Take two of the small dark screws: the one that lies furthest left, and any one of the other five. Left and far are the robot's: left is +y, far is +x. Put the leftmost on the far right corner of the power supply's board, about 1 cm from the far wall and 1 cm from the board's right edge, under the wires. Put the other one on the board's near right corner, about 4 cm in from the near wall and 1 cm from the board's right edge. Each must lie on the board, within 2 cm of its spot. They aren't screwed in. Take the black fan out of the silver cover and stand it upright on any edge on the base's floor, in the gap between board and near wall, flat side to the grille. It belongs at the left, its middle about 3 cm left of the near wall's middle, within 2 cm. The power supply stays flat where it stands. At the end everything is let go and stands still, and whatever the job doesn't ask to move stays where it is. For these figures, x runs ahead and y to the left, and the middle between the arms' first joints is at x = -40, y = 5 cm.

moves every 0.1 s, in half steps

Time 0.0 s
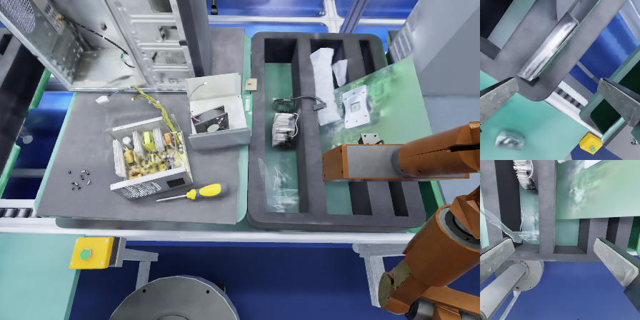C567 R553611291500596527600500501084e569616239 L325624293500597525577484562084e342624233

R491500508e492500507
R465504529496494505500e472496521
R429506557494488508500e441492541
R396506574491484508500e418484556
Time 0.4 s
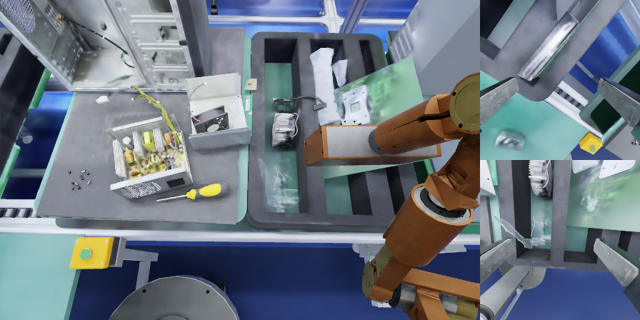C567 R543611300495597524600504506084e560614245 L325624293499597525577484562084e342624233

R366504587490480507500e398472566
R345500589492474504500e385462569
R333492582493472500500e379454564
R335488566494472495500e383446555
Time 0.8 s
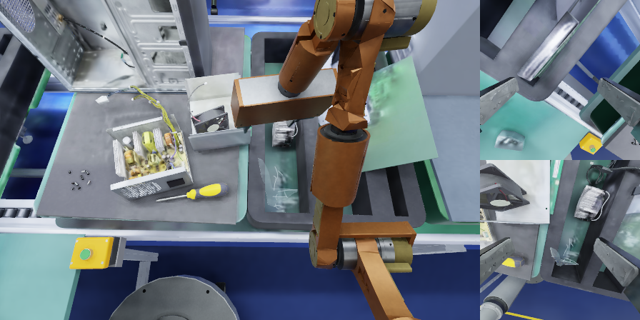C567 R510611318489598517597507523084e537606258 L325624293499597525577484562084e342624233

R347488550494472491500e393444545
R369486534497476490500e410448532
R397486523500482490500e430458522
R440490513500488493500e458474513
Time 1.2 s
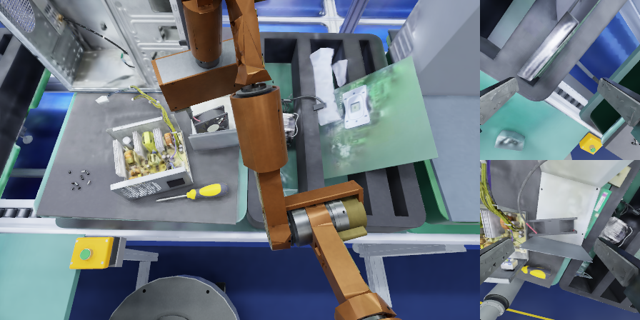C567 R485608325493599514593502538084e520597264 L325624293499597525577484562084e342624233

R479498502500494497500e485490504
hold
hold
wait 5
R499516512e501502498
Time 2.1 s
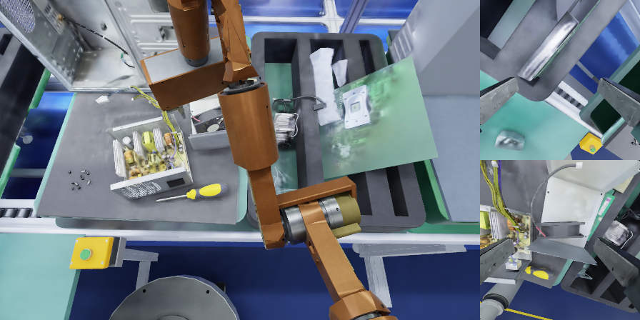C567 R482608325493599514592501540084e517596264 L325624293499597525577484562084e342624233

R497550530500494500500e503510492
R497558530500492500500e503512490
R498530513e501506496
R499506502
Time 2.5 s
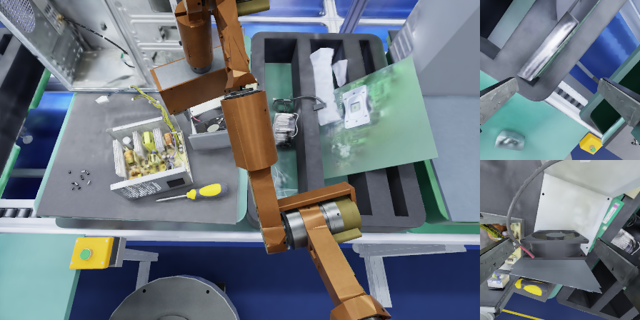C567 R482617330493599513590501543084e518598263 L325624293499597525577484562084e342624233

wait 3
R500504500
R500506500
R499510502
R500512500
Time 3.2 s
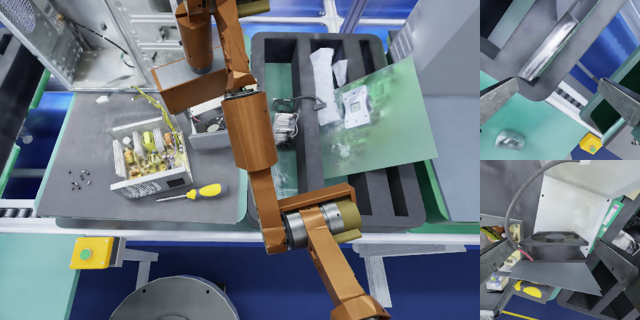C567 R482618330493599514591501543084e518598262 L325624293499597525577484562084e342624233

R500514500
R500516500
R500516500
R500514500
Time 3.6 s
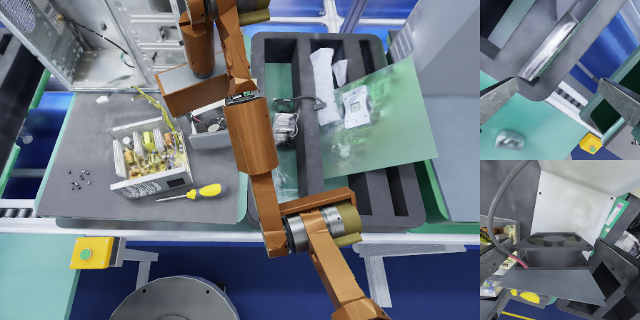C567 R483621330493599514591501542084e519599261 L325624293499597525577484562084e342624233

R500510500
R500510500
R500504500500500500495
R500502500500500500495e509498504
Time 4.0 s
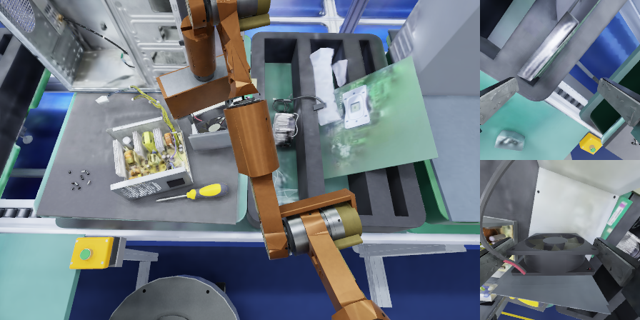C567 R482622330493599514591501542080e519600261 L325624293499597525577484562084e342624233

R500500500500500500495e509498504
R500500500500500500495
R500500500500500500495
R500500500498500499507
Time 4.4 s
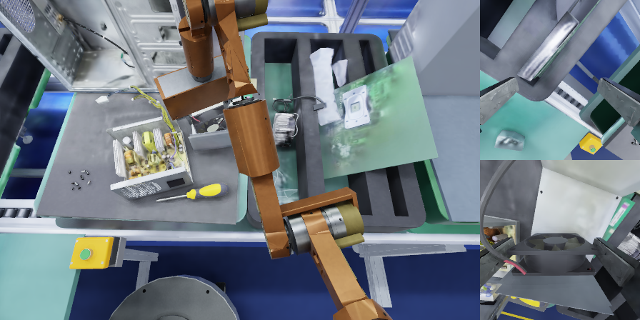C567 R482622330493599513590501543080e520600261 L325624293499597525577484562084e342624233

hold
hold
R501498498
R500484500
R500470500
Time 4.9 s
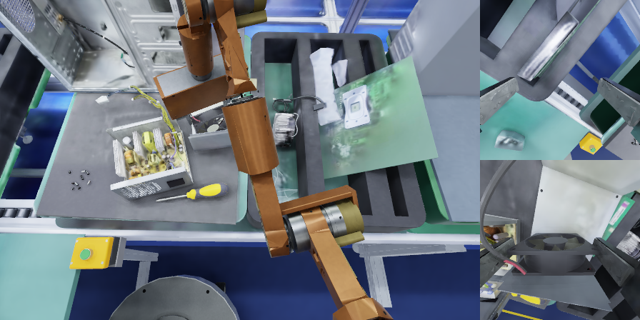C567 R482621330493599513590501543080e519598262 L325624293499597525577484562084e342624233

R500438500
R500414500
R494402498
R489394492
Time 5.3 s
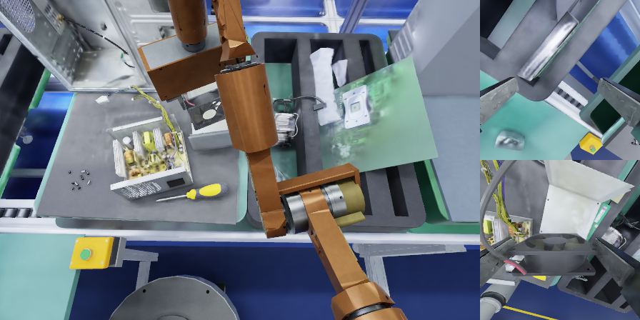C567 R481603329494599512590500543080e517591268 L325624293499597525577484562084e342624233

R492436494
R497484500
hold
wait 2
R490500493e494502498
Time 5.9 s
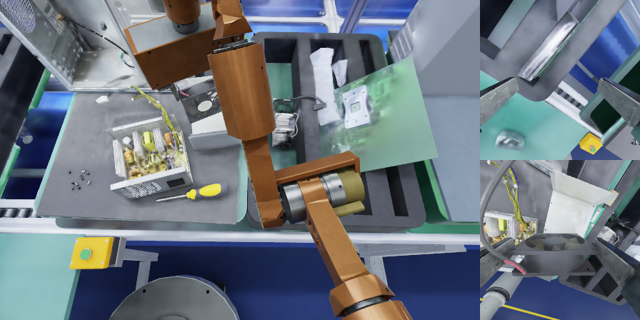C567 R481598329493599513590500543080e515587270 L325624293499597525577484562084e342624233

R461502473500506500500e477504490
R428504446497510500500e457508480
R404506422496510499500e442510471
R396506409497512498500e435510466
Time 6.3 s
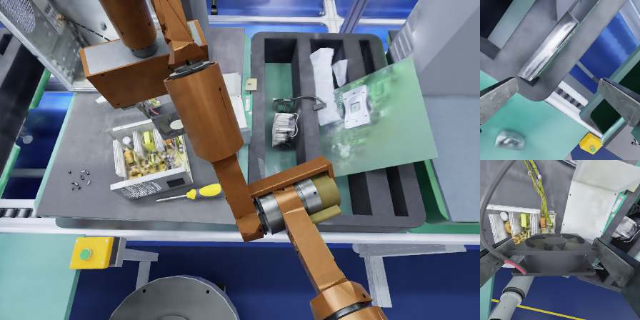C567 R465599316495599511594501534080e507589266 L325624293499597525577484562084e342624233

R395504400498512499500e436510462
R408502406498510499500e442508464
R429500421498506499500e453504469
R457500450500504500500e470502480
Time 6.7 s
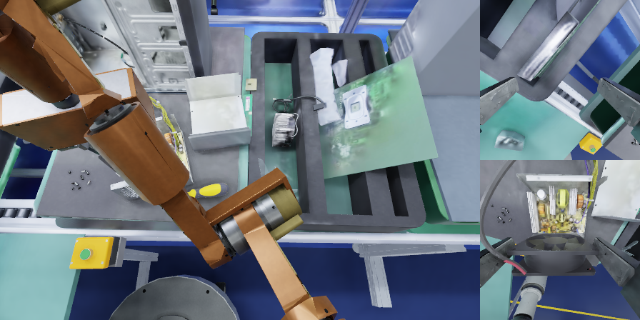C567 R448599298496599511596501528080e496590259 L325624293499597525577484562084e342624233

R484500481e489502492
hold
hold
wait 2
R500534500494500498500e511512496
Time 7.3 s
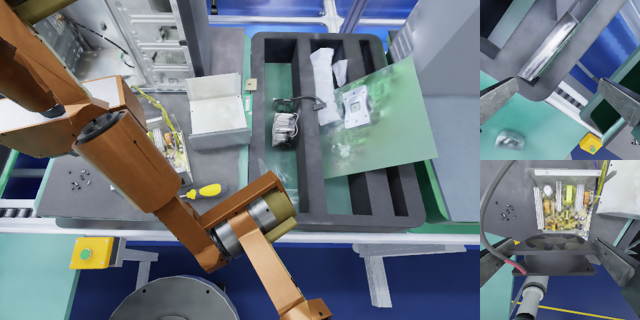C567 R446600297496599510596501528080e495591258 L325624293499597525577484562084e342624233

R502600497484502498500e529540485
R506612495484502498500e533546480
R506560495491500498500e518524489
R501514498
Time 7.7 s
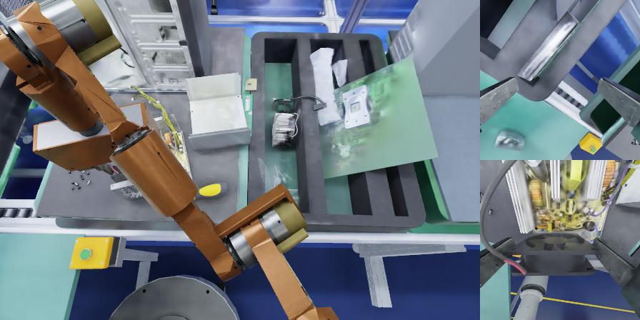C567 R447616296498600502596502527080e500597255 L325624293499597525577484562084e342624233

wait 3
R500502500
R500504497
R500504497
R500504497
R500504497e514500511
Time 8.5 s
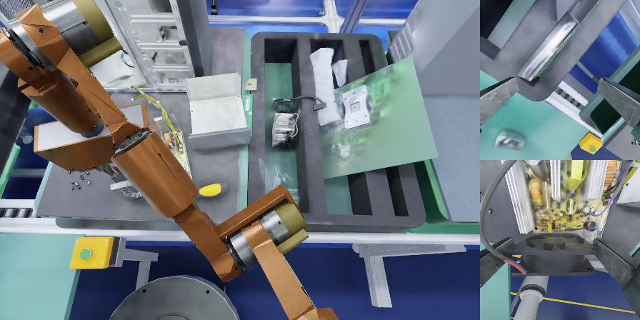C567 R447617295497600502596502527080e500597255 L325624293499597525577484562084e342624233

R500504497e518500513
hold
R500504500
R500506500
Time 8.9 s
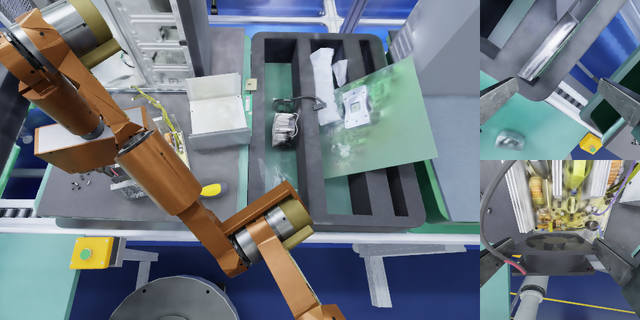C567 R447618295497600502596502527080e502597256 L325624293499597525577484562084e342624233

R500504500502500501500
R500504500
R501506498e516500509
R501506498e517500510
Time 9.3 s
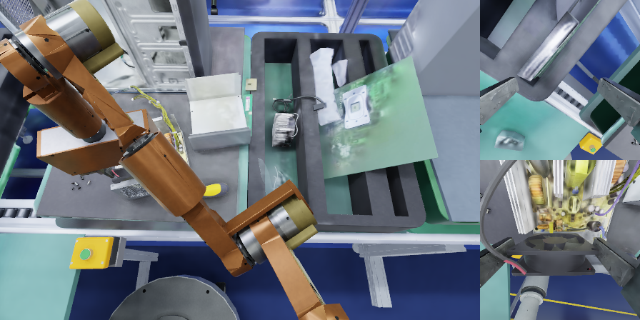C567 R447619295497600502596503527080e504598257 L325624293499597525577484562084e342624233

R502506501503500500500
R500504500
R500504500
R500506500
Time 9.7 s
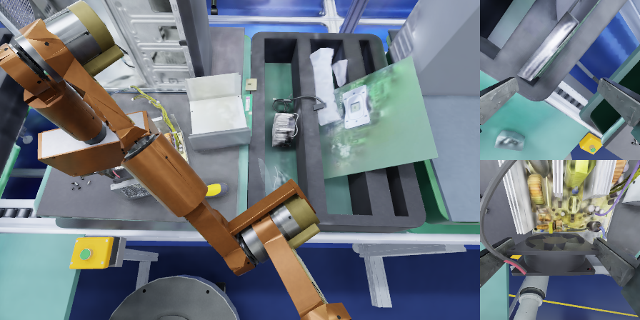C567 R447619295497600503596502527080e505598257 L325624293499597525577484562084e342624233

R500506500
R500504500
R501504498502500501500e515502506
R501506498e517502508
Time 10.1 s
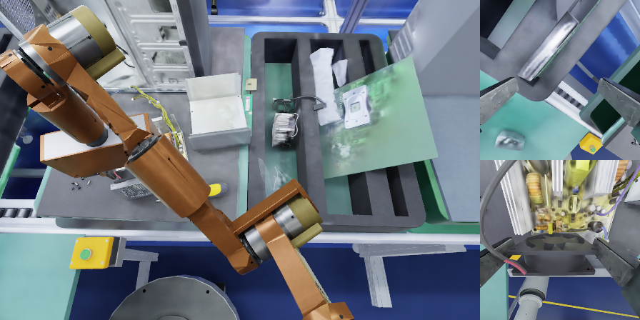C567 R447620295496600504596502527080e506599257 L325624293499597525577484562084e342624233

R502506501
R500504500
R500506500503500500500
R500506500
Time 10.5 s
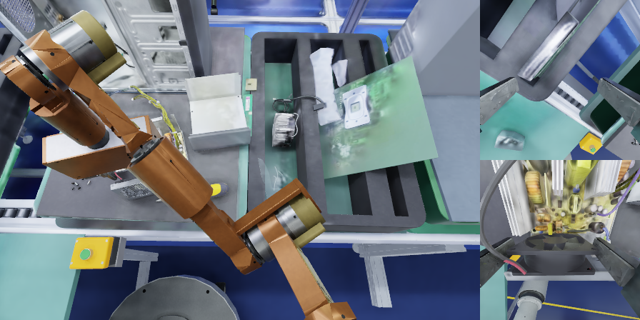C567 R447621295496600505596502527080e507599257 L325624293499597525577484562084e342624233

R501506498
R501504498
R500506500
R500506500
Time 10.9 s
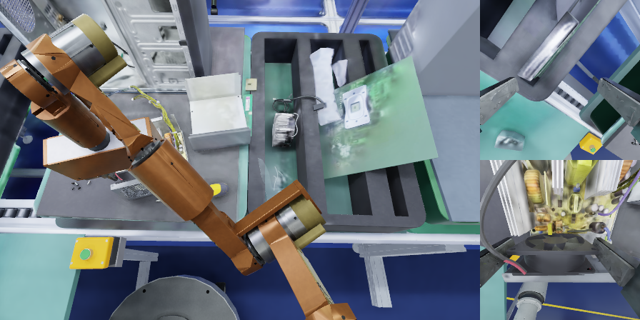C567 R447622294496600506596502527080e507600257 L325624293499597525577484562084e342624233

R500504500502500501500e514502505
R500500500
hold
R500500500
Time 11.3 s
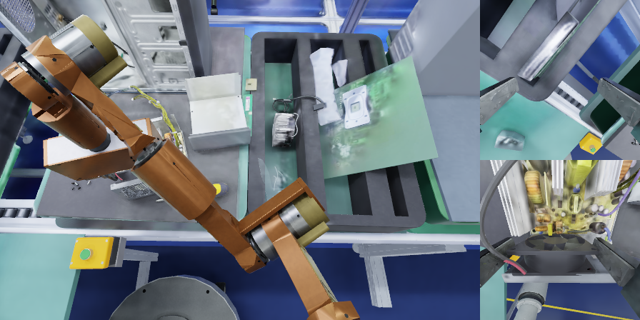C567 R447622294496600506596502527080e509600258 L325624293499597525577484562084e342624233

hold
R501500496506500502490
R502500491515500504490
R503502492510500503504
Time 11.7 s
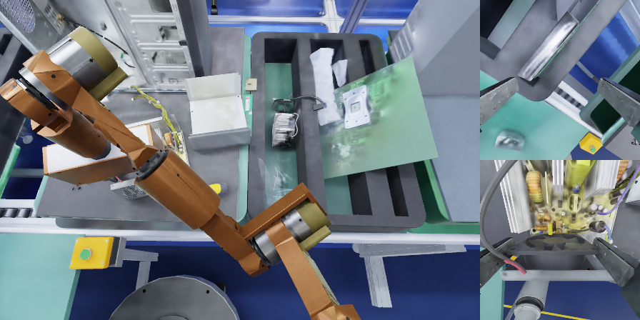C567 R447622293494599512596502527079e510602257 L325624293499597525577484562084e342624233

R502502497
R500500500500500500514
R500500500500500500505
hold
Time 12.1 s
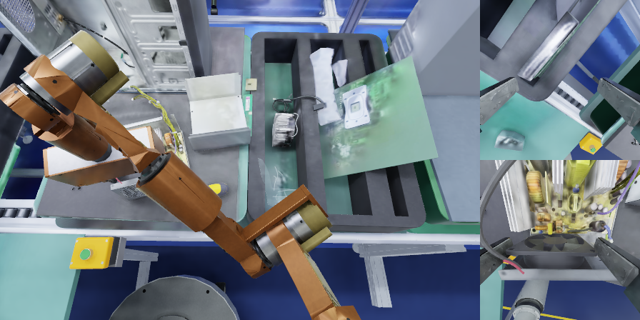C567 R447622293494599513596502527084e510602256 L325624293499597525577484562084e342624233

hold
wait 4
R499488502
R499476504
R498454506
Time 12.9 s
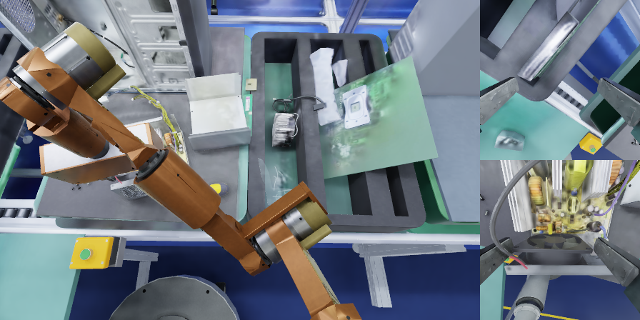C567 R447619294494599513596502527084e510601258 L325624293499597525577484562084e342624233

R497436508
R492448504500500500460
R488466499500500500460
R494484498500500500460
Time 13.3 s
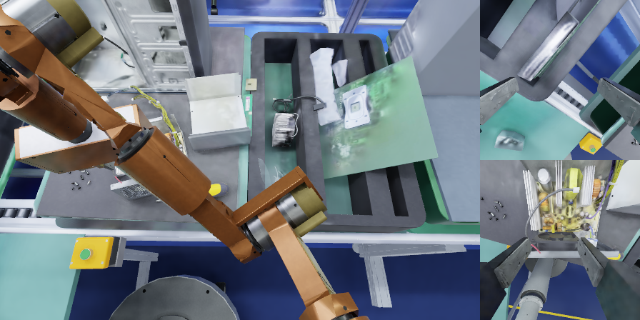C567 R446609295494599513596502527040e507595261 L325624293499597525577484562084e342624233

R498496499500500500469
R500500500500500500484
R500500500500500500495
hold
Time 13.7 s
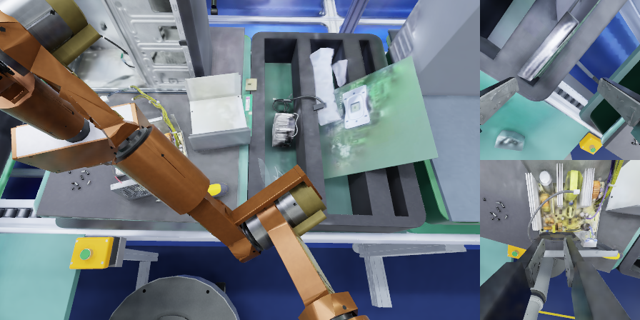C567 R446609295494599513596502527018e506595261 L325624293499597525577484562084e342624233

hold
R496500499500496500500e497498500
R487500500500488500500e493496500
R476500502500478500500e488494499
R463498502502468501500e481492498
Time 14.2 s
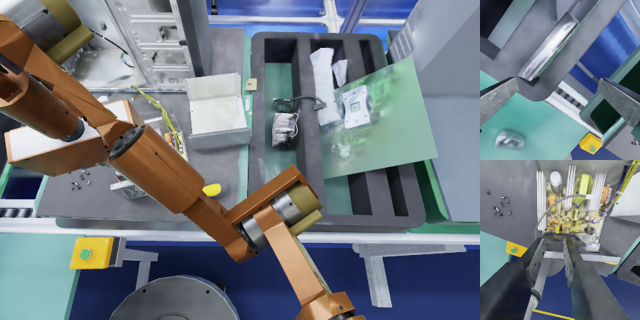C567 R443609295493599512592502539018e504594261 L325624293499597525577484562084e342624233

R454498501500460503500e478490496
R448500499500454503500e475488496
R444500498503450502500e474486495
R442500497503448502500e471486495
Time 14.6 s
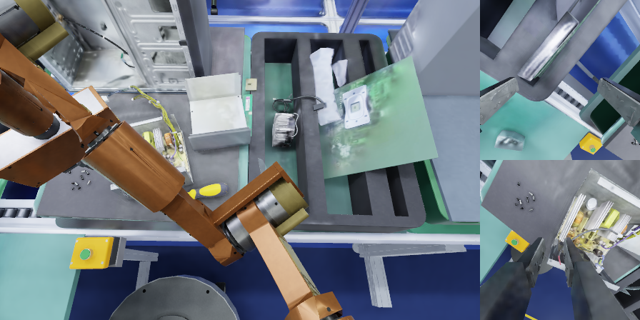C567 R432609295487599510572502569018e499591260 L325624293499597525577484562084e342624233

R441500495502448504500e471484495
R442500494504448505500e472486494
R445500493505452504500e475486493
R453500492503460502500e476486495
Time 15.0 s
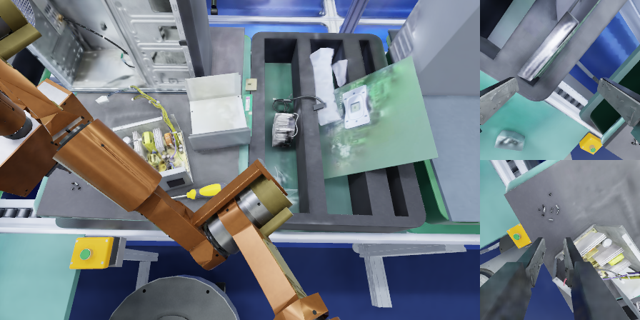C567 R420610294481598507542502591018e494589259 L325624293499597525577484562084e342624233

R460500493503466502500e479490494
R471500495503474502500e485492496
R482500497502486501500e491496498
R493500500e496498499
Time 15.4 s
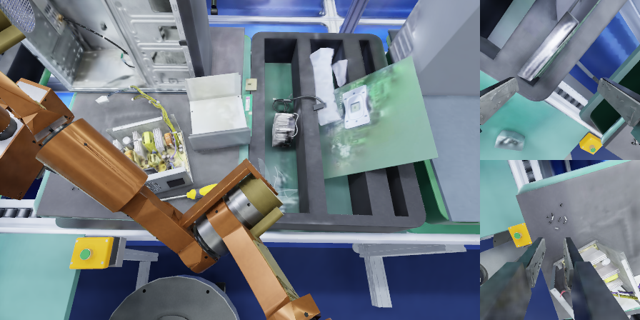C567 R415610293479598505527500596018e491587258 L325624293499597525577484562084e342624233

hold
hold
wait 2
R490516500500502500500e500504497
R469556501500510500500e499510492
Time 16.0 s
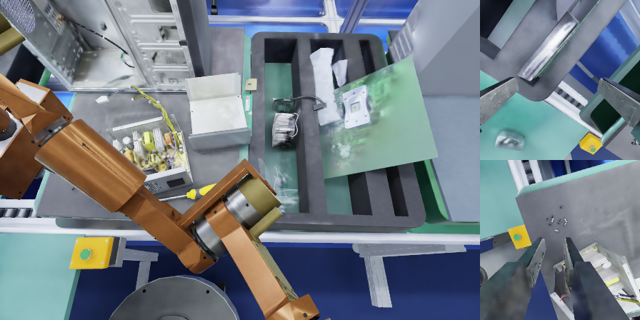C567 R412612294479598506529500596018e490587258 L325624293499597525577484562084e342624233

R449598501500520500500e495516486
R446620499500526500500e493518482
R457612500500524500500e494514485
R476576502501516498500e494508491
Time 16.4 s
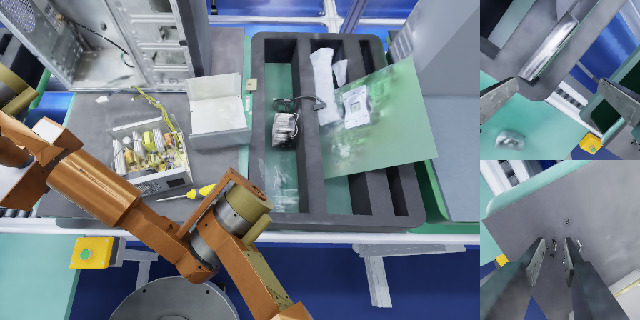C567 R403635294480598509545500589018e490590255 L325624293499597525577484562084e342624233

R492532501501506498500e496502495
R498506499
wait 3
R500502500
R501504498
R504502498
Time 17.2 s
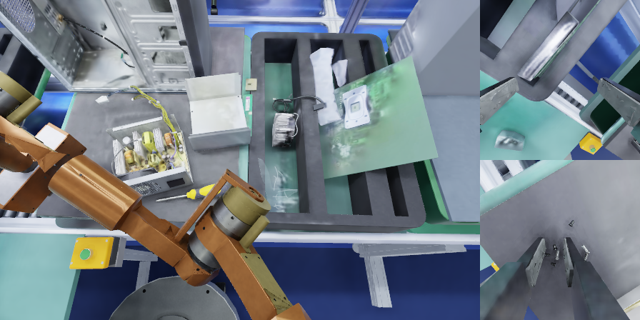C567 R402637294481598510546500589018e489591254 L325624293499597525577484562084e342624233

R502502497
R501504498
R500506500
R500506500
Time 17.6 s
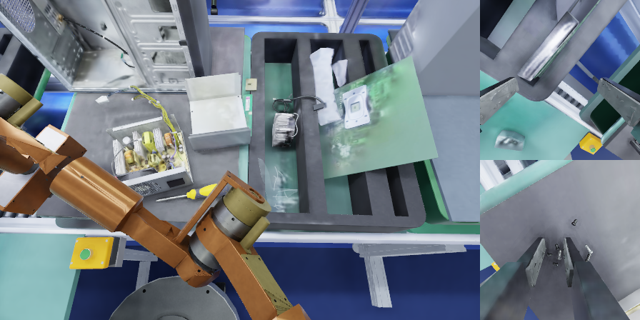C567 R402638293480598510546500589018e490592254 L325624293499597525577484562084e342624233

R500504500
R500504500
R500506500
R500506500
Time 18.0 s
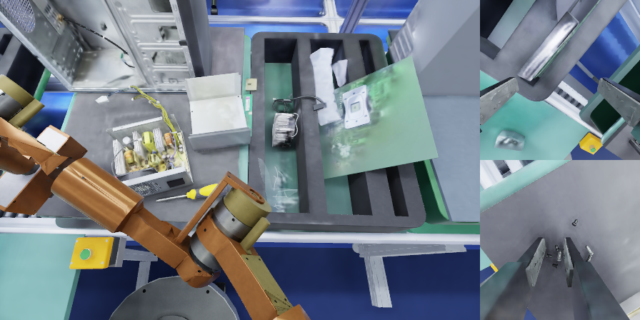C567 R402638293480598510545500589018e490592254 L325624293499597525577484562084e342624233

R500500500
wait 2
R503498500
R503496500
hold
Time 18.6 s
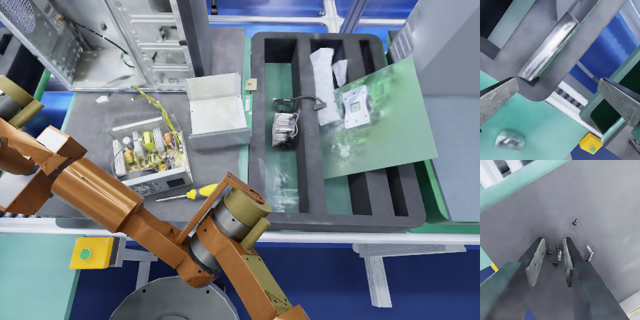C567 R402638293480598510545500589018e490592254 L325624293499597525577484562084e342624233

hold
hold
R500502500500500500488
R500504500500500500488
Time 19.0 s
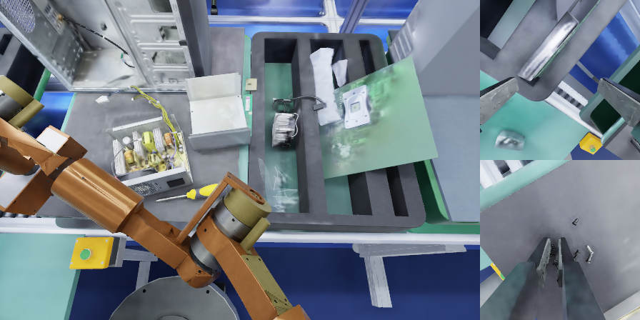C567 R402638293480598510546500589005e490592254 L325624293499597525577484562084e342624233

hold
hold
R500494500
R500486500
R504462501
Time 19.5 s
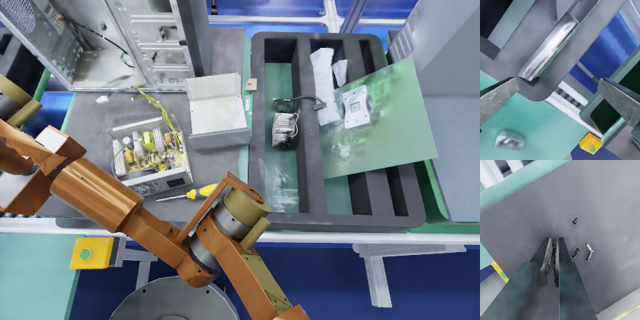C567 R402636292481598510545500589003e490591254 L325624293499597525577484562084e342624233

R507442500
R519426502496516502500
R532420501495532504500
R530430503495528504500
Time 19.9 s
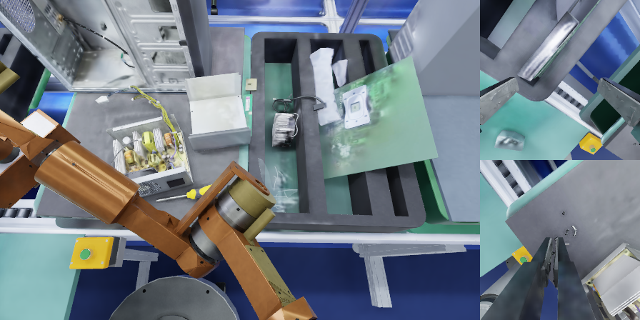C567 R407621292480598510557504582002e490588257 L325624293499597525577484562084e342624233

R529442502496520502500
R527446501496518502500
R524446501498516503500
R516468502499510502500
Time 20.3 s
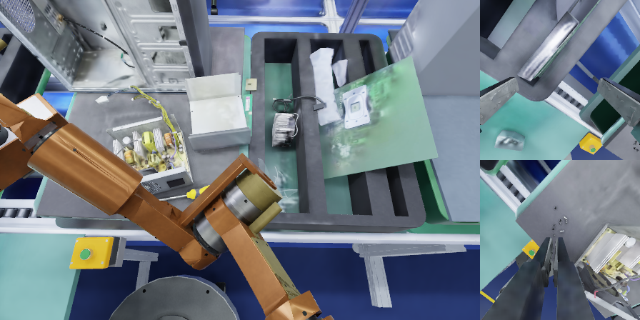C567 R412610292480597510567507574002e491586260 L325624293499597525577484562084e342624233

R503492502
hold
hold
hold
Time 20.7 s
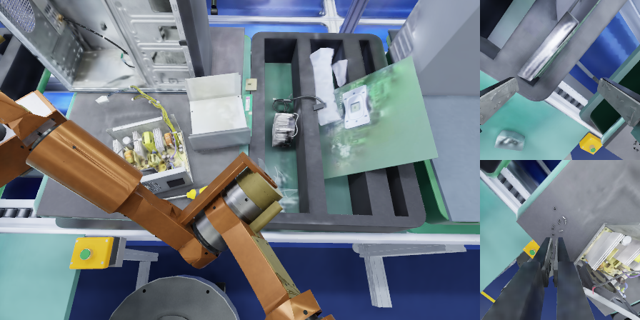C567 R412609292480597510568507573002e491586260 L325624293499597525577484562084e342624233

R500502500500500500515
R500500500500500500515
hold
hold
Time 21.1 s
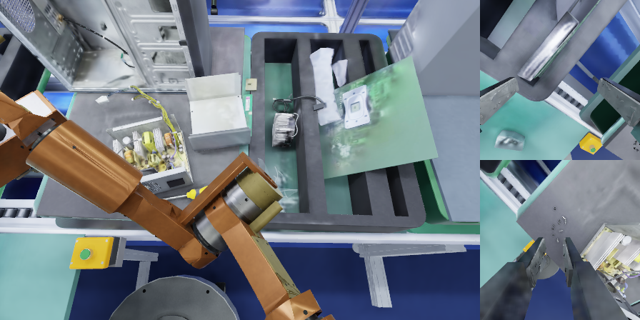C567 R412609292480597510568507573017e491586260 L325624293499597525577484562084e342624233

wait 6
R500502500500498500500e500500500
R498506499501492498500e500502500
R500510497500484497500e498502499
R498514496500476497500e500504497
R495520496501470498500e501504498
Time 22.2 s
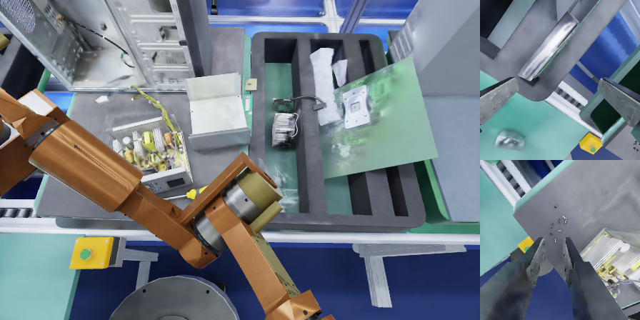C567 R412612293481598508557505582017e491586260 L325624293499597525577484562084e342624233

R495524496501466498500e502506497
R496528495501462496500e501506496
R496530495501458496500e501506496
R496532492501454498500e501508496
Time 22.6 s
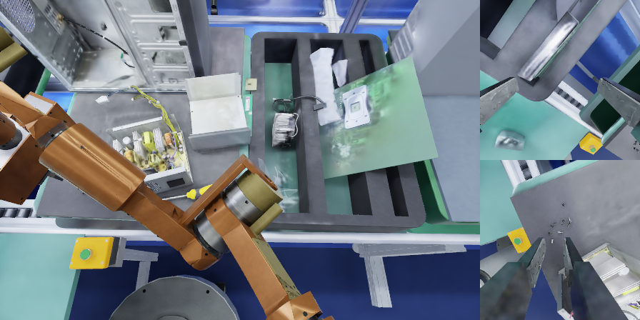C567 R412617292482598503530502596017e492587259 L325624293499597525577484562084e342624233

R496532492500452500500e504508495
R498534493500452500500e501506496
R498536493500452500500e501506496
R497536490500450500500e499506494
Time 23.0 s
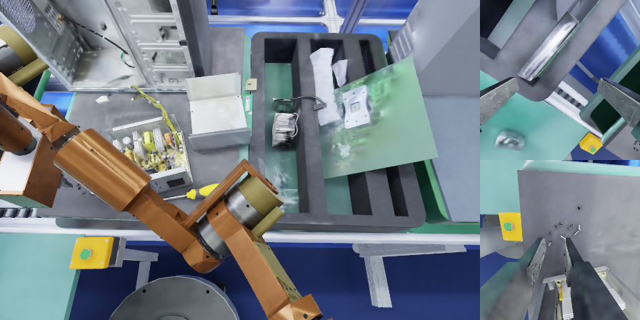C567 R411625291482598497492502600017e492589258 L325624293499597525577484562084e342624233

R497534490500452500500e499506494
R497532490500456503500e501506496
R499530492500458503500e502508497
R499528492500460503500e501506496
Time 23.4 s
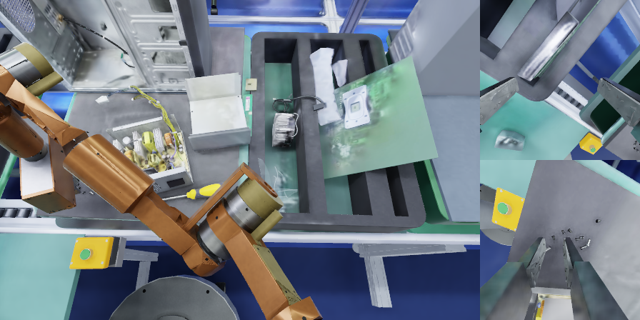C567 R410631289482598491459501591017e492590257 L325624293499597525577484562084e342624233

R499526494500464503500e501504496
R499522494500470503500e500504497
R499518494500478503500e500504497
R499512494499484502500e500502497
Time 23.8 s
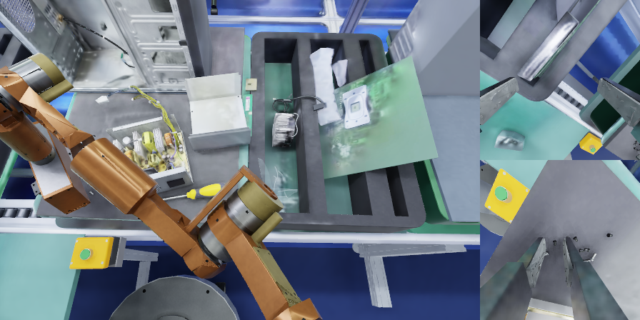C567 R410636288483598488441500581017e492591257 L325624293499597525577484562084e342624233

R500508497499490502500e498500499
Re500500500
hold
hold
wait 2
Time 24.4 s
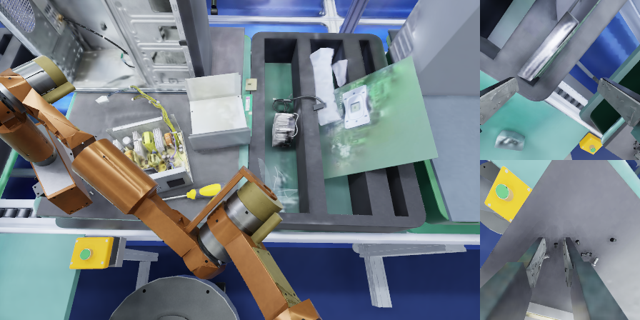C567 R410636287483598487439500579017e492591256 L325624293499597525577484562084e342624233

R498500499500500500493
R497500498500500500493
R498502499
R500504500
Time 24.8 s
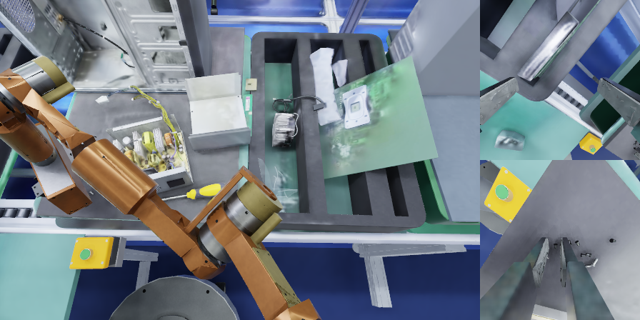C567 R410636287482598487439499579011e492591256 L325624293499597525577484562084e342624233

R500504500
R498504499
R500506500
R500506500
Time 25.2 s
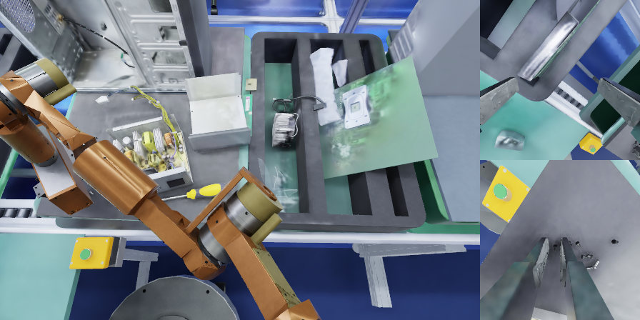C567 R410637287482598487439499579011e492591256 L325624293499597525577484562084e342624233

R500506500
R501504498
R501504498
R500506500
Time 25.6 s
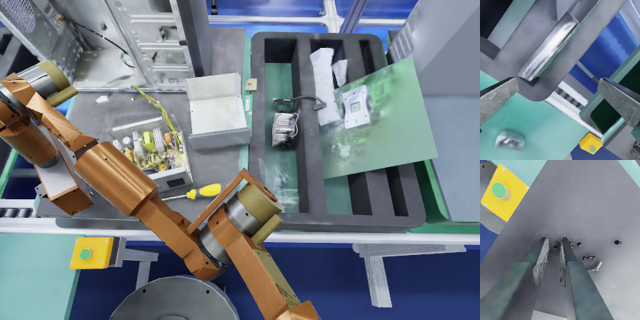C567 R410638287482598487439499579011e493592256 L325624293499597525577484562084e342624233

R500506500
R500500500
hold
R500500500
R503498500
R503496500
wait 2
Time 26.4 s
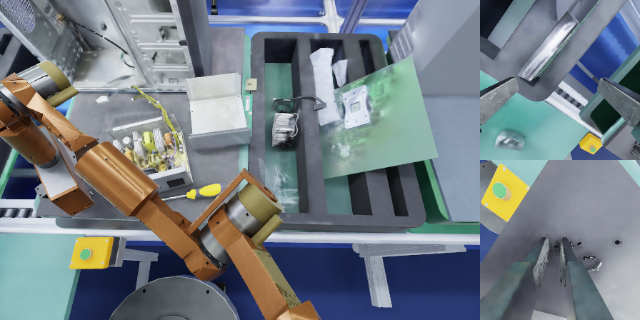C567 R410638287482598487439499579011e493592256 L325624293499597525577484562084e342624233

R500502500500500500495
R500504500500500500495
hold
hold
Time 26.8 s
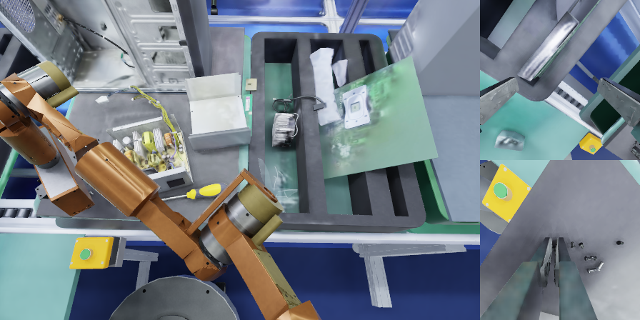C567 R410638287482598487439500579003e493592256 L325624293499597525577484562084e342624233

R497494500
R497486500
R504462501
R509442502
R520428500497516498500
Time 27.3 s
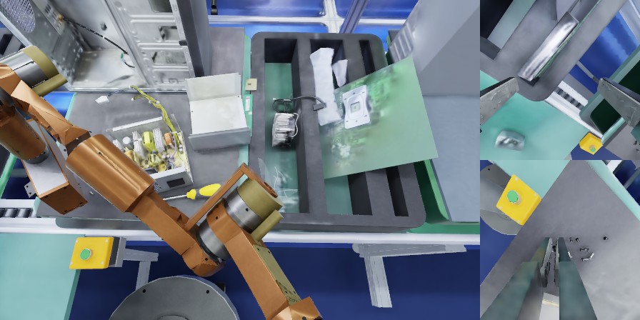C567 R411629286483598486441501580003e492590258 L325624293499597525577484562084e342624233

R530420500495532496500
R529428502497526498500
R527442501497518498500
R527446501497518498500
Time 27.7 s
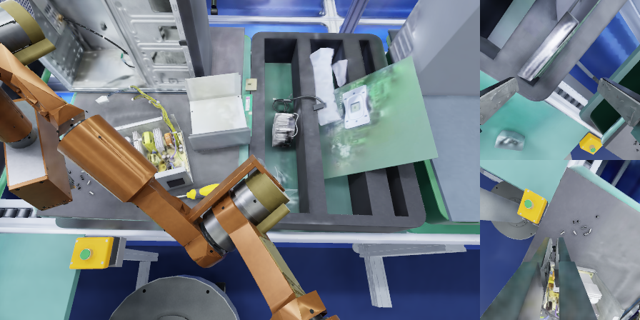C567 R418615286483598486456505590003e493587260 L325624293499597525577484562084e342624233

R526446502497518498500
R514468501498510499500
R503492502
hold
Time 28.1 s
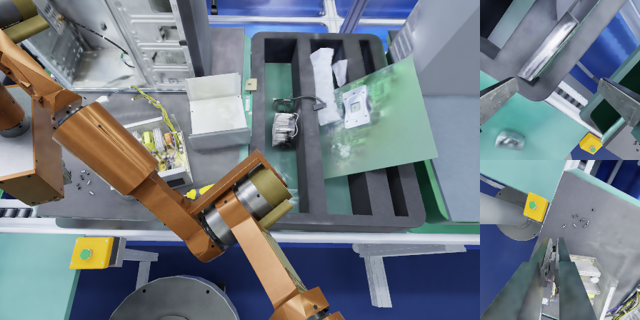C567 R420609286482598487462506592003e494585262 L325624293499597525577484562084e342624233

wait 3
R502500501500502500500e500500500
R508500503500508497500e503500502
R514500508498516496500e509502504
R520500513498524496500e515504506
R530500517496530495500e520506507
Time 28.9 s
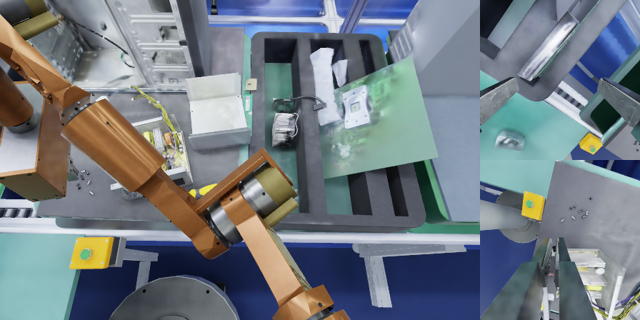C567 R424610288483598488476508597003e496586263 L325624293499597525577484562084e342624233

R536500519496536495500e523506510
R542500521495542494500e527506511
R546502525493546492500e530506513
R549502525493550492500e533506513
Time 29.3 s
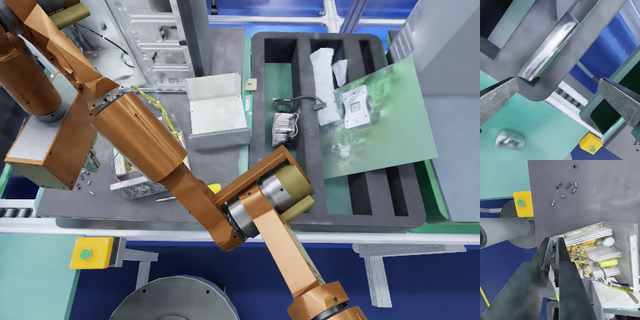C567 R433610293485598489510513599003e501587265 L325624293499597525577484562084e342624233

R552500524496552492500e534508511
R556500525494554491500e536508512
R559502525494556491500e537506511
R559502525494558491500e539508512
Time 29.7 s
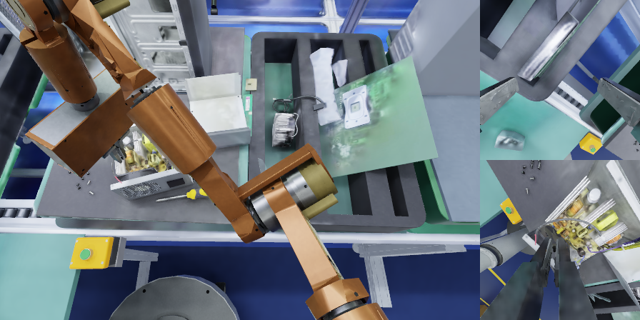C567 R444610298487599491550515585003e509589267 L325624293499597525577484562084e342624233

R559502522494556491500e538506509
R558500519497556490500e538506509
R555500517497554490500e537506508
R555502517496550492500e535506507
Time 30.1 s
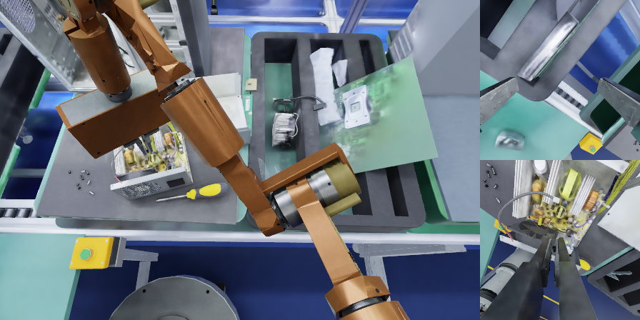C567 R456610302490599492581513557003e517590269 L325624293499597525577484562084e342624233

R551502516498546493500e534506505
R546500512499544494500e531504506
R541500509499540494500e528504503
R537500508499532494500e522502504
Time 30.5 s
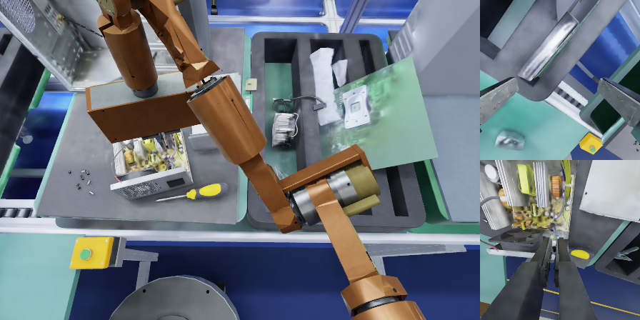C567 R466610304492600494595509529003e523591270 L325624293499597525577484562084e342624233

R530500507498526496500e518500503
R519500504500520497500e513500502
R512500501500510497500e507500500
R504500501e502500501
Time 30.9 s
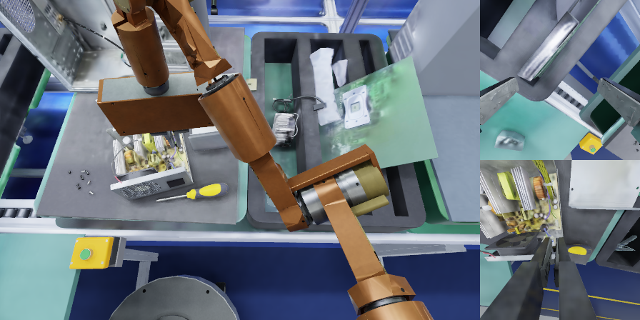C567 R469610305493600494598508517003e525592270 L325624293499597525577484562084e342624233

hold
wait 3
R497542500502498501500e509524484
R494624495503492502500e526566452
R497638488503490502500e529572445
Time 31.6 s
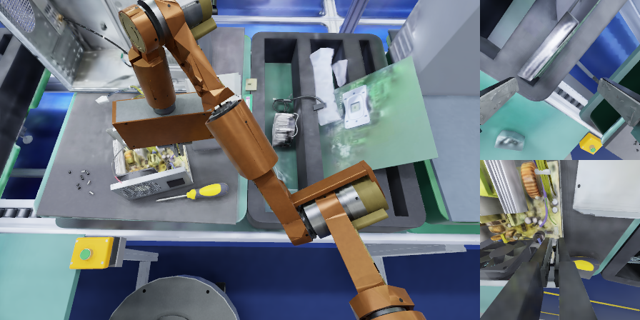C567 R468625305493600495597508521003e528598266 L325624293499597525577484562084e342624233

R501574488e516538469
R502514497
R499500502
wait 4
R498504499
R498504499
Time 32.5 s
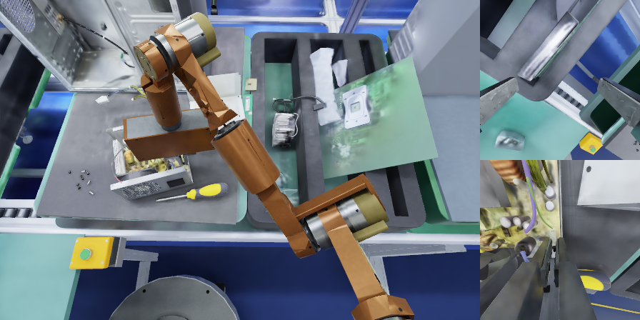C567 R468631304492600496597508522003e530602262 L325624293499597525577484562084e342624233

R497504500
R497504500
R500504500
R500504500e490508490
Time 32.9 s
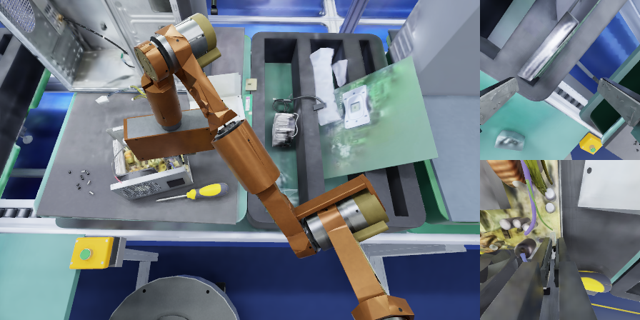C567 R468632304492600496597508522003e530602262 L325624293499597525577484562084e342624233

R500506500e487508490
R498506499
R500504500
R500504500
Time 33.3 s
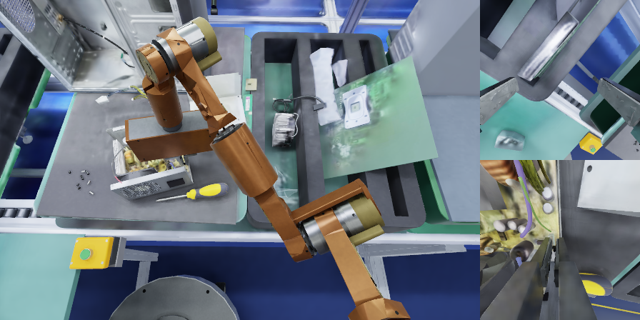C567 R469633304493600496597508522003e529603261 L325624293499597525577484562084e342624233

R500506500
R500506500
R500500500
R500500500
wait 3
R500498500
R500498500500500500507
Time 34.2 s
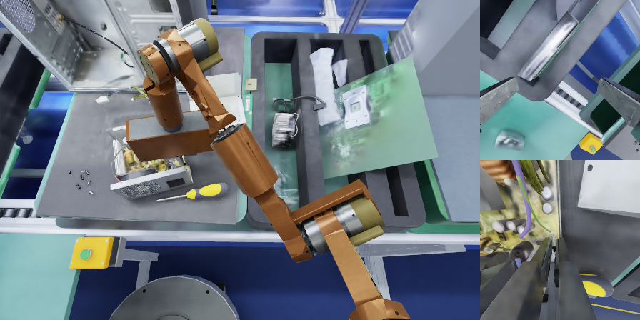C567 R469633304492600496597508522005e529603261 L325624293499597525577484562084e342624233

R500500500500500500507
hold
hold
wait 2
R500490500
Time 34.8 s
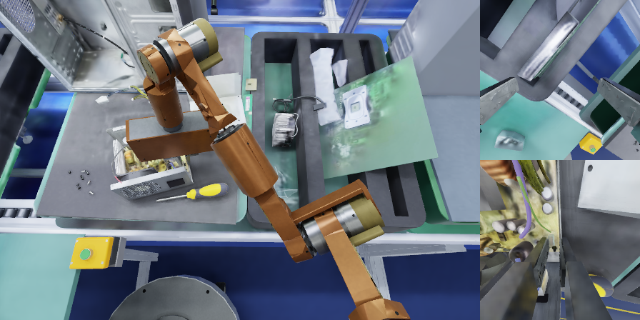C567 R469633304492600496597508522010e528603261 L325624293499597525577484562084e342624233

R502480501
R505448504
R506418505
R507398508500500500507
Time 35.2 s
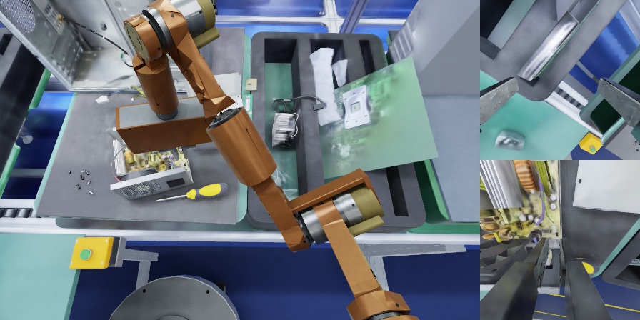C567 R469621304493600495597508522012e526598265 L325624293499597525577484562084e342624233

R508390506500500500507e470450533
R505434506e478472516
R500484503
hold
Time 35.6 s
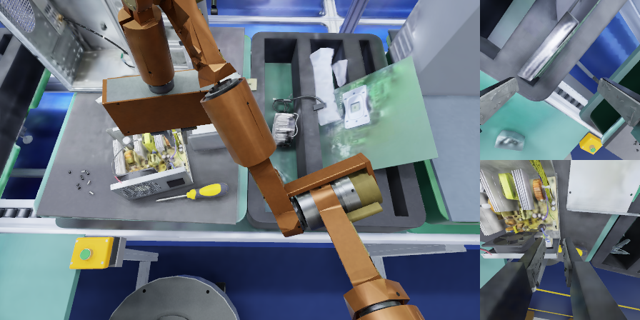C567 R471609306492600496597508522017e523593269 L325624293499597525577484562084e342624233

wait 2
R491500498502494501500e496500499
R468502493503482502500e481500496
R437502487506466505500e463500492
R410504480510452507500e448498486
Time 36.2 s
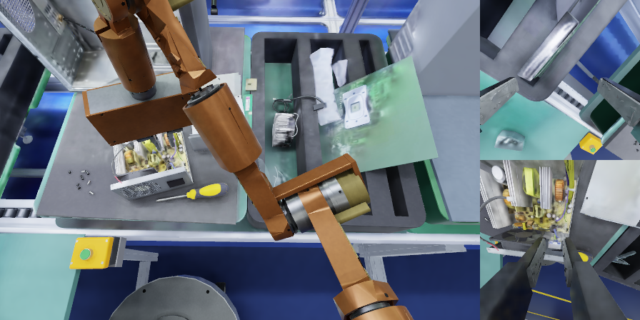C567 R461610304491600497591510540017e518593267 L325624293499597525577484562084e342624233

R392502471513440510500e439498481
R382502461514434508500e433496477
R378500455516432509500e429494474
R382498453516434509500e435494473
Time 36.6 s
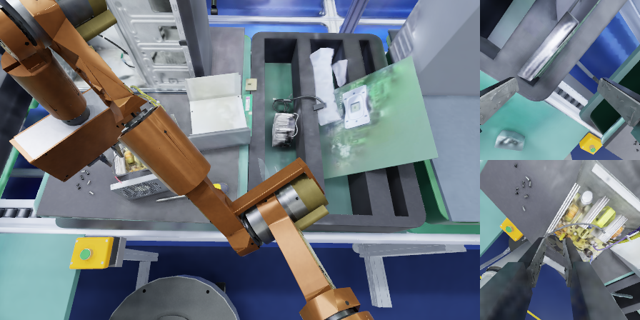C567 R437610296484599502560508580017e505592263 L325624293499597525577484562084e342624233

R393496452515440506500e439492474
R408494453515448504500e447492475
R431496462512460504500e462494481
R458498476508476503500e477498487
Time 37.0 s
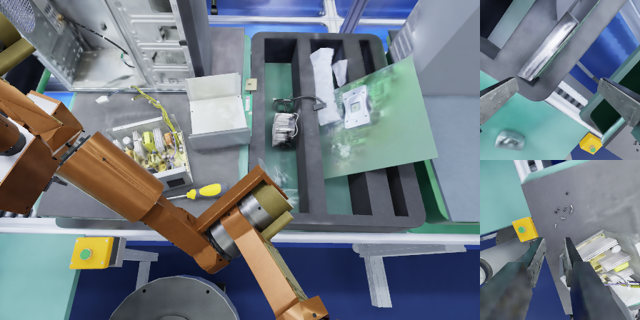C567 R419609287479598505528501596017e495591258 L325624293499597525577484562084e342624233

R484500491502492501500e491500496
hold
hold
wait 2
R493532502500496500500e507510498
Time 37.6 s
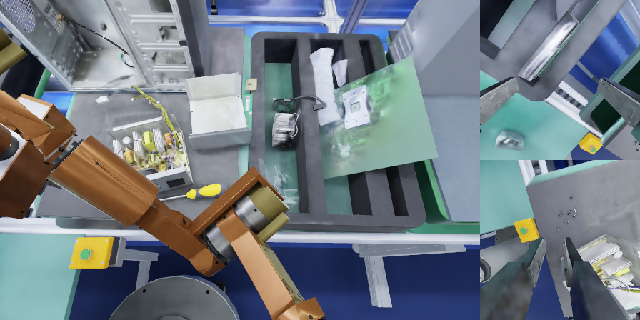C567 R417610286478597506525500597017e494592257 L325624293499597525577484562084e342624233

R481606508500490500500e526532489
R480660507500486500500e539548482
R492638504498490499500e534540485
R500564500e515516494
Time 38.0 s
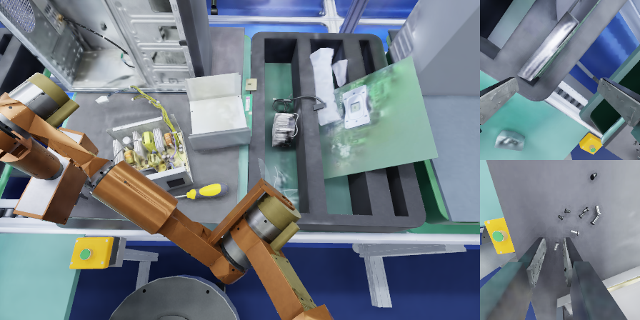C567 R414636287479598504518500598017e500599255 L325624293499597525577484562084e342624233

R500512500
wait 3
R500502500
R500504500
R502504501
hold
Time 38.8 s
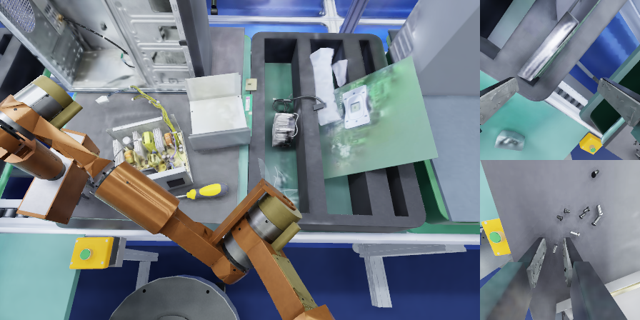C567 R414637288478598504518500598017e500599255 L325624293499597525577484562084e342624233

R500504500
R500504500
R500504500
R500506500
R500506500
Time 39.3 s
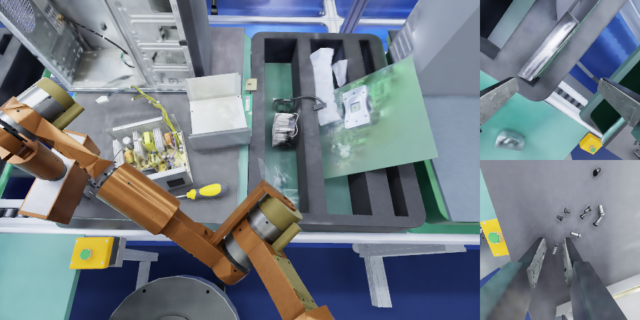C567 R414638288478597504518500598017e501599254 L325624293499597525577484562084e342624233

R500506500
R500504500
R500504500
R500506500
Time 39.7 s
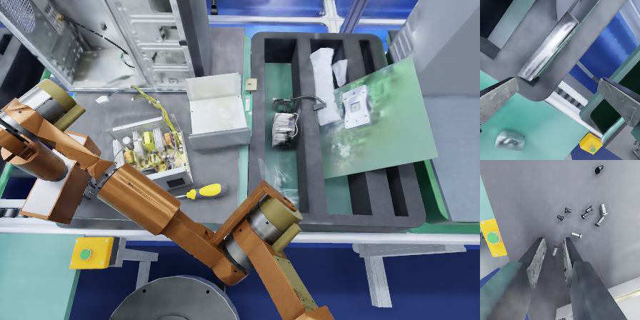C567 R414638288478597504518500598017e501600254 L325624293499597525577484562084e342624233

R500500500
R500500500
R500500500
R501498498
hold
R502502501500500500489
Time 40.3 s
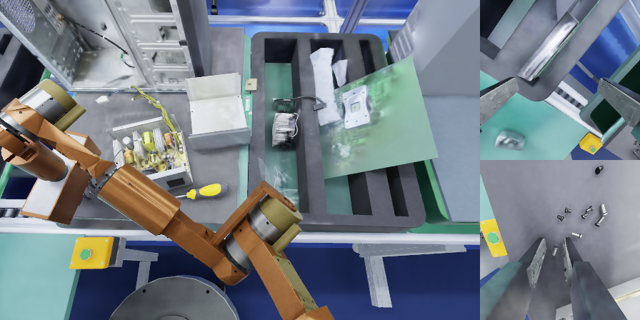C567 R414638288478597504518500598012e501600254 L325624293499597525577484562084e342624233

R500504500500500500489
hold
hold
R500494500
R500486500
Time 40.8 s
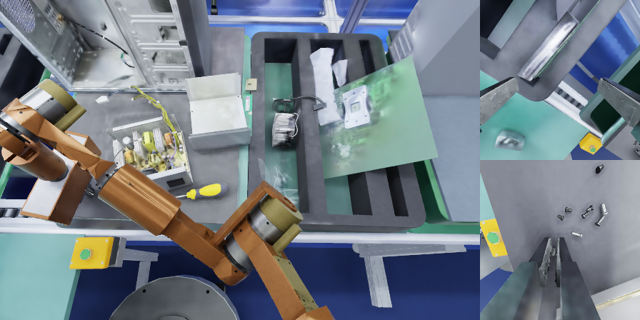C567 R414638288478598503518500598005e501599254 L325624293499597525577484562084e342624233

R495480504
R491476506
R481476508
R476480509
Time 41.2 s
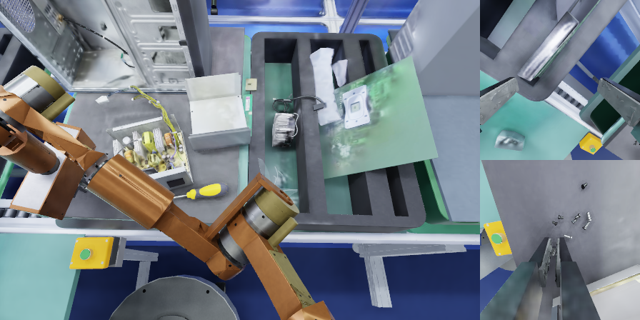C567 R412634290479598504518500598005e499596256 L325624293499597525577484562084e342624233

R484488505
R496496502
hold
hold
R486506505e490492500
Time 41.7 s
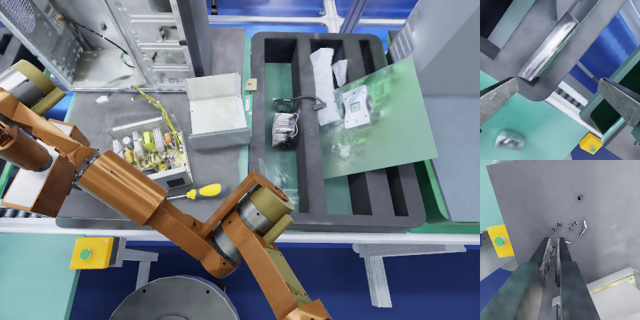C567 R410633290479598504518500598005e496594257 L325624293499597525577484562084e342624233

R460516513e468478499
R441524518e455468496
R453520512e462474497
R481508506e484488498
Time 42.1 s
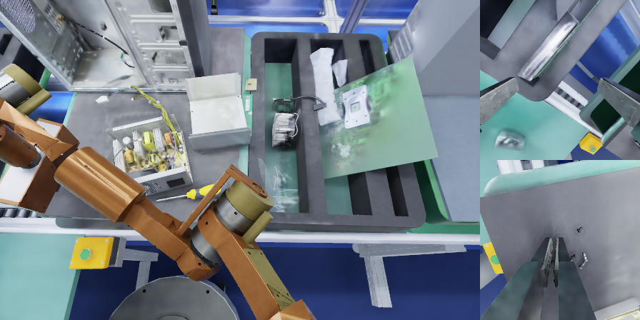C567 R401637293478598503518501598003e490590256 L325624293499597525577484562084e342624233

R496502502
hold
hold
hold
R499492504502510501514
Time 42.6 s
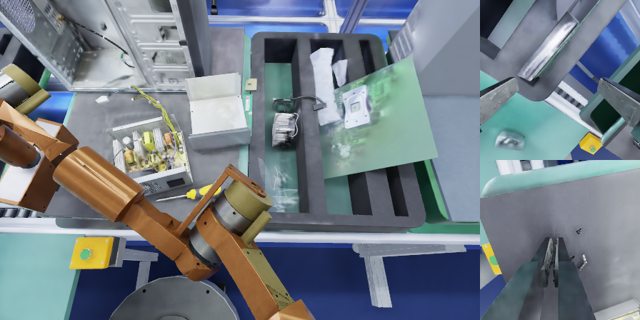C567 R401637293479598504520500598008e490590256 L325624293499597525577484562084e342624233

R498486506502520504514
R496484512502526504500
R494488521502530504500
R495492514502520504500
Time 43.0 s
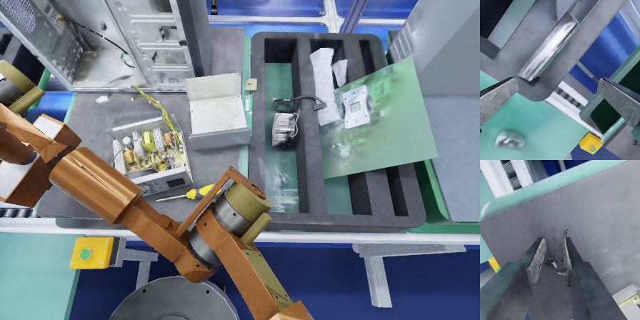C567 R401634296477597510538500593017e490590256 L325624293499597525577484562084e342624233

R496496505500510503500
R498498503500506503500
R499500504500506500500
R499498504500506500500
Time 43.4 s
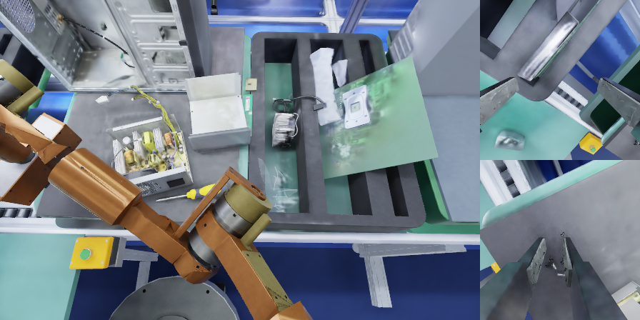C567 R400633297476597511542500591017e489590255 L325624293499597525577484562084e342624233

R498498506502506501500
R498498506502506501500
R498498503500506500500
R498498503499506502500
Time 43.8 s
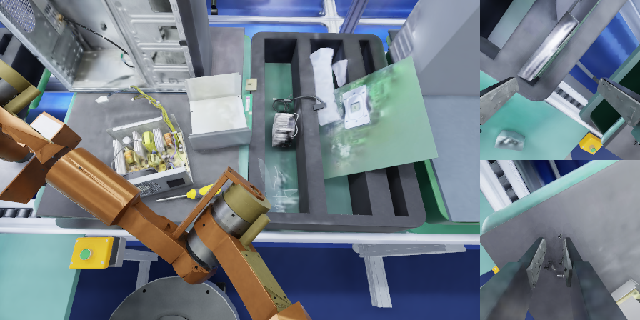C567 R400633298476596513546500589017e489590255 L325624293499597525577484562084e342624233

R499498504500506503500
hold
hold
hold
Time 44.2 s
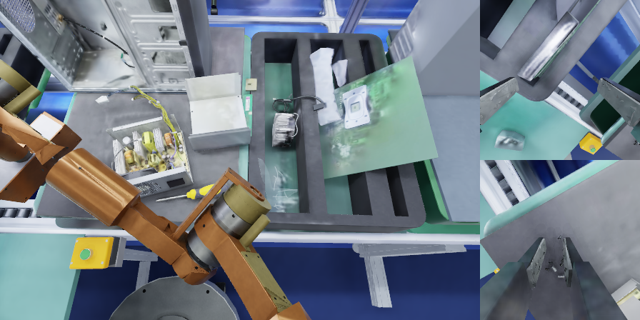C567 R399633298476596513548500588017e489590255 L325624293499597525577484562084e342624233

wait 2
R498508506500510500500e502500501
R495522514502524504500e505502504
R495524514502526504500e508504503
R498512506502512501500e502500501
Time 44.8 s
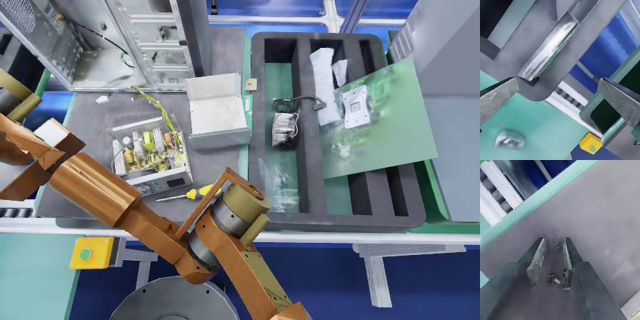C567 R398636300476595517560501580017e490590255 L325624293499597525577484562084e342624233

hold
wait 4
R500502503
R502504504
R503504502
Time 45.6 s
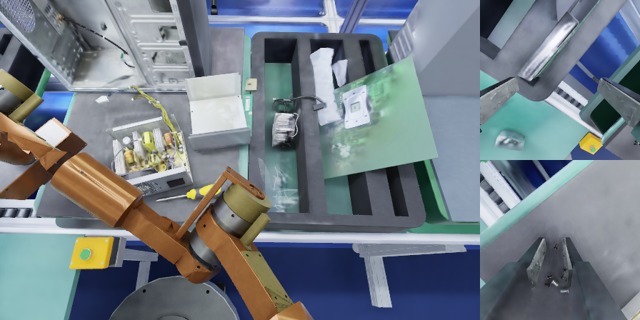C567 R398636301476595518560500580017e490590255 L325624293499597525577484562084e342624233

hold
R502502501
R500504500
R500506500
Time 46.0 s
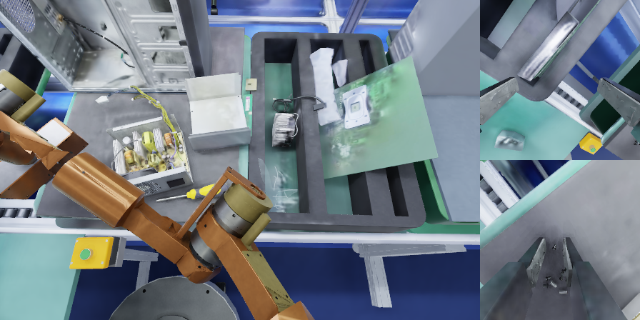C567 R399637301476595518560500580017e490591255 L325624293499597525577484562084e342624233

R500504500
R500504500
R500506500
R500506500
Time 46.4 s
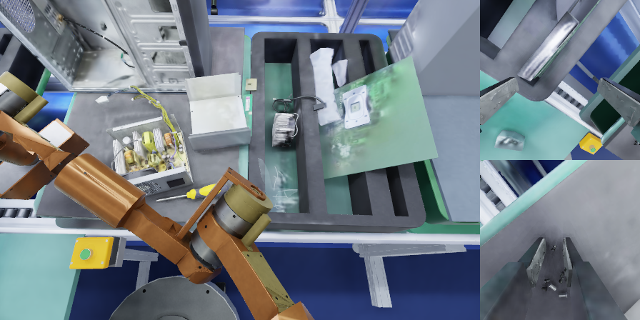C567 R399638301476595518560500580017e490591255 L325624293499597525577484562084e342624233

R500506500
R500500500
R500500500
R501500498
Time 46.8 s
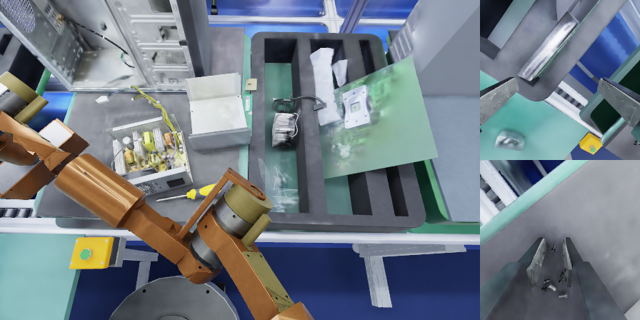C567 R399638301476595518560500580017e490591255 L325624293499597525577484562084e342624233

R503498500
hold
hold
hold
R500502500500500500489
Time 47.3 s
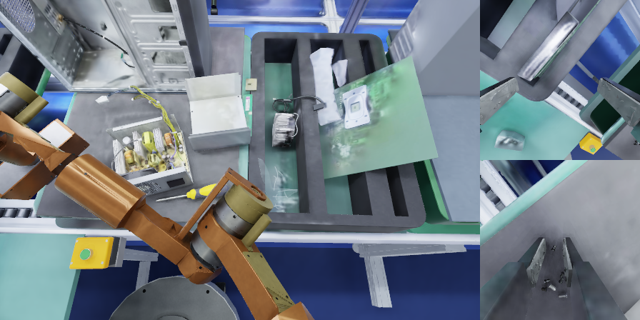C567 R398638301475595518560500580012e490591255 L325624293499597525577484562084e342624233

R500502500500498500489
hold
hold
R500494500
R500488500
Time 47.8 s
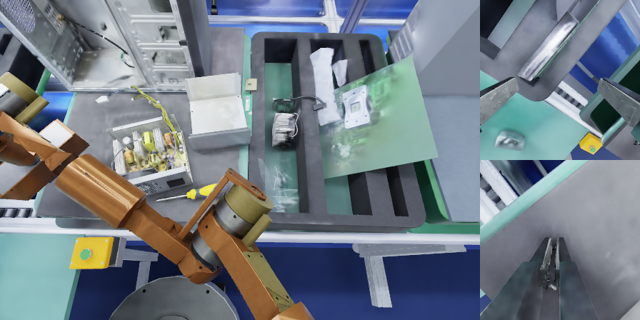C567 R399638301476595518560500580004e490591255 L325624293499597525577484562084e342624233

R503462500
R507440500
R519424502496516505500
R530418500492532507500
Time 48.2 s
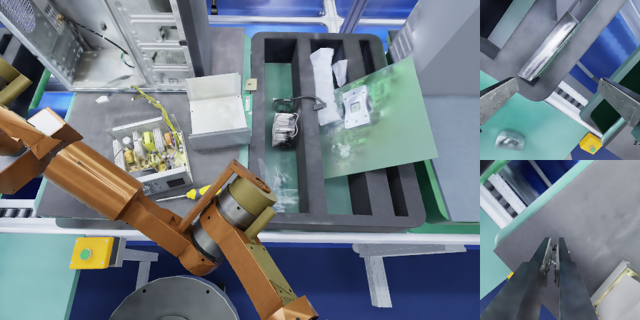C567 R402625300476595518567503574004e491588258 L325624293499597525577484562084e342624233

R532430501494526505500
R526442502495518504500
R526444502496516502500
R527444501498516503500
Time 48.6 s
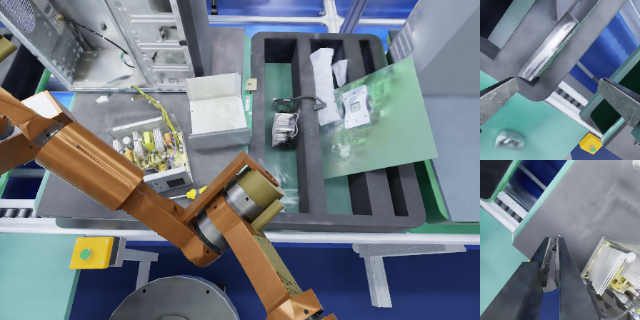C567 R408612300476595518577508563004e492586260 L325624293499597525577484562084e342624233

R514470501498510503500
R504492501
hold
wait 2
R502500501e500500500
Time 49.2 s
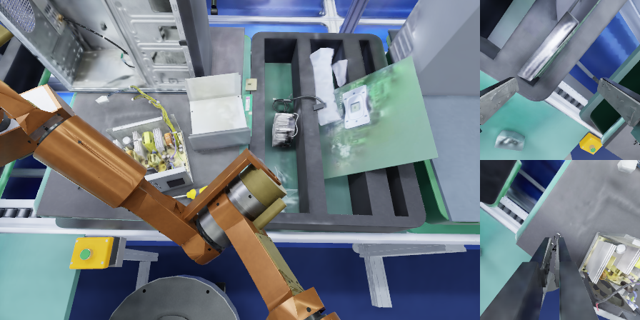C567 R410609301476595518579509561004e493585261 L325624293499597525577484562084e342624233

R511500508497508500500e505500504
R522502514492520501500e512500507
R537504521488530503500e520502510
R548504526485536504500e528504513
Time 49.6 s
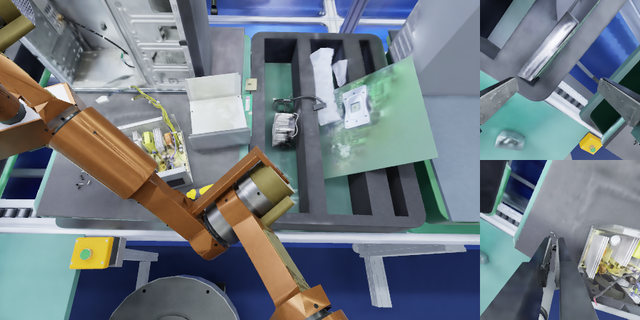C567 R415610304477596515588514545004e495586263 L325624293499597525577484562084e342624233

R557506531482542504500e532504517
R563506533482548504500e538504519
R571506536479554504500e541504519
R576504535478558503500e544504518
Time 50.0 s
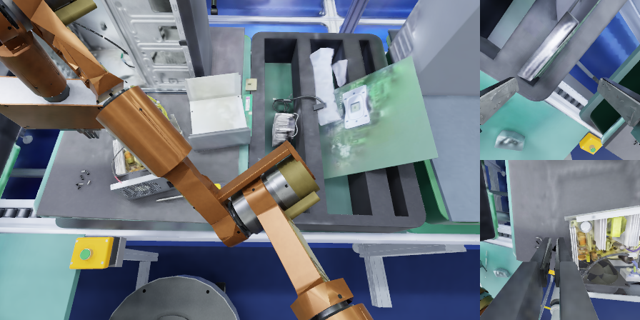C567 R429611311478597509598521507004e503586266 L325624293499597525577484562084e342624233

R582502534478560503500e547504518
R583502533478560503500e550504517
R584502531478560503500e551504516
R584500528478560503500e549502515
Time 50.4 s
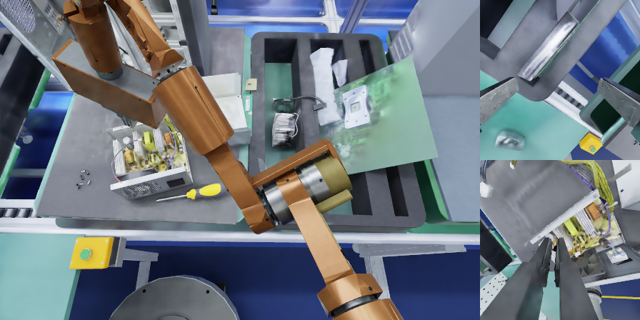C567 R446611318479598502589520459004e513587270 L325624293499597525577484562084e342624233

R579498525479558502500e548502513
R576498522480554500500e546500512
R571498519481548498500e542500511
R564498515483544500500e538500509
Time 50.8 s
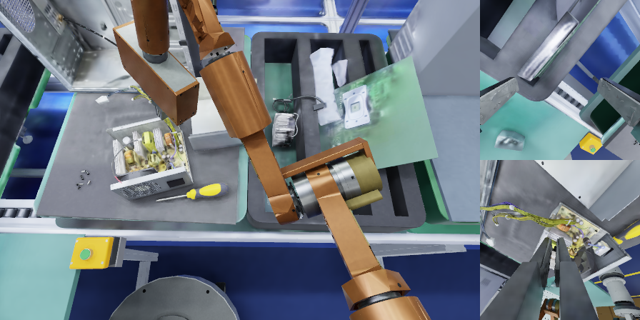C567 R461610322478597496565512425004e522587273 L325624293499597525577484562084e342624233

R556496512487538500500e535502507
R546498509490530500500e528502503
R531498506490522500500e518500503
R518498503494514501500e510498503
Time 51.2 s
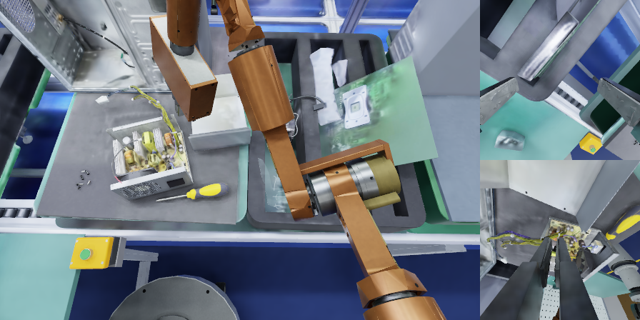C567 R469610324477597493549505413004e527587273 L325624293499597525577484562084e342624233

R509500502e504500501
hold
hold
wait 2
R487544500e498520486
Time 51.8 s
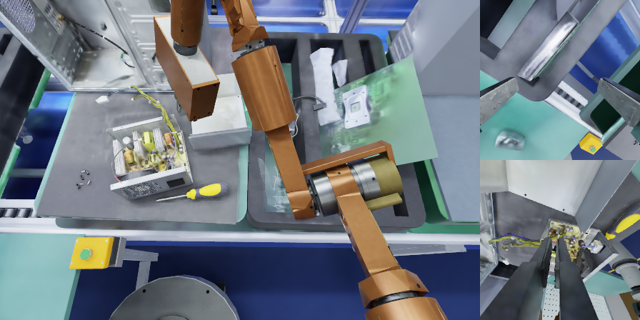C567 R470611324476597493547505412004e528589272 L325624293499597525577484562084e342624233

R466624495498500506500e498560456
R467640487498500509500e500568447
R484576485e500538470
R496518495
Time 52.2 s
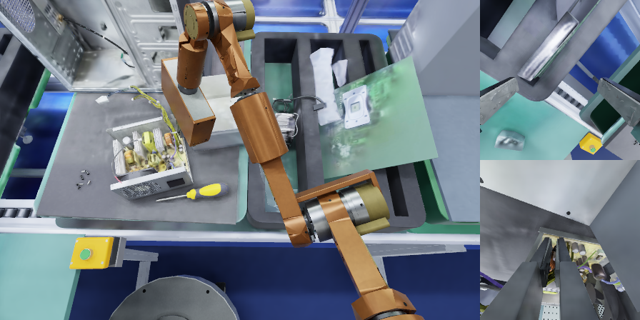C567 R465631322473596492547506412004e528598266 L325624293499597525577484562084e342624233

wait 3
R497500500
R497502500
R497502500
R496502499
R496504499
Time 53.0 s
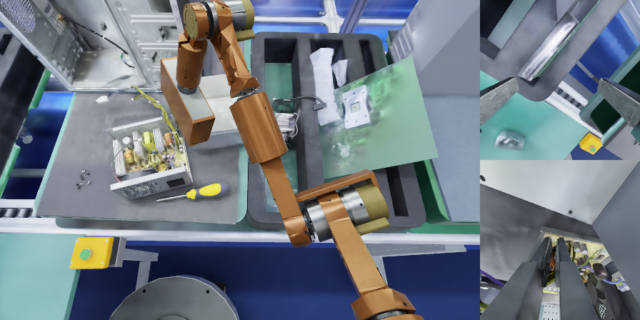C567 R465631322472596493547507412004e528598265 L325624293499597525577484562084e342624233

R496504499
hold
R498502499e486504495
R498504499e486504492
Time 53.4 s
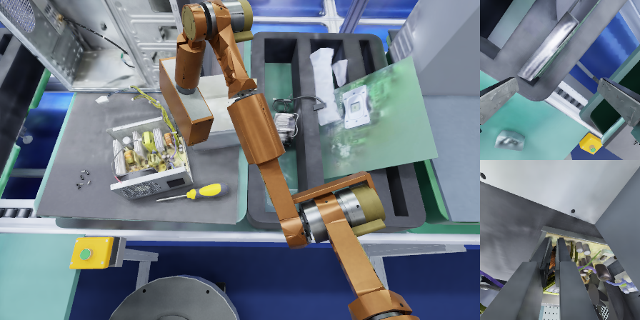C567 R464632323473596493547507412004e526598265 L325624293499597525577484562084e342624233

R498506499
R500506500
R500504500
R500504500
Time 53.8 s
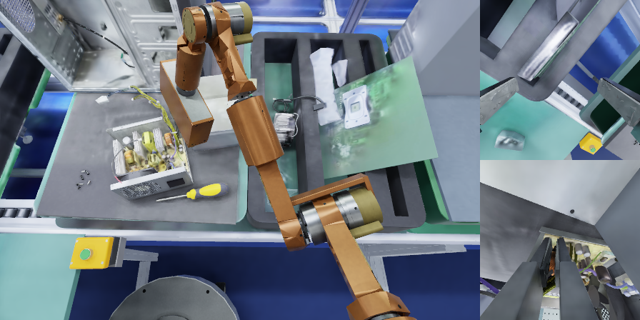C567 R464633322473596493547507412004e526599264 L325624293499597525577484562084e342624233

R500506500
R500506500
R500500500
R500500500
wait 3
R500498500
R500498500500500500506
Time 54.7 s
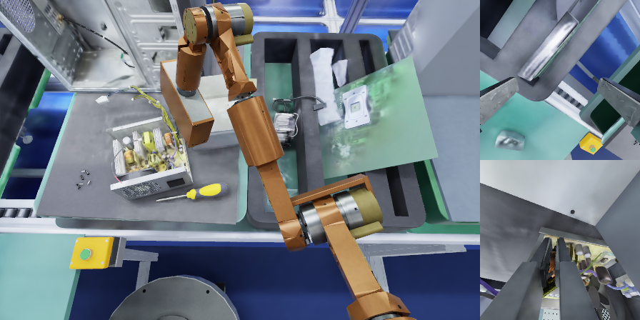C567 R464633322472596493547507412005e526599264 L325624293499597525577484562084e342624233

R500500500500500500506
hold
hold
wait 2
R503490502
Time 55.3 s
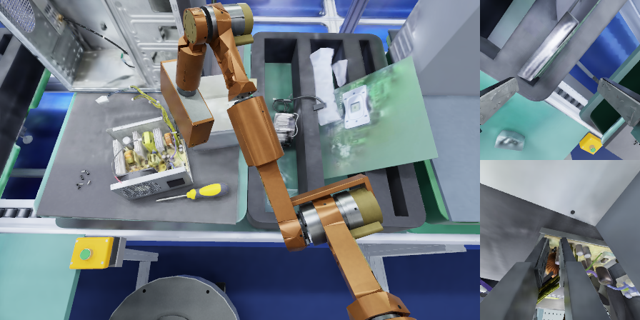C567 R464633322472596493547507412009e526598265 L325624293499597525577484562084e342624233

R506480502
R516448505
R527418508
R526422509502500501526
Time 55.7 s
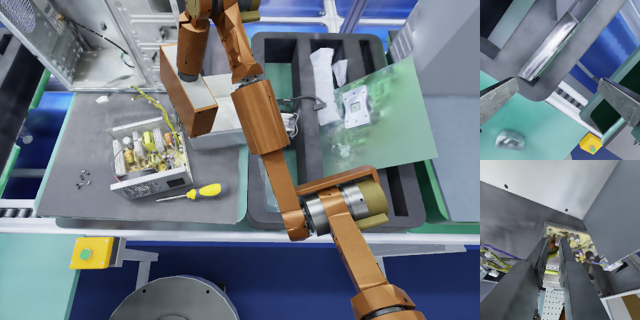C567 R467622323473596492547507412018e527594268 L325624293499597525577484562084e342624233

R521436508500500500526
R520442507500500500507
R520440507e492474517
R512466504e490486507
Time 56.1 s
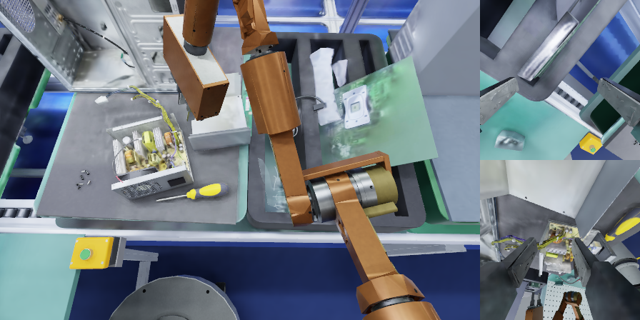C567 R472610325472596493547507412035e527589272 L325624293499597525577484562084e342624233

R502490501
hold
hold
hold
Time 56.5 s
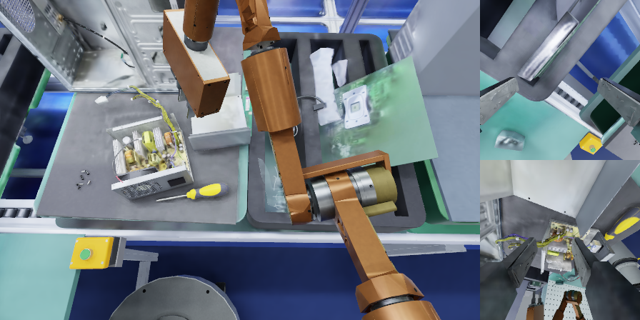C567 R472609325472596493547507412035e527589272 L325624293499597525577484562084e342624233

hold
hold
hold
hold
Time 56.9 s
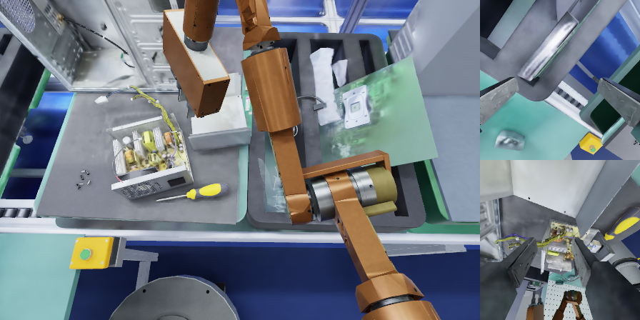C567 R472609325472596493547507412035e527589272 L325624293499597525577484562084e342624233

hold
hold
hold
hold
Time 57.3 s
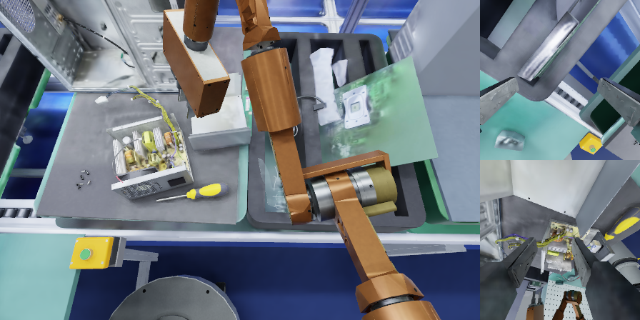C567 R472609325472596493547507412035e527589272 L325624293499597525577484562084e342624233

done
